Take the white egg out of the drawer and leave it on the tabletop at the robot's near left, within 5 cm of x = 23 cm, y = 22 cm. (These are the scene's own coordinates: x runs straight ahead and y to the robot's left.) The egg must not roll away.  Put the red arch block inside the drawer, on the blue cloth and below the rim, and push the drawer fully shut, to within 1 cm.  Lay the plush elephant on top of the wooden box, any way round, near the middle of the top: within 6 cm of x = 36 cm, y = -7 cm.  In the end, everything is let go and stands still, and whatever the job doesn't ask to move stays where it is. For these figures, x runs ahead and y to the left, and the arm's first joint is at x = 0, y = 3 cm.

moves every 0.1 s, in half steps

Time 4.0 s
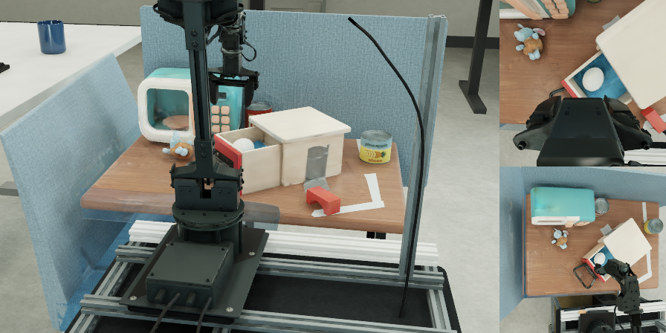C523 R492581517498599514401496514056

R509516504500524506500
R517538505499548513500
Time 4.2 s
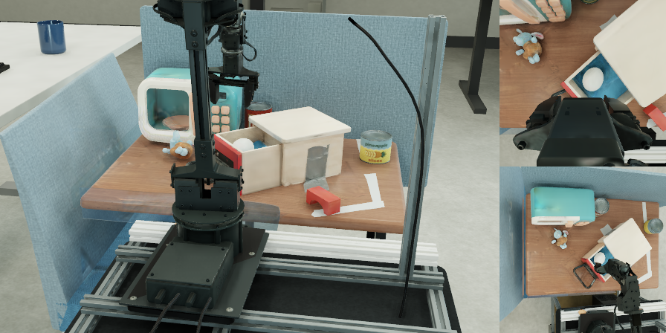C523 R493581518498599516403495524056

R522544505498562514500
R519550501494570519500
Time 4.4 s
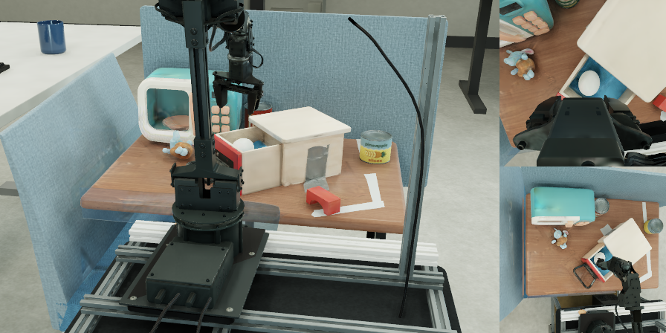C523 R495585519497598517412489546056

R515550500493572521500
R515552500493570521500
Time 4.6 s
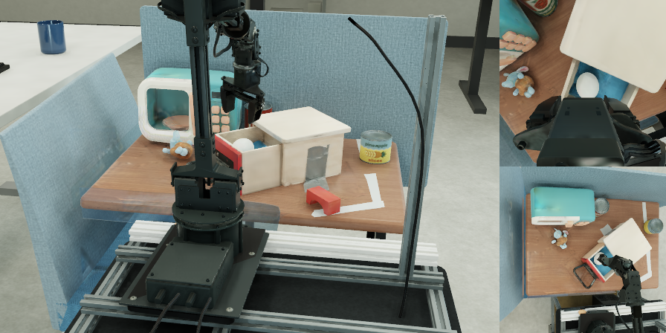C523 R497589520495598518428484568056

R512552498495550517500
R506550496495534511500
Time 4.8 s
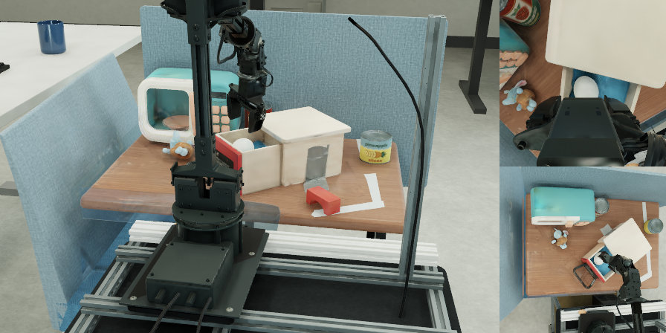C523 R498593520493598518440481578056

R500532494495518507500
R498518495496504505500
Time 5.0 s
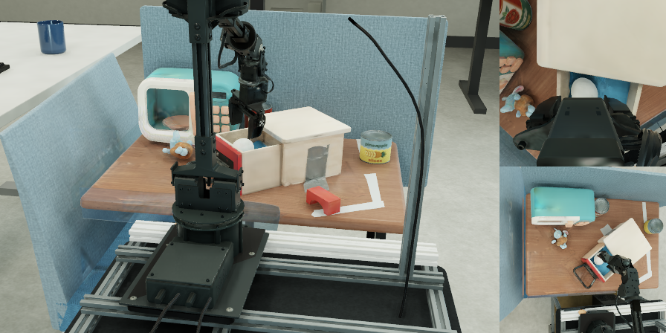C523 R499595520493598518444481581056

R498510495
R498510495
R497508497
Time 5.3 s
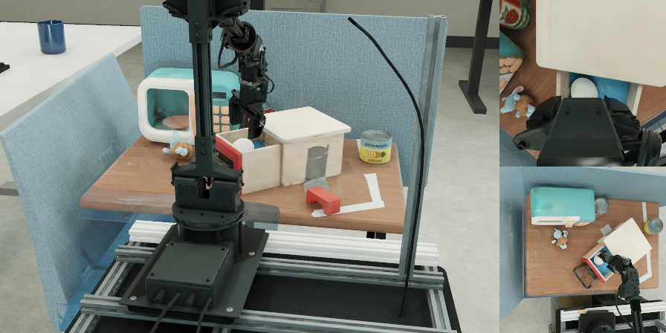C523 R499595520492598518444481581056

R497508497
R499506497
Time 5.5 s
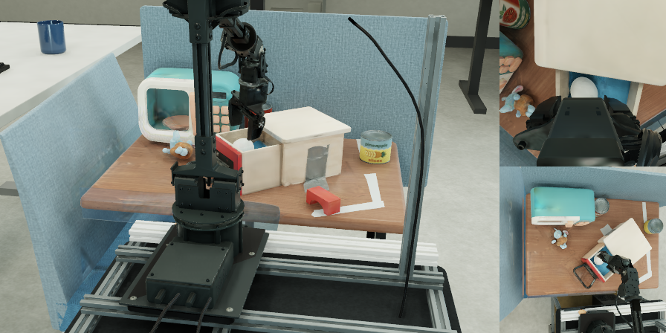C523 R498596520492598517445481581056

R499506497
hold
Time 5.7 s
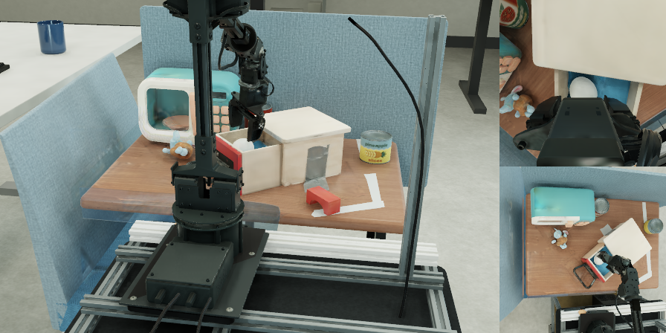C523 R498596519491598517445481581056

hold
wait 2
R498514499
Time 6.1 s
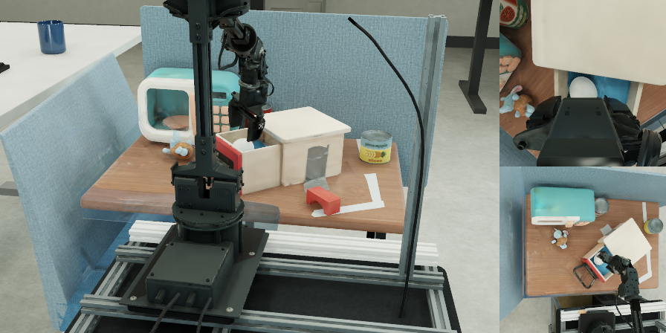C523 R498597519491598517445481582056

R499528497
R498536495496502500500
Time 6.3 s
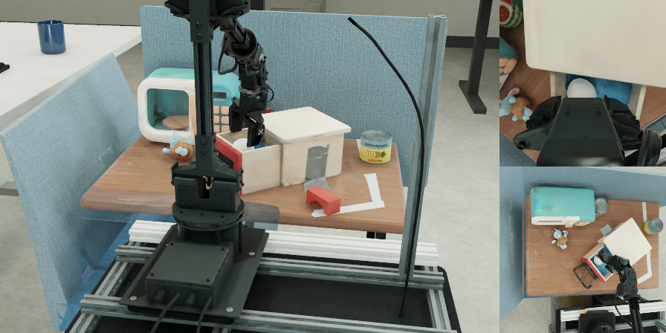C523 R498600519491598517446481582056

R497536497
R500532496484498491500
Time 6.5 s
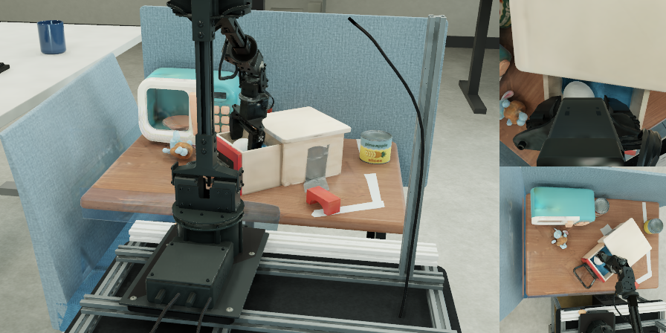C523 R499603519492599515447483583056

R502524494470498483500
R500512500481498488500
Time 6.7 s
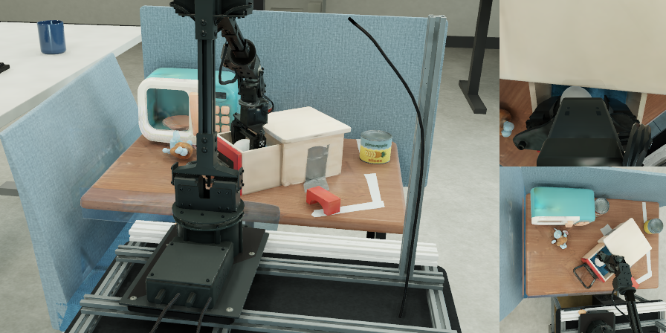C523 R499606518497600506448493585056

R495504502495496496500
hold
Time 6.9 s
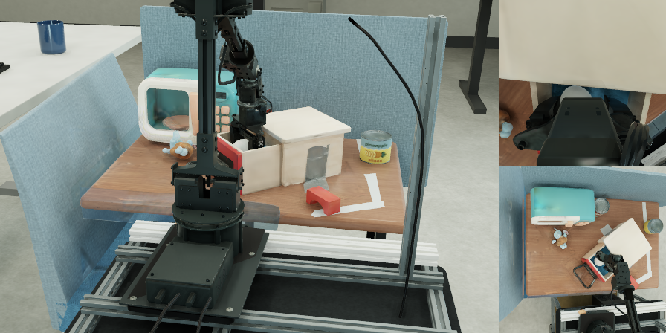C523 R499606518497600505447494585056

hold
hold
R500498500498498499460
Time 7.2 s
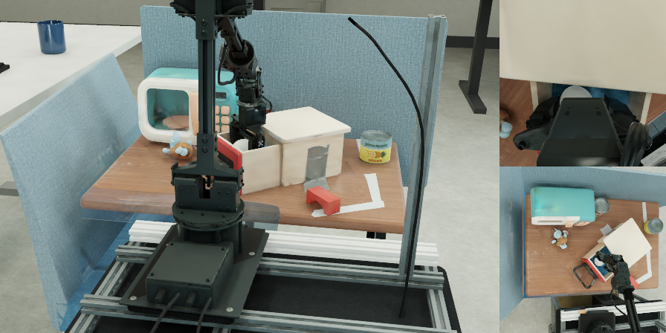C523 R499606518498600505447494585056

R499498502500498500460
R500498500500498500460
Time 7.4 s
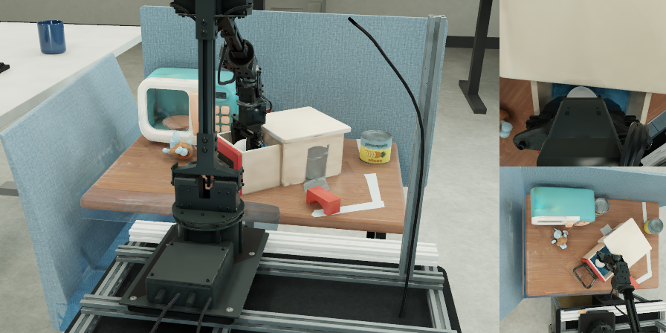C523 R499606518498600505447495585042

R500500500500500500460
R499500502500500500460
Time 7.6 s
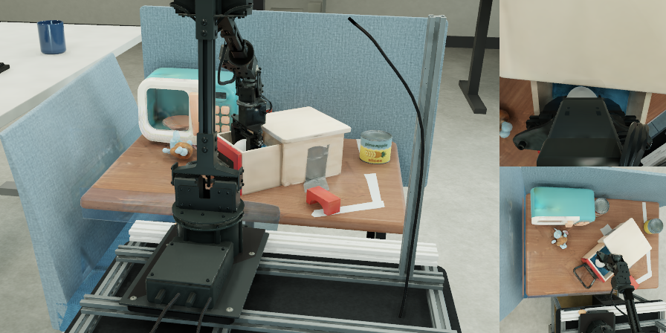C523 R499606518498600505447495584042

R500500500500498500460
R503474499
R504450500
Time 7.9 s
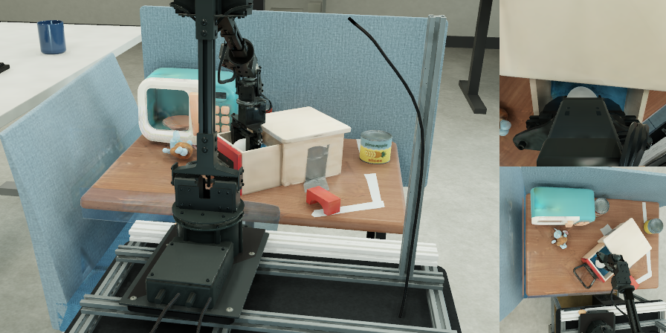C523 R499605517497600502447496584042

R504428502
R504416502503498497490
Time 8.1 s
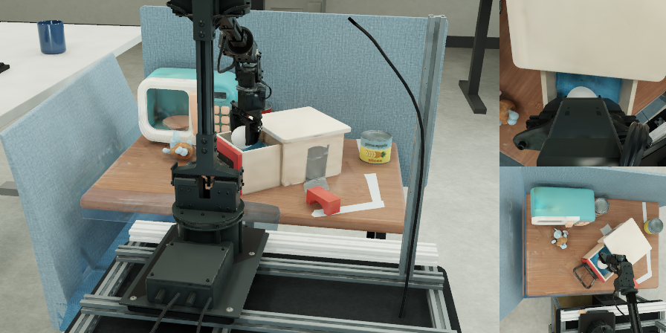C523 R499597517497600502446497584042

R479430498503492497490
R455448494504488500490
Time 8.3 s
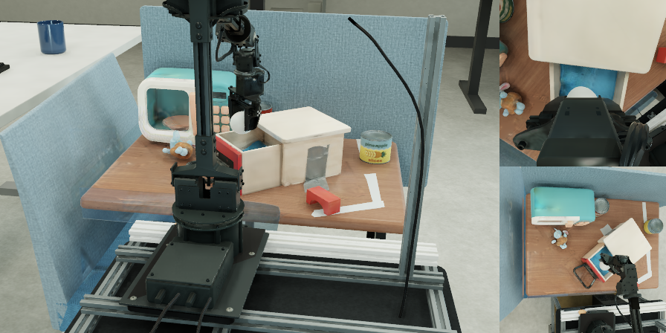C523 R496591517498600502443497582042

R421476487503478499490
R403494484503474499490
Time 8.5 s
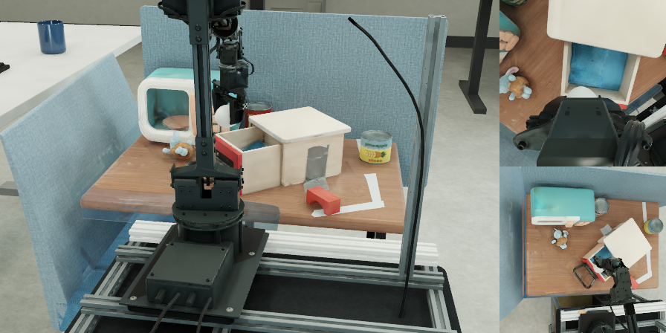C523 R488589516498600503437496578042

R395516482501466498490
R396534480499464497490
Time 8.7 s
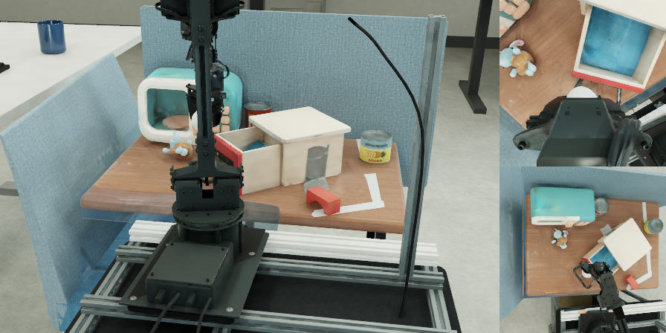C523 R477590514499600502428498570042

R399546482501466498490
R401554483500466500490
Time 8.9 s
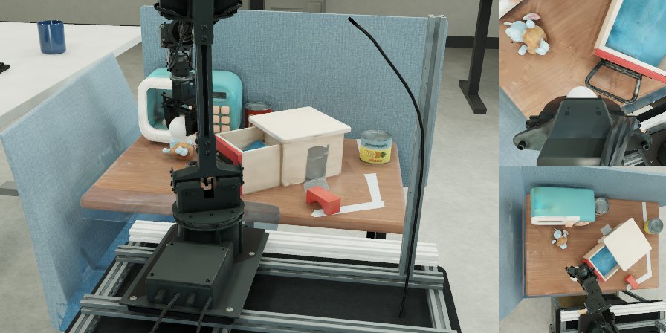C523 R467595513498600503420497560042

R407566483496468498490
R414570484496470498490
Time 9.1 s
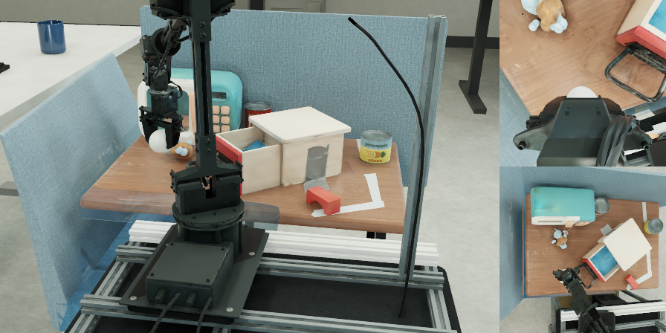C523 R457601512498600502414498551042

R434568486496478498490
R453564487496484498490
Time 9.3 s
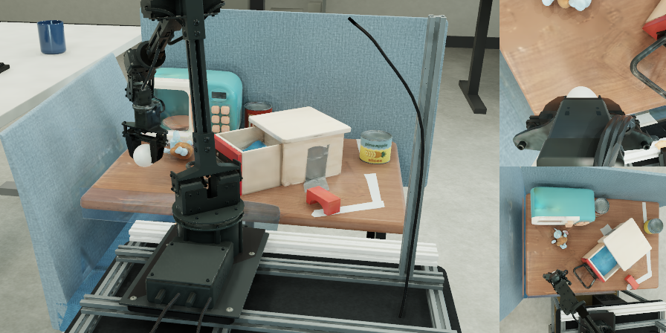C523 R451608511499600501411498545042

R475554492498490499490
R489544495
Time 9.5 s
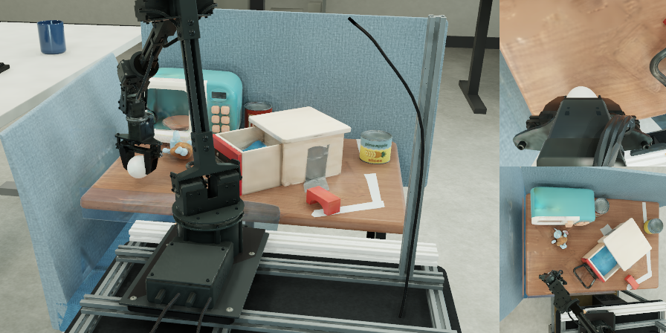C523 R448613511499600501409499542042

R497532497
R499524497
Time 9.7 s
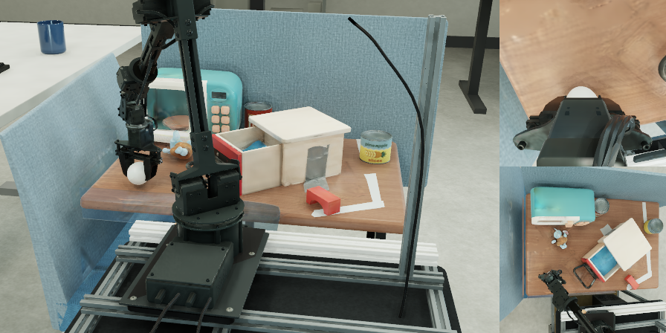C523 R448615511499600500409499541042

R501512498
R501506498
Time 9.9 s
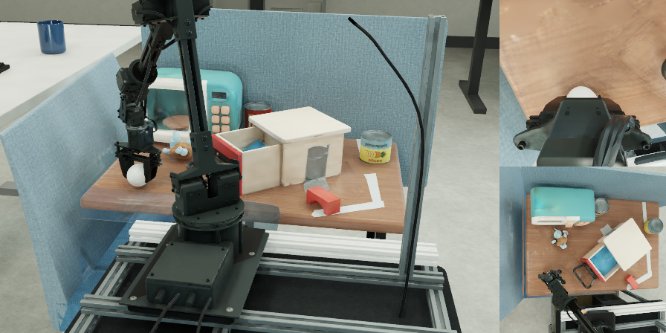C523 R448616511499600501409499542042

R500504500
R501504498
R501504498
R500504500
R503504499
R501504498
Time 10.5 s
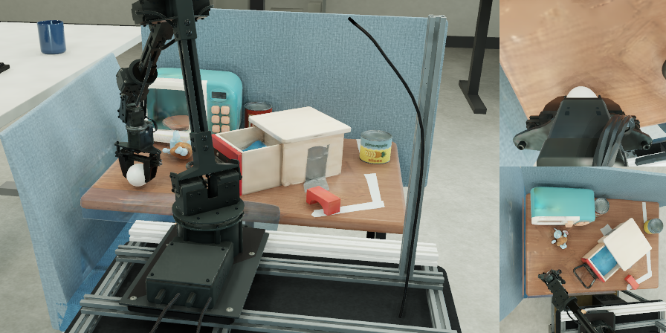C523 R448616511499600501409498542042

R501504498500500500515
R501504498500500500515
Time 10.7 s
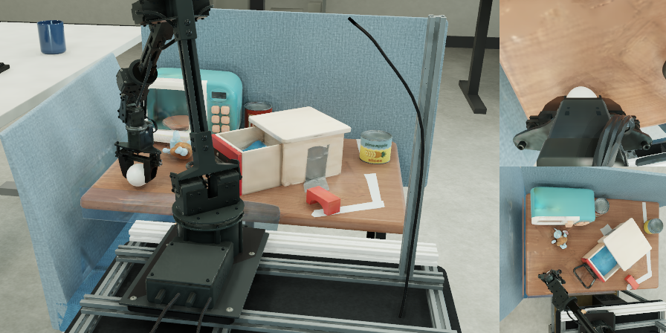C523 R448617511499600501409498542048

R501502498498500499512
R499496502
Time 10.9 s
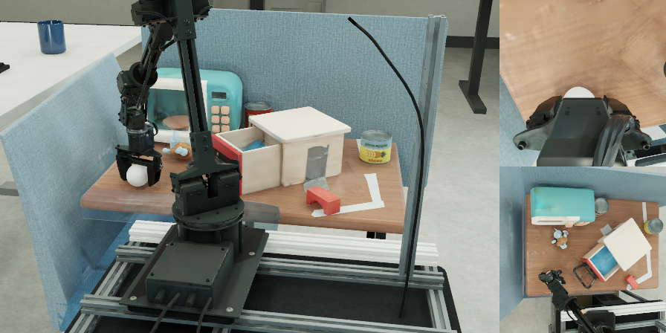C523 R448617510499600500409499542055

R498496504
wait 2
R498472504
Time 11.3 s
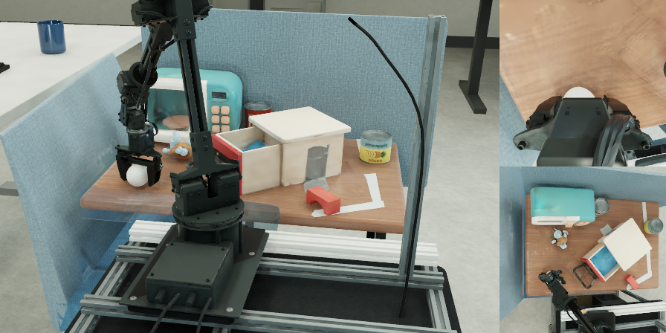C523 R448617510500600499409500542055

R498446506
R506426507504496502500
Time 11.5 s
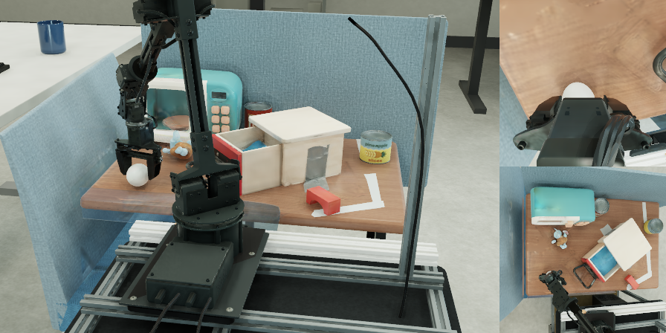C523 R449612510500600498409501542055

R515420506506492502500
R551426493504484502500
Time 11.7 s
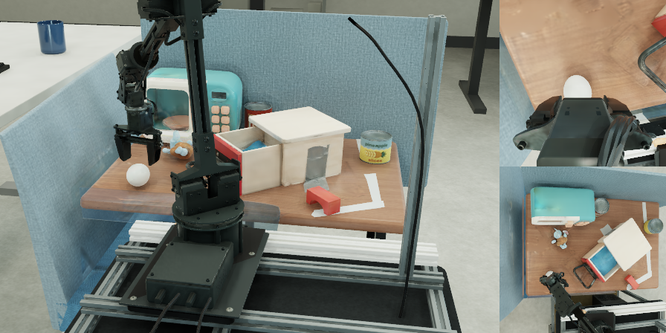C523 R450604509500600500407500536055

R580432484504476502500
R603444476501476503500
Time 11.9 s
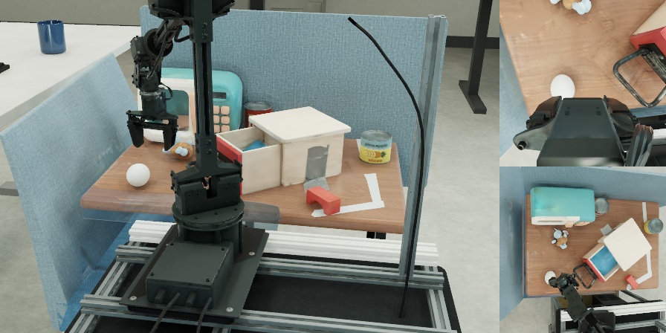C523 R459598508501600501403500525055

R609456472499472502500
R613464469502470501500
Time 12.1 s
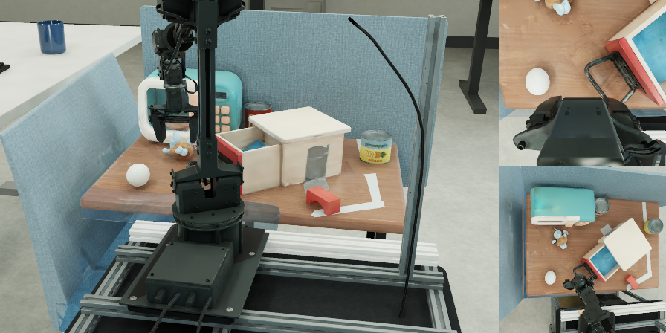C523 R470594505502600501401502511055

R612468471501468503500
R613472469501466503500
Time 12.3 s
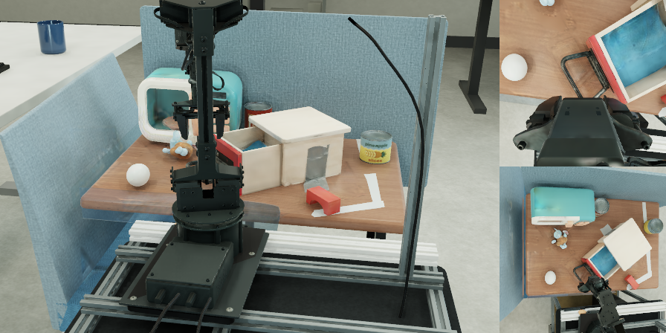C523 R479592503502600501400502499055

R613476467501468503500
R614482465501468503500
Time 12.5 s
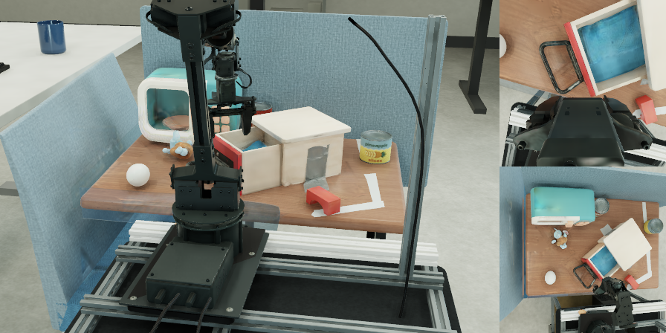C523 R493589499503600501402503479055

R614490465501468503500
R611510466499470502500
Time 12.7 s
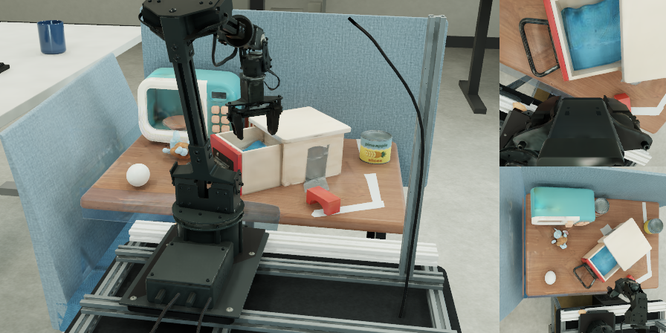C523 R505589496504600501407504464055

R609528467499472502500
R604548469498476504500
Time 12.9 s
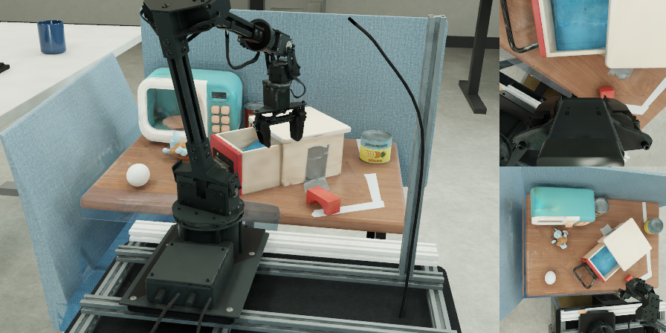C523 R516592492504600500412503452055

R599560470500478504500
R578564474501482503500
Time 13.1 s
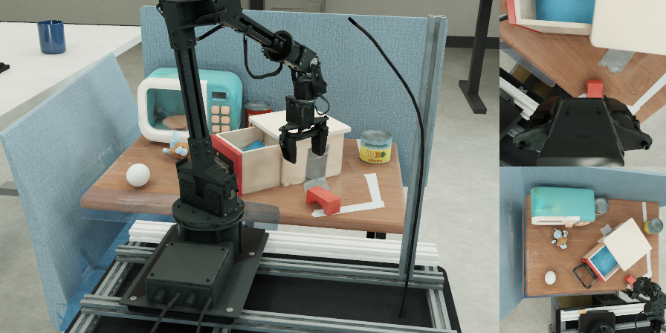C523 R525598490503600500418503443055

R560566480499490502500
R533556488498494504500
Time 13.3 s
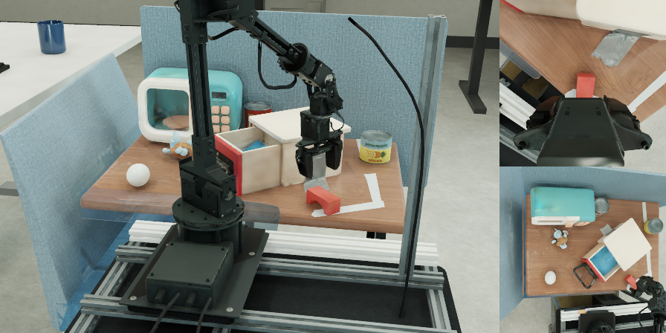C523 R530604488503600500420503440055

R515546491498498504500
R506524496
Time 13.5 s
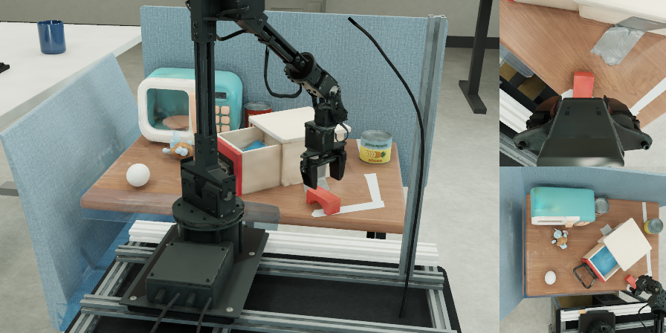C523 R532608488503600499421502439055

R501508498
hold
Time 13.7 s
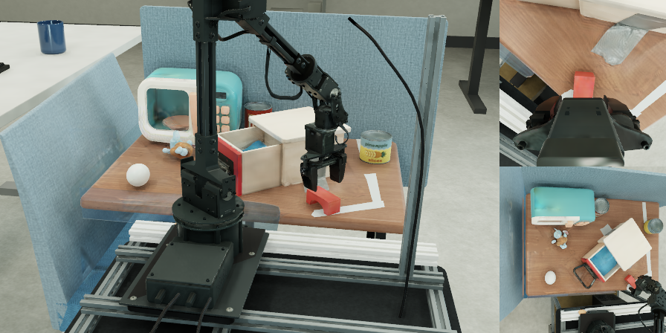C523 R532608488503600499421501439055

hold
R502522501
R501540503
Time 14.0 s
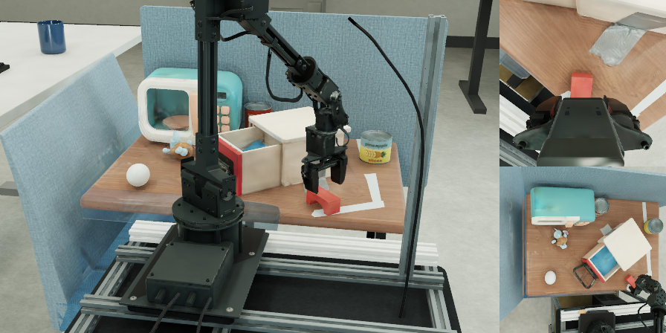C523 R532611488503600500421503439055

R496540500
R496532500
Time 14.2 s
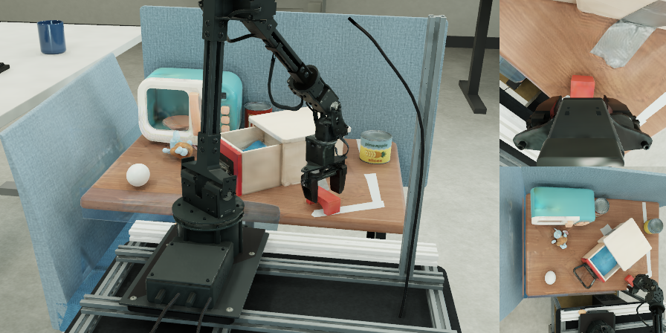C523 R532615488503600499421502439055

R497518501
R498508499
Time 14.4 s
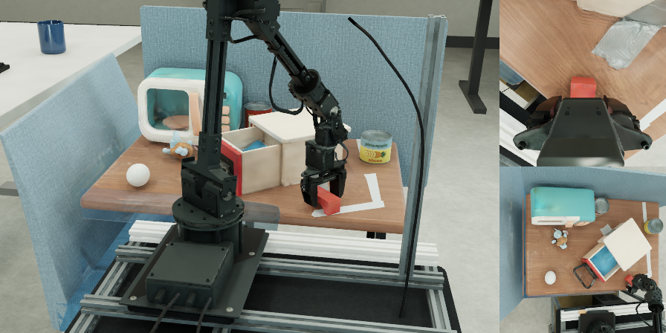C523 R532616488503600499421501439055

hold
hold
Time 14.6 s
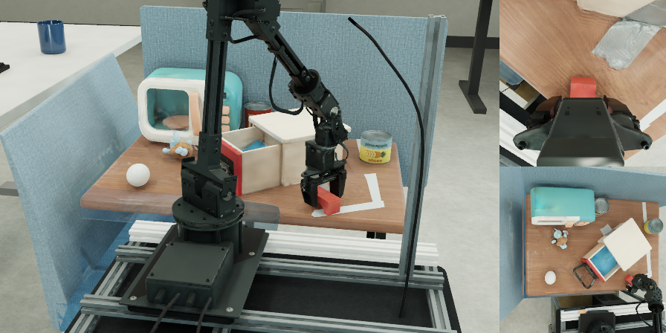C523 R532616488503600499421501439055

R497500501502502501460
R497500501502502501460
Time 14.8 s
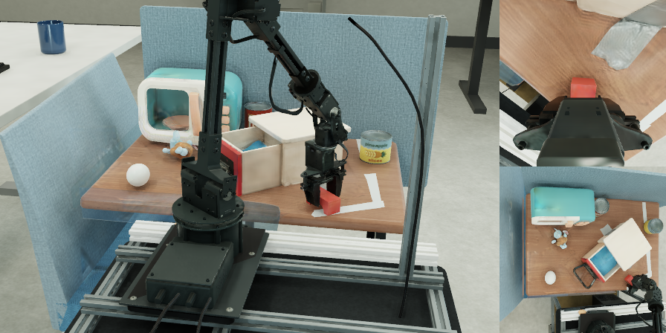C523 R532616488502600500420501440035

R500500500502500501460
R501500503500500500473
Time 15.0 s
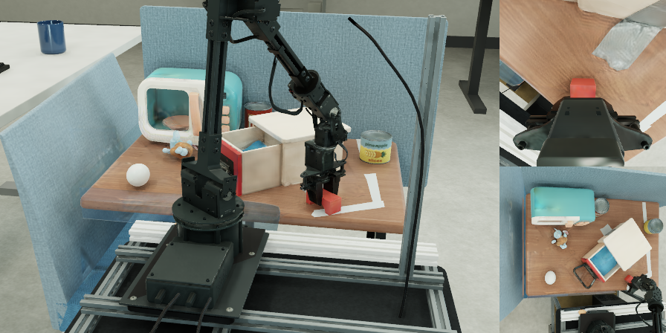C523 R532616488502600500421501439028

R499500502500500500473
R500500500500502500473
R506476500
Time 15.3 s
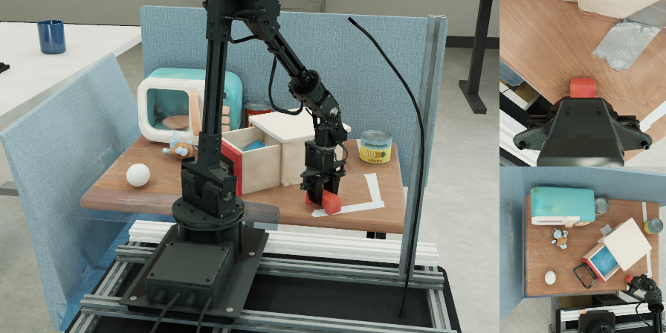C523 R532616488502600499421501439028

R511454500500502500490
R498428504500526500490
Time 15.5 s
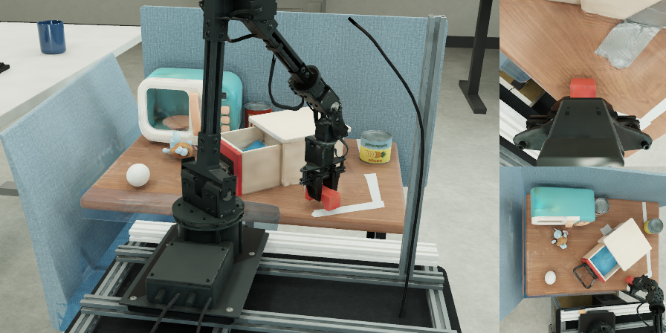C523 R531612488500600498418499443028

R492404510502548496490
R478400517502560494490
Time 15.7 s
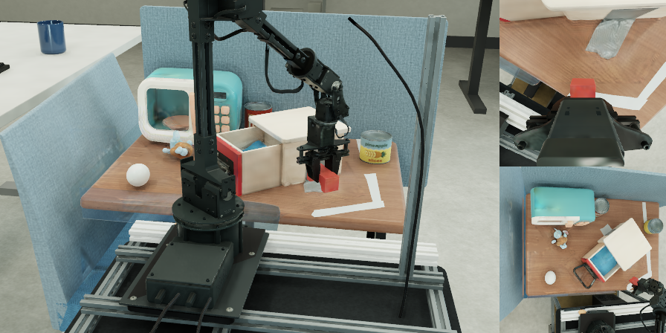C523 R531605488499600498410499457028

R470402520502568496490
R461414527502566496490
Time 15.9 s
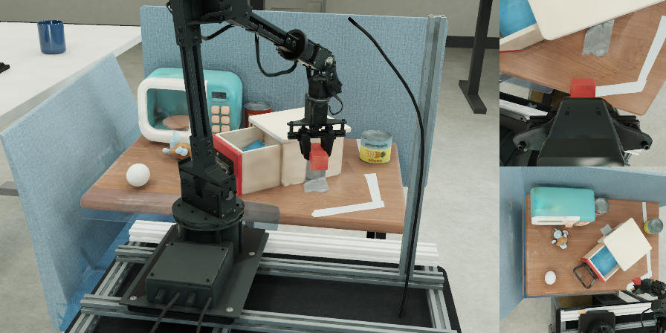C523 R527594490499600498400499490028

R458424533502566496490
R450444542501564498490
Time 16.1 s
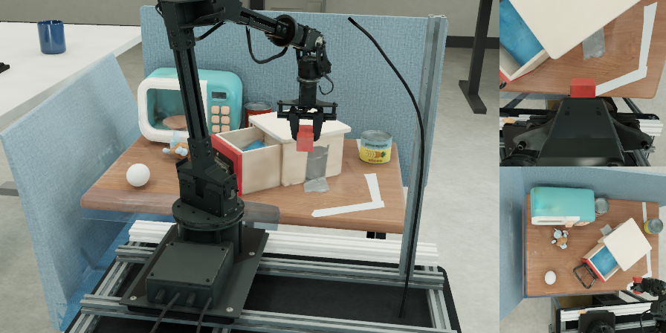C523 R523587494499600499402500518028

R446460547502562496490
R440474551501560498490
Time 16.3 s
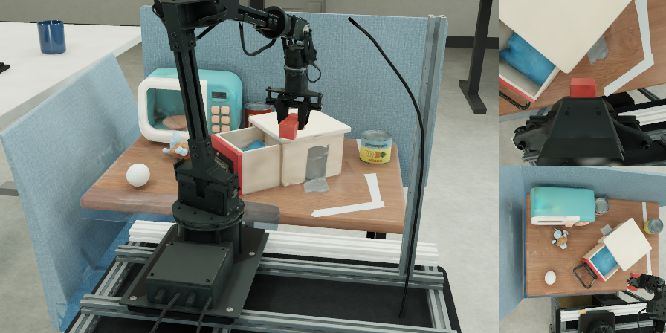C523 R518584499499600500409499542028

R438482555499560497490
R437494558498558499490
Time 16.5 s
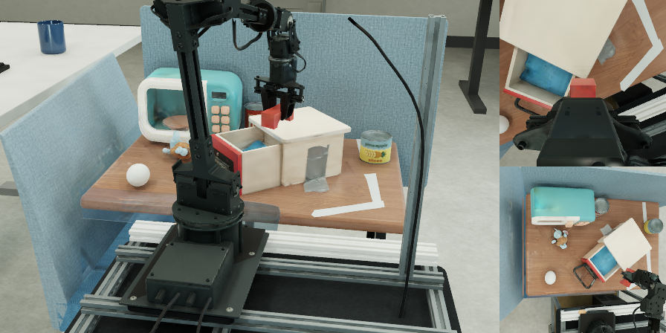C523 R513582503500600502419499559028

R433504561498556499490
R440518555496546498490
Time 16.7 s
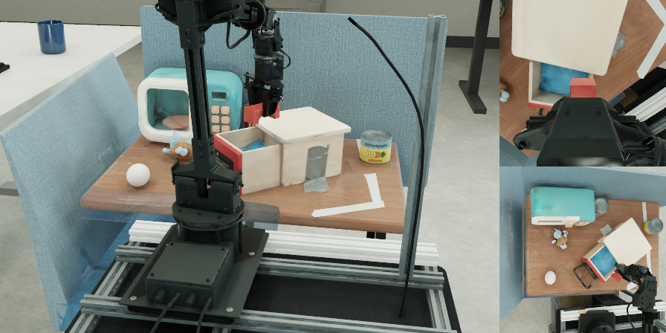C523 R505583510498600500439499579028

R450528548496534498490
R470532531499520497490
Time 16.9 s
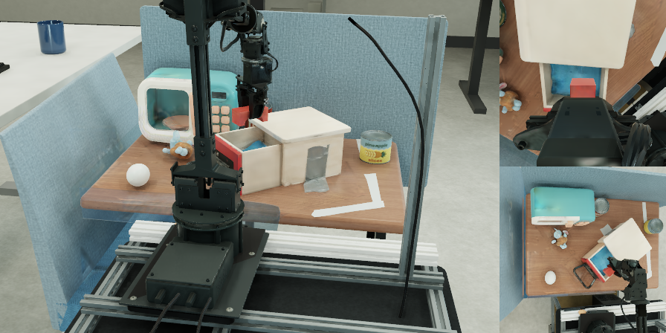C523 R501586514498600500448499586028

R485532515499508497490
R496518505
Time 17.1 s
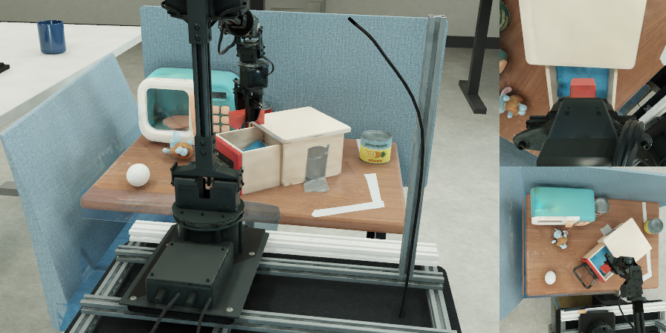C523 R500588516498600501451498587028

R499506502
hold
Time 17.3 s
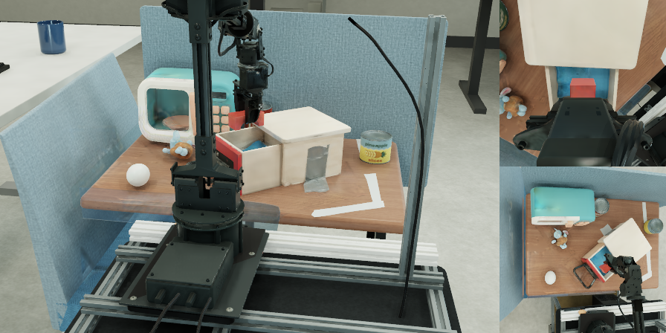C523 R500589516498600500451499587028

hold
R508512501
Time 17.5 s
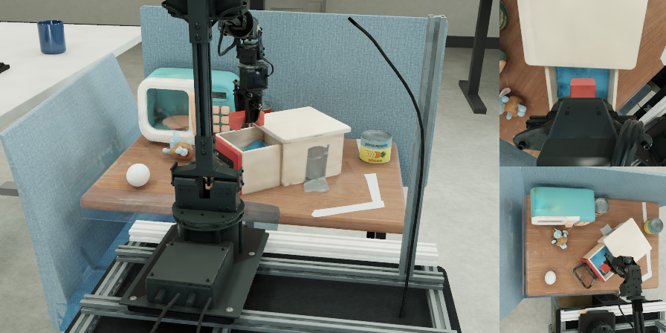C523 R500589516499600501451499587028

R514522502
R510536498
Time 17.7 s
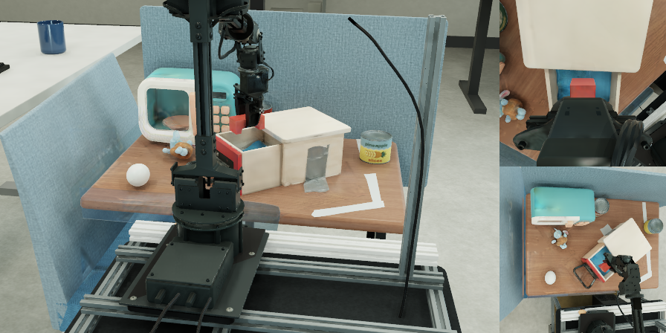C523 R500592517499600501451499587028

R503544497
R500546496
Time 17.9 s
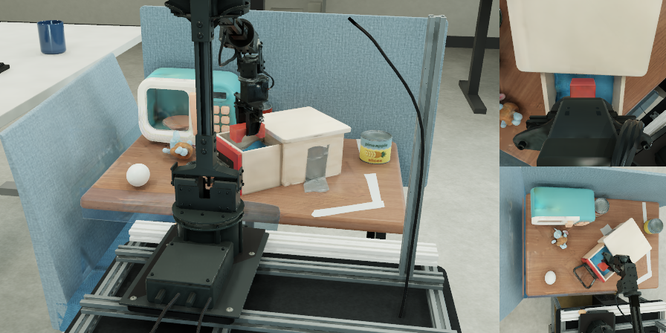C523 R500596517499600501451498587028

R499546497
R499542497
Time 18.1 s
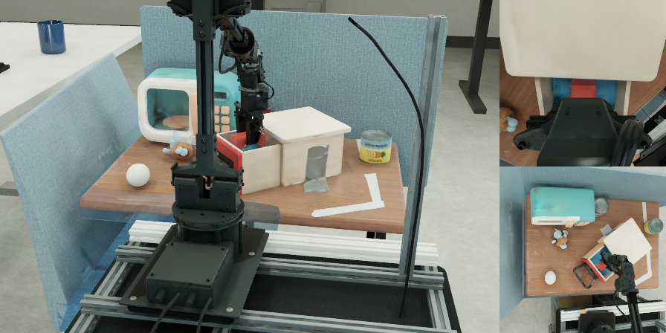C523 R500601517499600501451499587028

R499536497
R499526497
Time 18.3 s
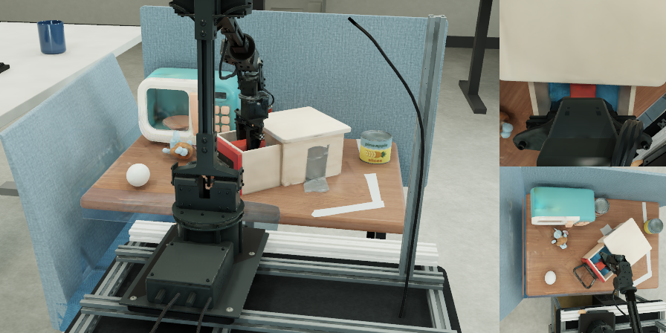C523 R500604517499600501451499587028

R499520497
R501510498
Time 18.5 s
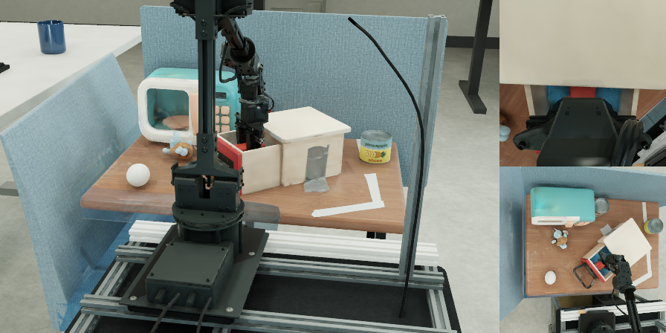C523 R500605516499600501451499587028

R501504498
hold
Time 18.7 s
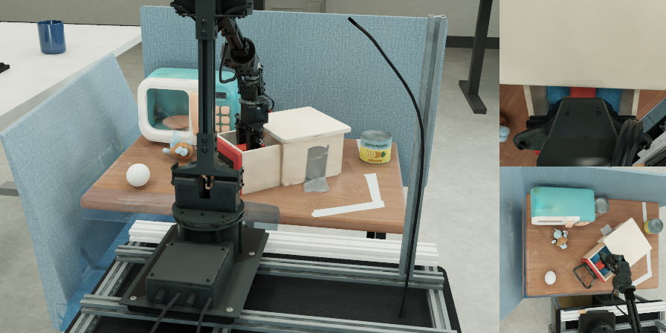C523 R500605516499600501451499587028

hold
R501502498500500500514
R501502498500500500512
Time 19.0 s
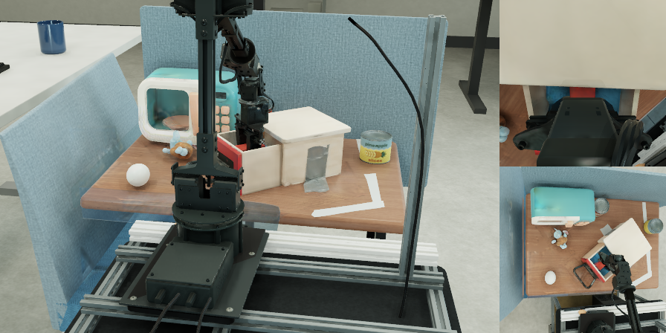C523 R500606516499600501451499587033

R500500500500500500510
hold
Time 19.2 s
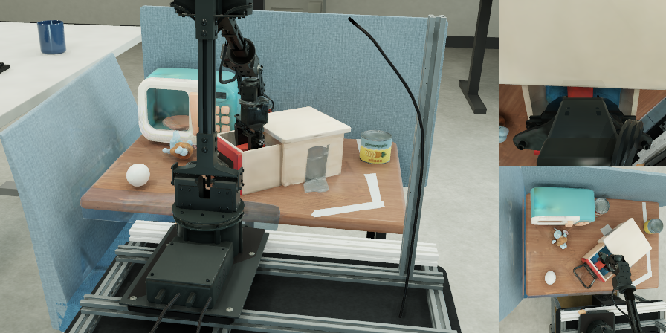C523 R500606516499600501451499587038

hold
hold
R500476500
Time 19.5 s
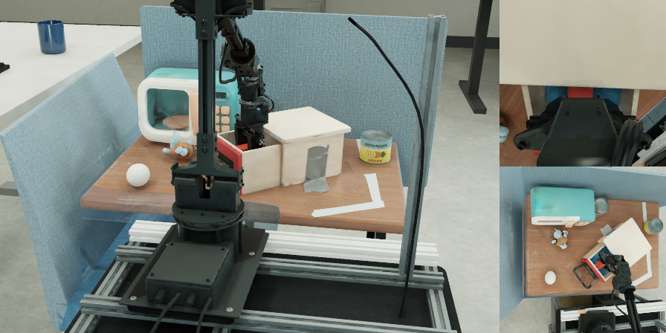C523 R500606516499600501451499587038

R502452501
R493442497506500492500
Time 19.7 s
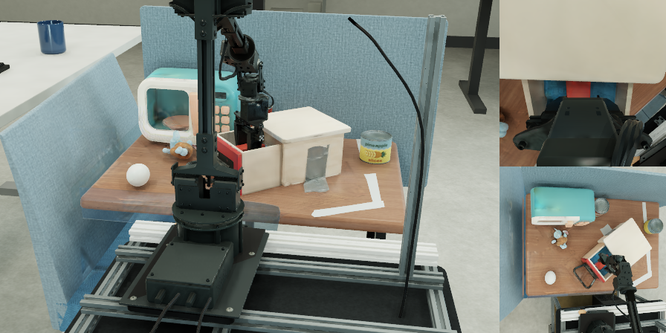C523 R500602515500600499451501587038

R485440494511500483500
R460454481519498469500
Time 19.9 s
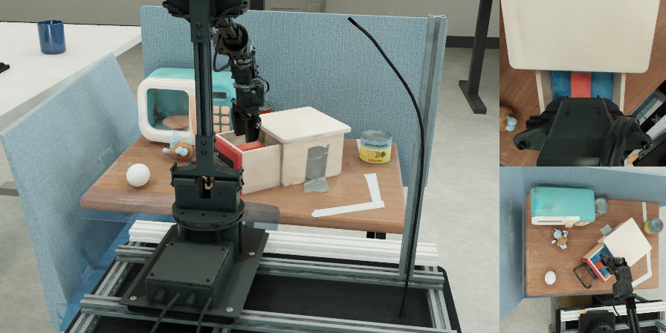C523 R499597516505600503451500587038

R444464473529498456500
R433484468530494454500
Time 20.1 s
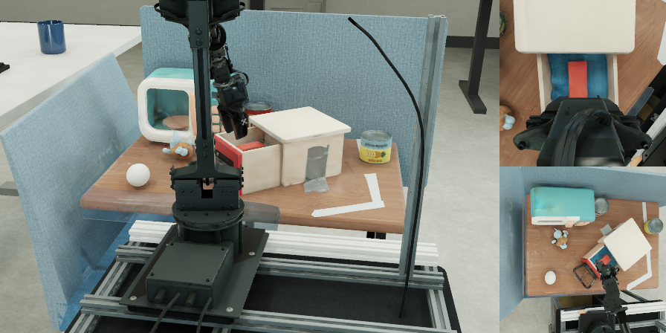C523 R494593511527595513454501589038

R435496469527492455500
R444522473523492460500
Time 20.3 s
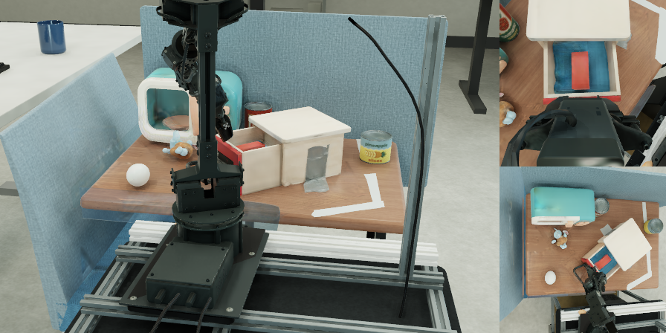C523 R487594509541588524453497588038

R455538479522492462500
R479544489510494476500
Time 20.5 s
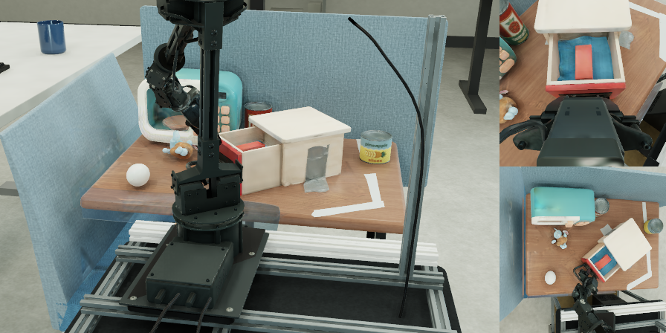C523 R483597508550580532451496587038

R497550497498494488500
R522528514
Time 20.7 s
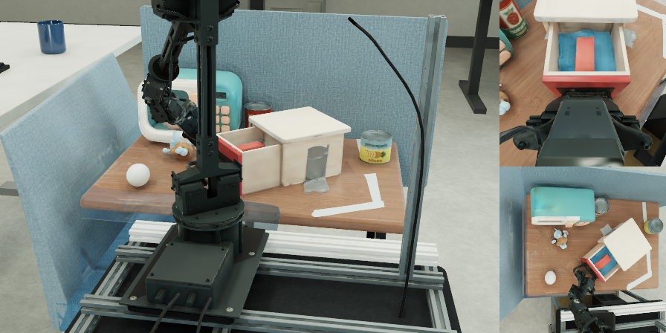C523 R483601508553578533449498586038

R539510525
R552500530
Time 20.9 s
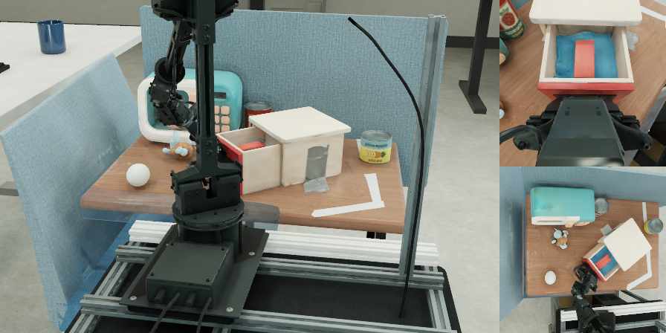C523 R487603510553579532449499586038

R558500526
R561498530
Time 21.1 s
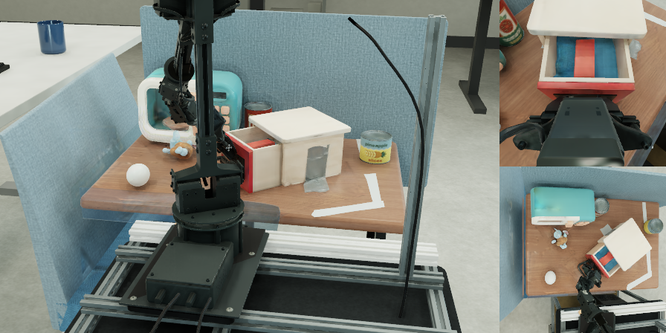C523 R491603512552579532449499586038

R561498530
R564498529500506500500
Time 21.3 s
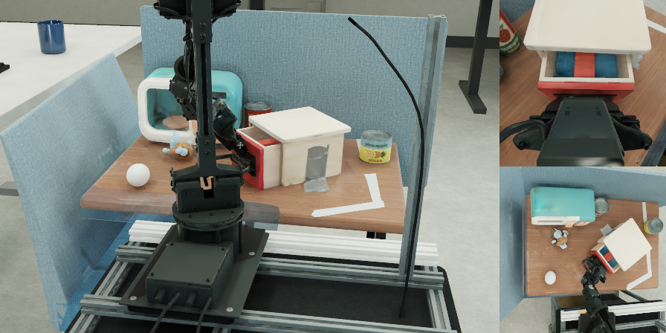C523 R497603516552579532449499586038

R565498527
R557496524
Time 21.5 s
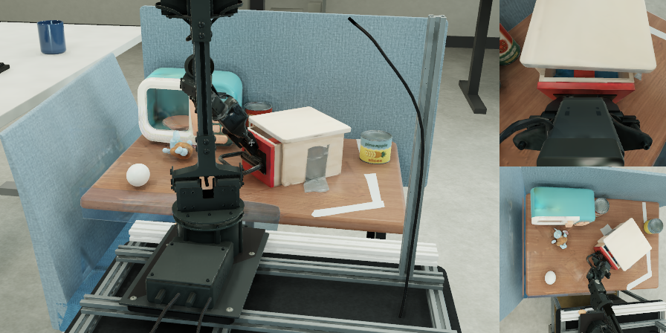C523 R502603519552579532449499586038

R549498518
R538498513
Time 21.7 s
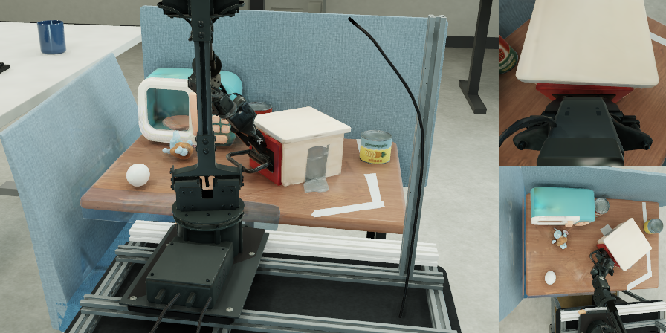C523 R505603521552579532450499586038

R533498509
R522498505
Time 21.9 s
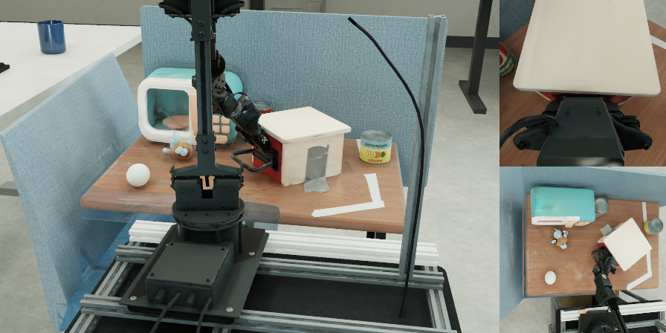C523 R507603522553579532450499586038

R514496502
R511498500
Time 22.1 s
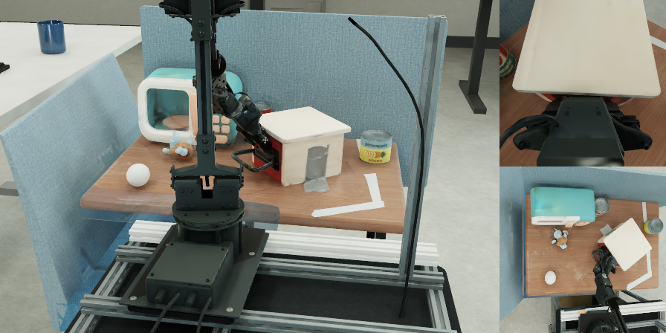C523 R507603522553579532450499587039

R511498500
R511498500
R511498500
R511498500
R511498500
R489488489501502498517
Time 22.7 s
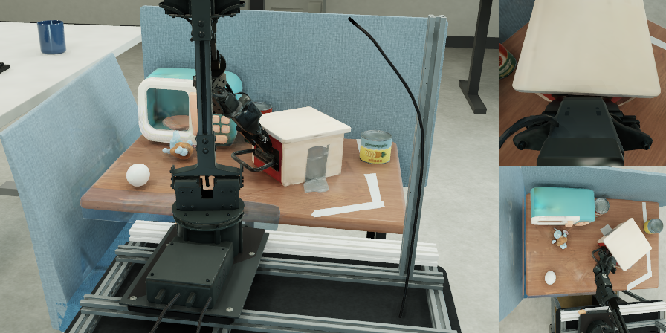C523 R507603522553579532450499587042

R469478476501502498517
R442468483488488502510
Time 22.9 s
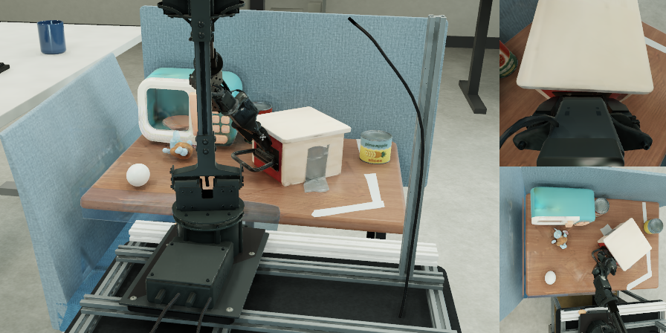C523 R504601520553579531448502586054

R425464493477474503500
R422470515468458509500
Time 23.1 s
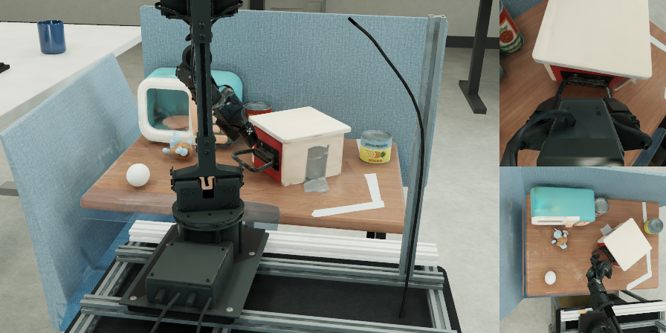C523 R497598519549583527438511578055

R423476533460444512500
R434486540460442512500
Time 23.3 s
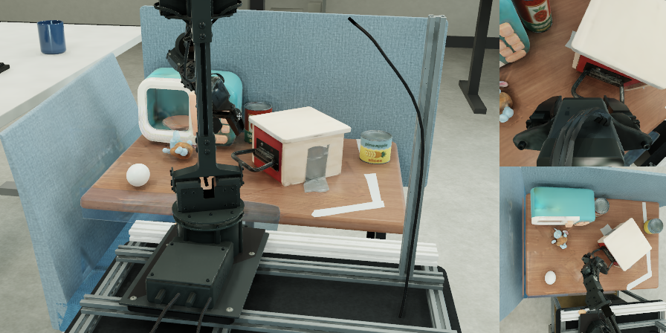C523 R489595523540588525422518560055

R437496541460440514500
R440500540463436517500
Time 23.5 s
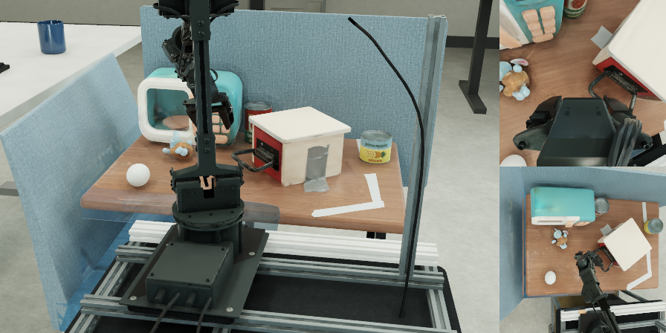C523 R483595527530593519409522536055

R442500541466436519500
R443504543468436519500
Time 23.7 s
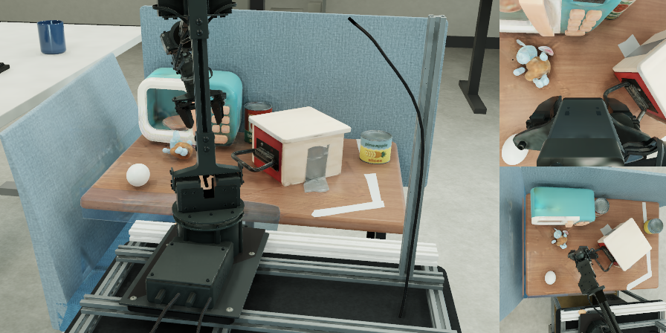C523 R477595532521597514402519510055

R440510546471434523500
R440524545476440522500
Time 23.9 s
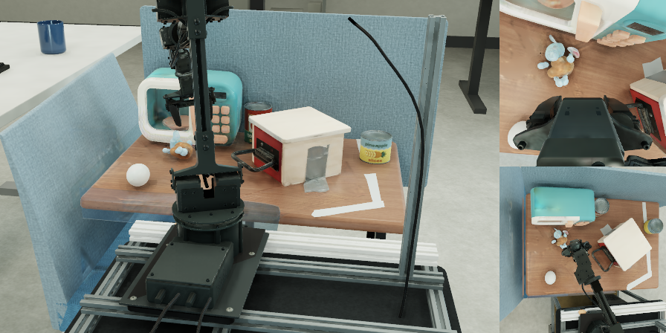C523 R471597537511599508402512484055

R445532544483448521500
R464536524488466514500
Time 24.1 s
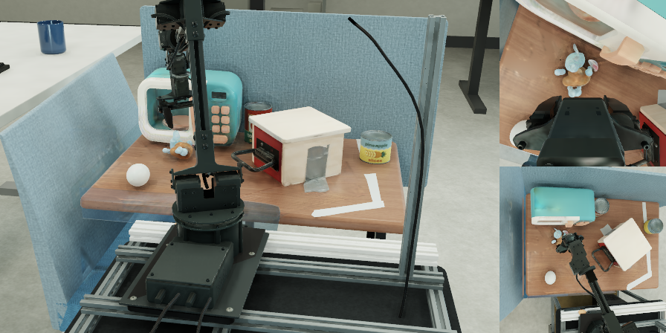C523 R466600541504600504406505466055

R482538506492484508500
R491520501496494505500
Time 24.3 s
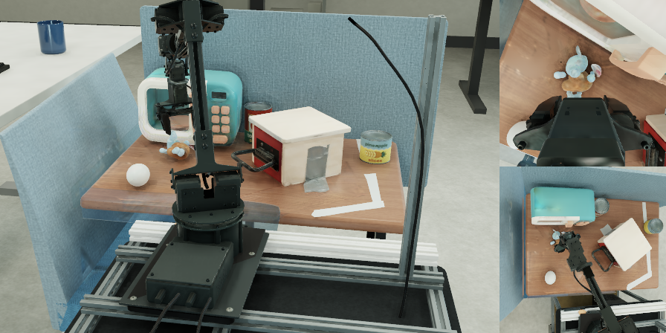C523 R465603541503600501407503462055

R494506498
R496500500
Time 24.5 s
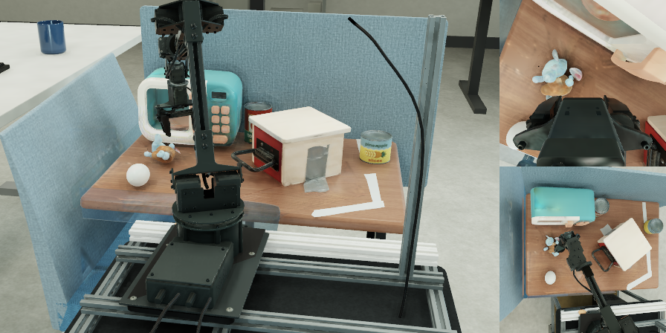C523 R465604541503600500408502462055

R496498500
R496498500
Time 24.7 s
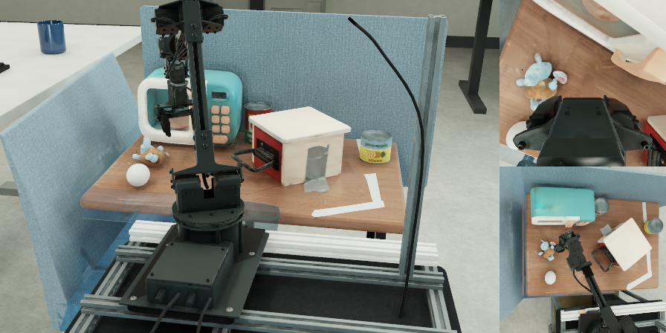C523 R464604541502600500408502462055

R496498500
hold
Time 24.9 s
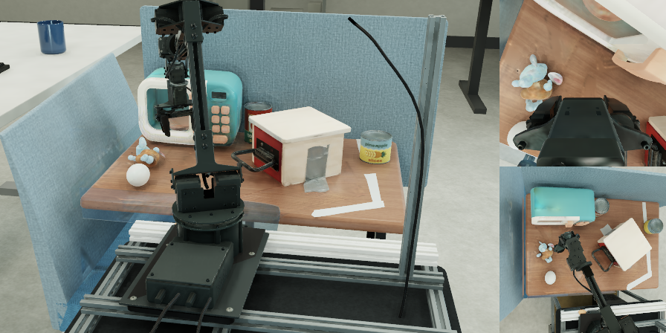C523 R464604541502600500408502462055

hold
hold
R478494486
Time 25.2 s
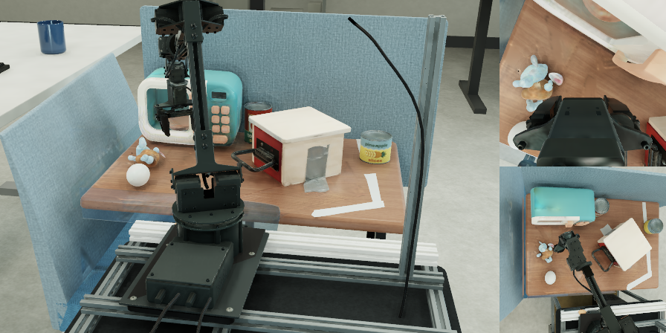C523 R464604541501600500408501462055

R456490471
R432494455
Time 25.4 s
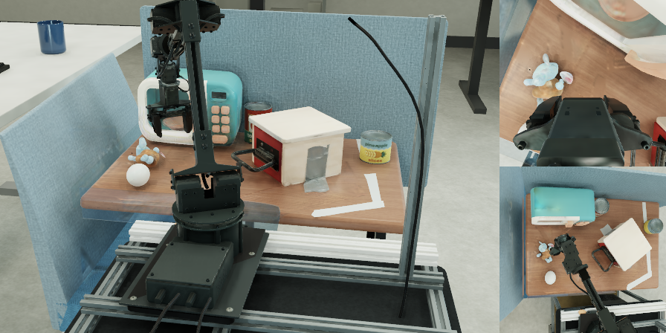C523 R458603538501600500408501461055

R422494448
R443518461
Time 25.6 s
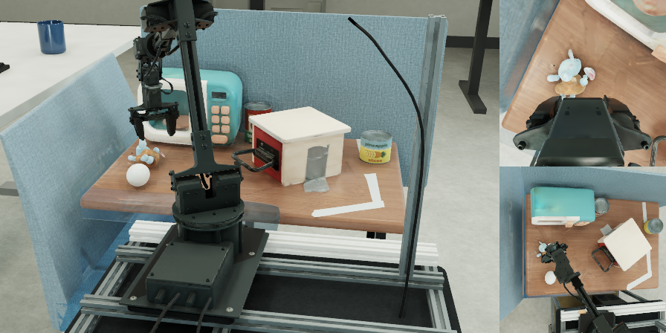C523 R450604533501600500408501460055

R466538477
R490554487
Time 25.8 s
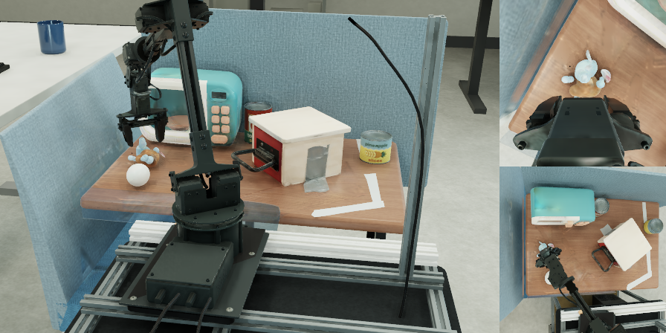C523 R447607531500600502409501459055

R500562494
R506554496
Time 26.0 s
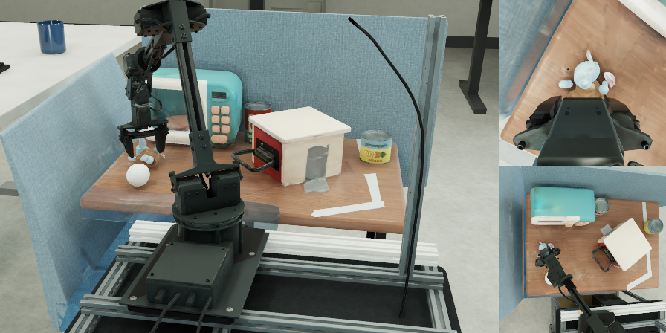C523 R447613531500600502409501459055

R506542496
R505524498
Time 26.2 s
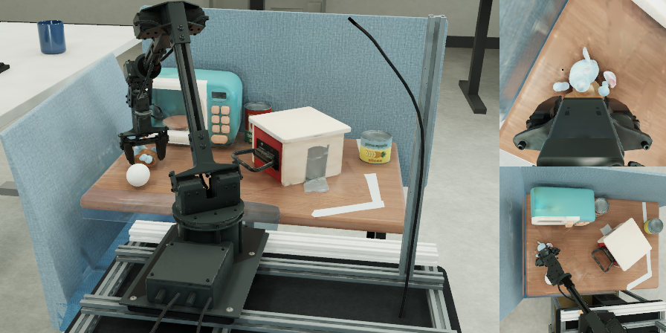C523 R447616531500600502409501459055

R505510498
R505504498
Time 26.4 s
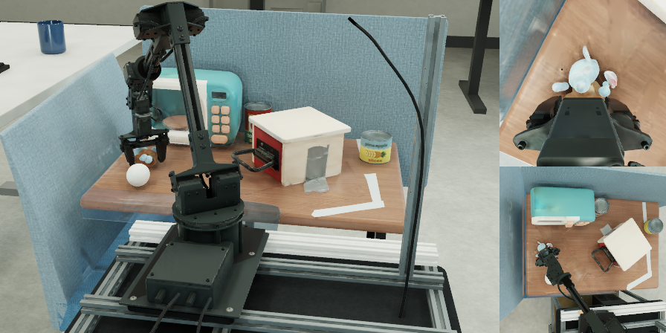C523 R447617531500600501409501459055

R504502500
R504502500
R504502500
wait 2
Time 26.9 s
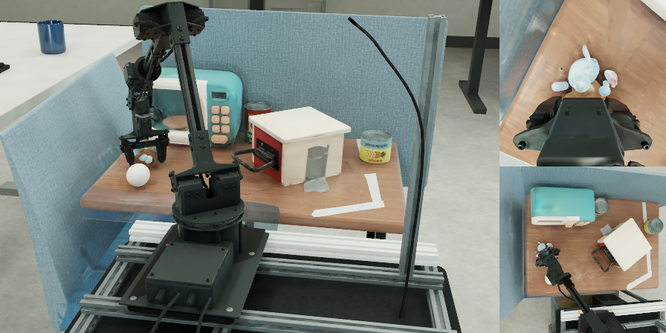C523 R447617531500600501409501459055

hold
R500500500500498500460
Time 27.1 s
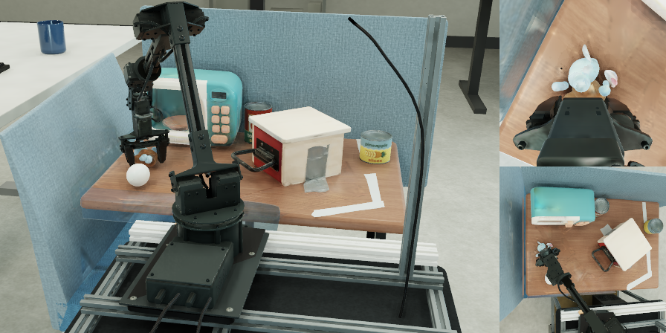C523 R447617531500600501409501459049

R498500499500498500460
R500500500500500500460
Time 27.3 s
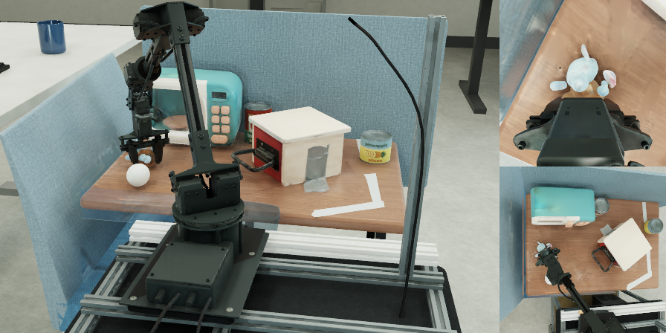C523 R447617531500600501409501459040

R500500500500500500461
R500500500500500500461
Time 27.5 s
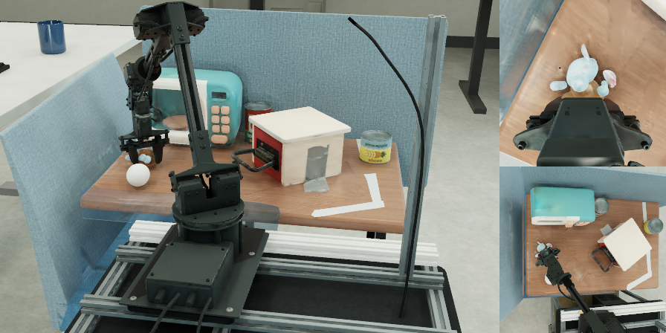C523 R447617531500600501409501459040

R500500500500500500461
R503476503
R503450508
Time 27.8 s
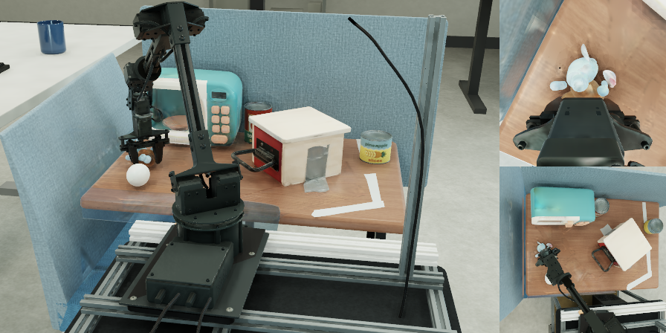C523 R447616530501600500409501459040

R528428505502506501490
R553412503504510502490
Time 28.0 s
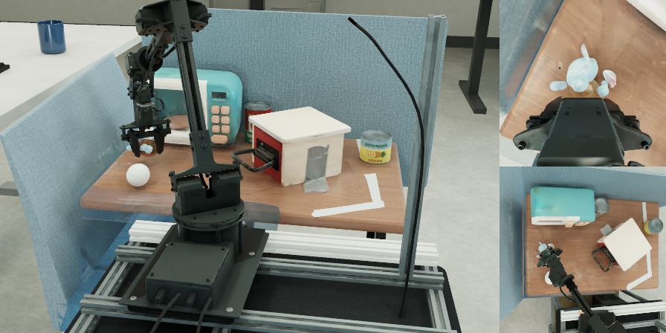C523 R450609531501600500408501462040

R584416500504518502490
R600426498504520502490
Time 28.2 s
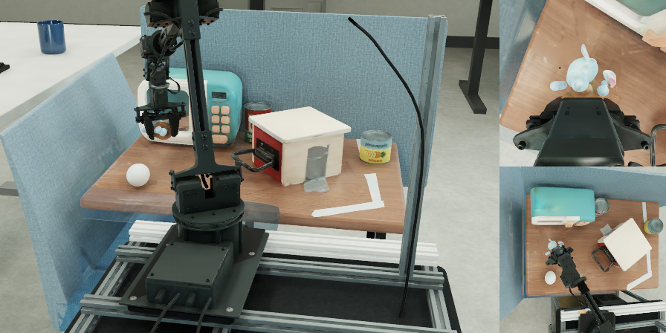C523 R459601531500600502405501468040

R610438491500522500490
R612442492500524500490
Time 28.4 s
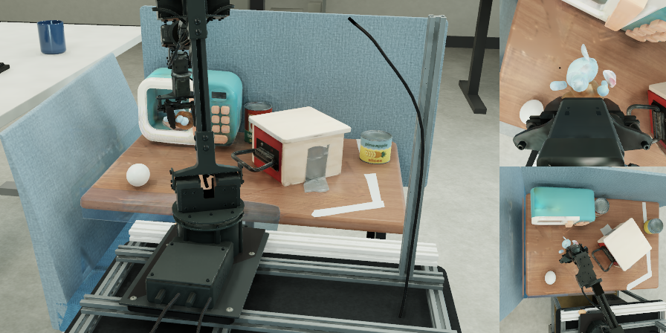C523 R470595530501600501403501475040

R614448491502526501490
R614452491502526501490
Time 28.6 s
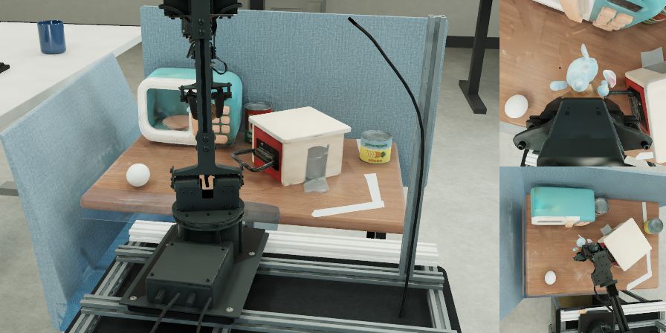C523 R482591529502600501401502483040

R617460490500526500490
R617466490502526501490
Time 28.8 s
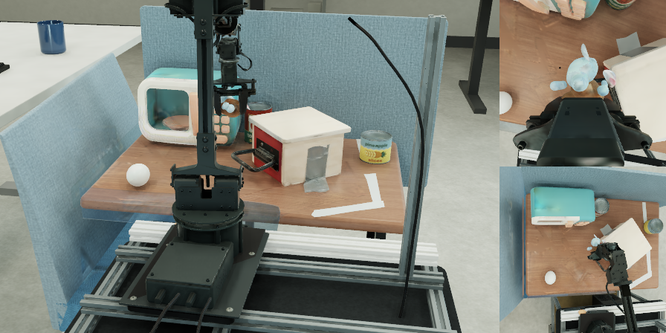C523 R490589528502600499401502490040

R620474492502524501490
R622480492502522501490
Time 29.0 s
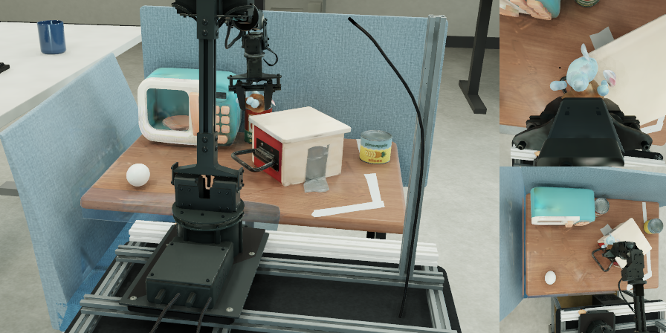C523 R506585527502600501400502499040

R612496492502520501490
R602512490499518502490
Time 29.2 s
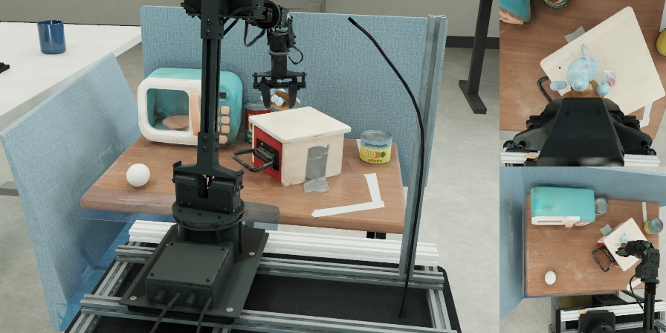C523 R517585526503600501400503506040

R568528493499510502490
R543534496499506502490
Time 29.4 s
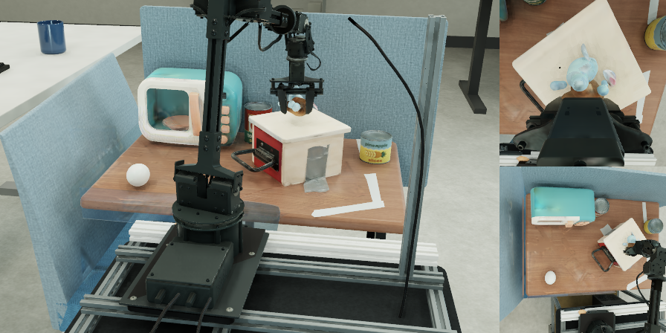C523 R522587525502600500400502509040

R518530499
R504526502
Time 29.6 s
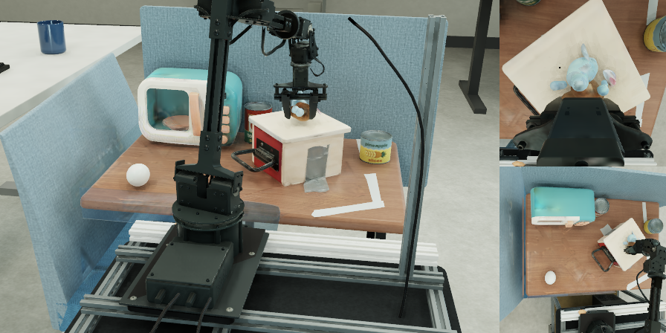C523 R524591526502600500401502510040

R499514502
R498506499
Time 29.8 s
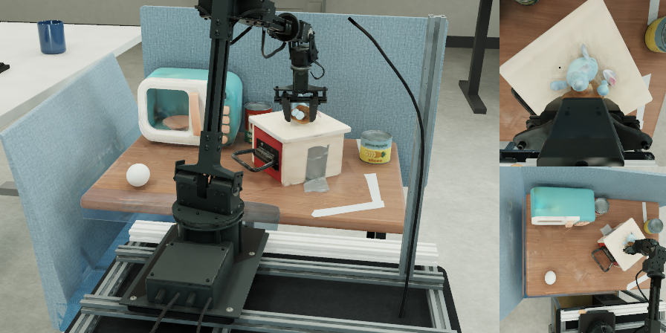C523 R524592526502600500401502510040

hold
hold
R498500499501500503517
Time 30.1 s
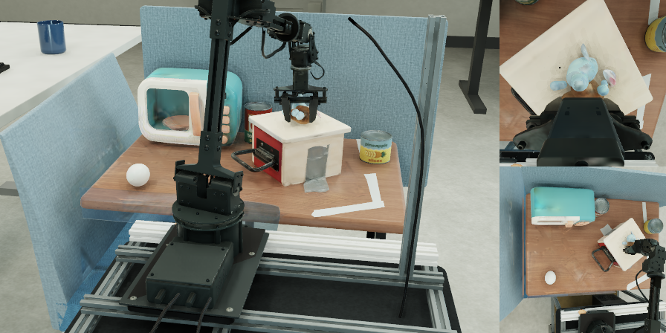C523 R524592526502600500400502510040

R498500499501500503517
R500502500500500500514
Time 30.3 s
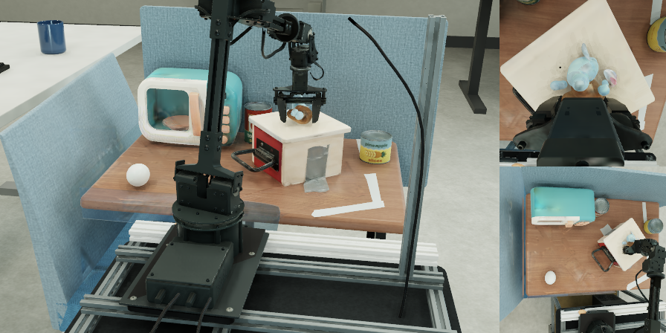C523 R524592526501600500400501510054

hold
hold
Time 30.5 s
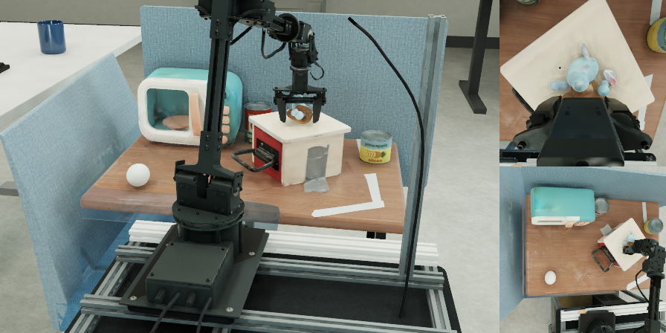C523 R524592526502600501400501510055

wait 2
R503470499
R501442498
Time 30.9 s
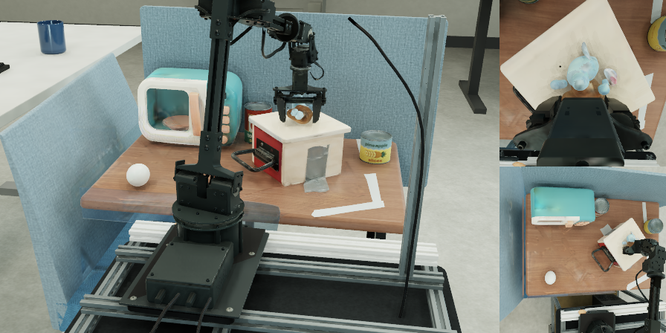C523 R524591525501600499400501510055

R495424487
R490408476
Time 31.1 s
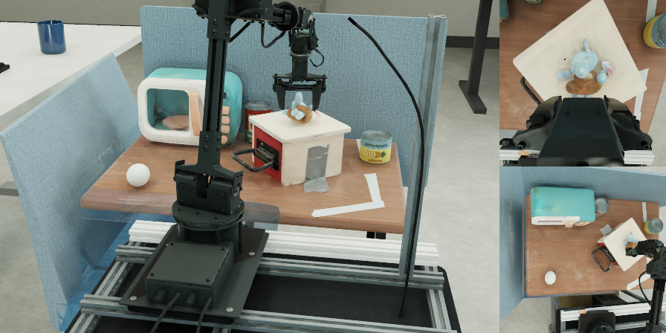C523 R523583524500600499400501509055

R487422469
R484442465
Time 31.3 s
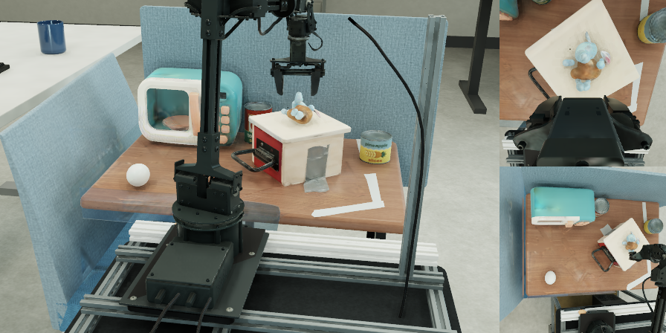C523 R522576521501600500400501509055

R490470476
R496486490
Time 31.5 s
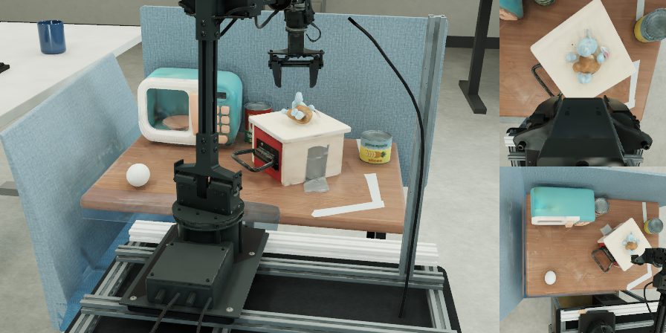C523 R521573519502600502400502509055

R498496495
R500498496
R500496496
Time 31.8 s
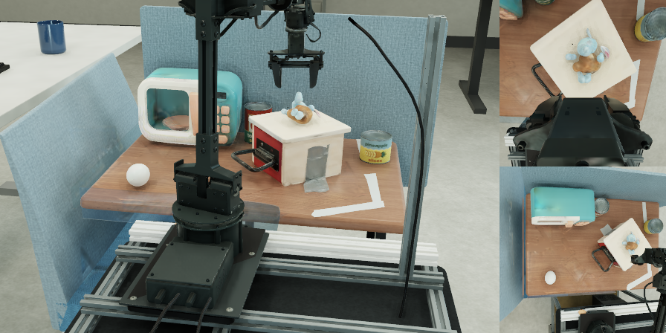C523 R521573519502600502400502510055

R500496496
hold
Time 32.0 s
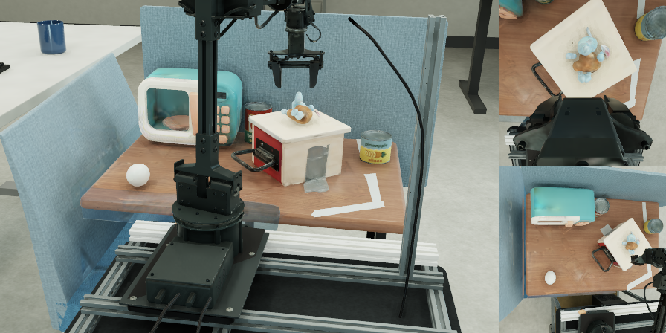C523 R521573519502600501400502510055

hold
hold
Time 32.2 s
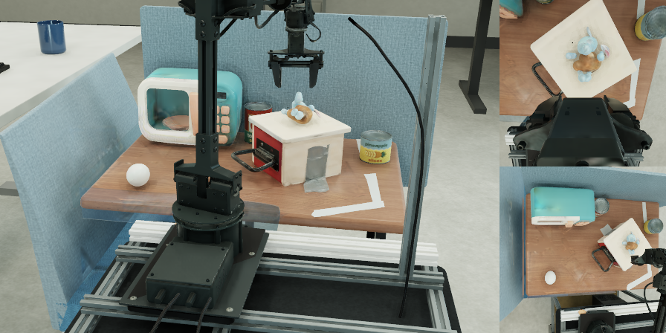C523 R521573519502600501400502510055

hold
hold
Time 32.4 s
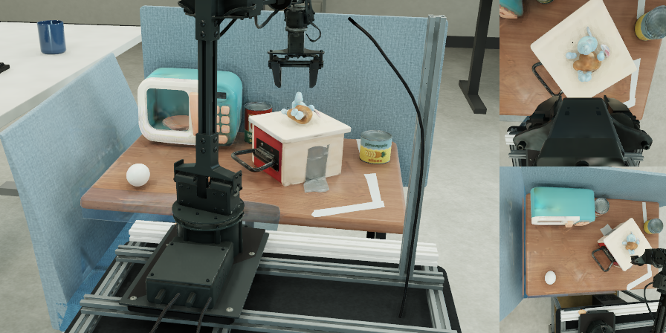C523 R521573519502600501400502510055

hold
hold
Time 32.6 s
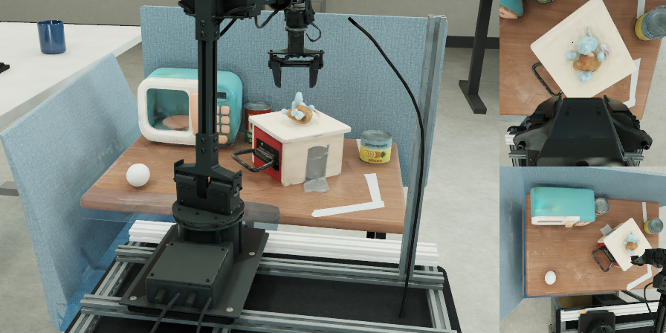C523 R521573519502600501400502510055

hold
hold
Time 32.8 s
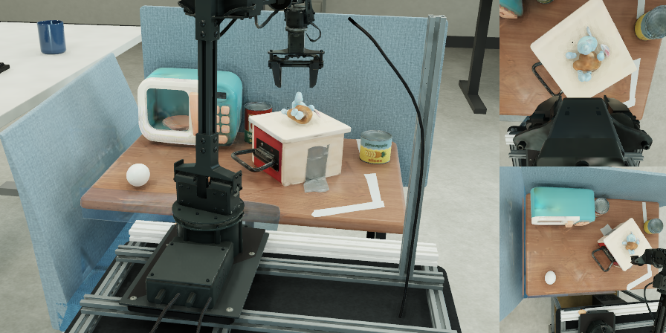C523 R521573519502600501400502510055

hold
hold
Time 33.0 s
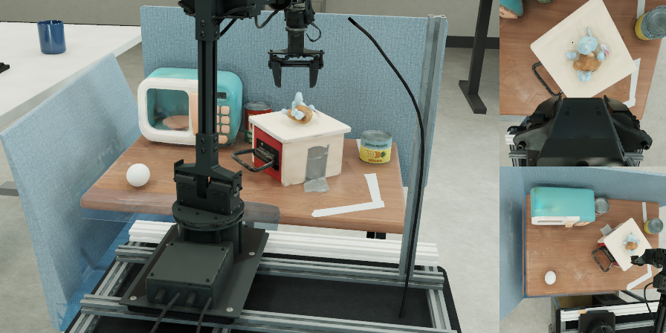C523 R521573519502600501400502510055

hold
hold
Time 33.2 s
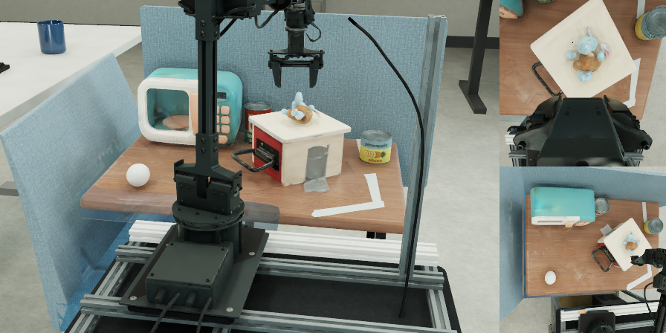C523 R521573519502600501400502510055

done
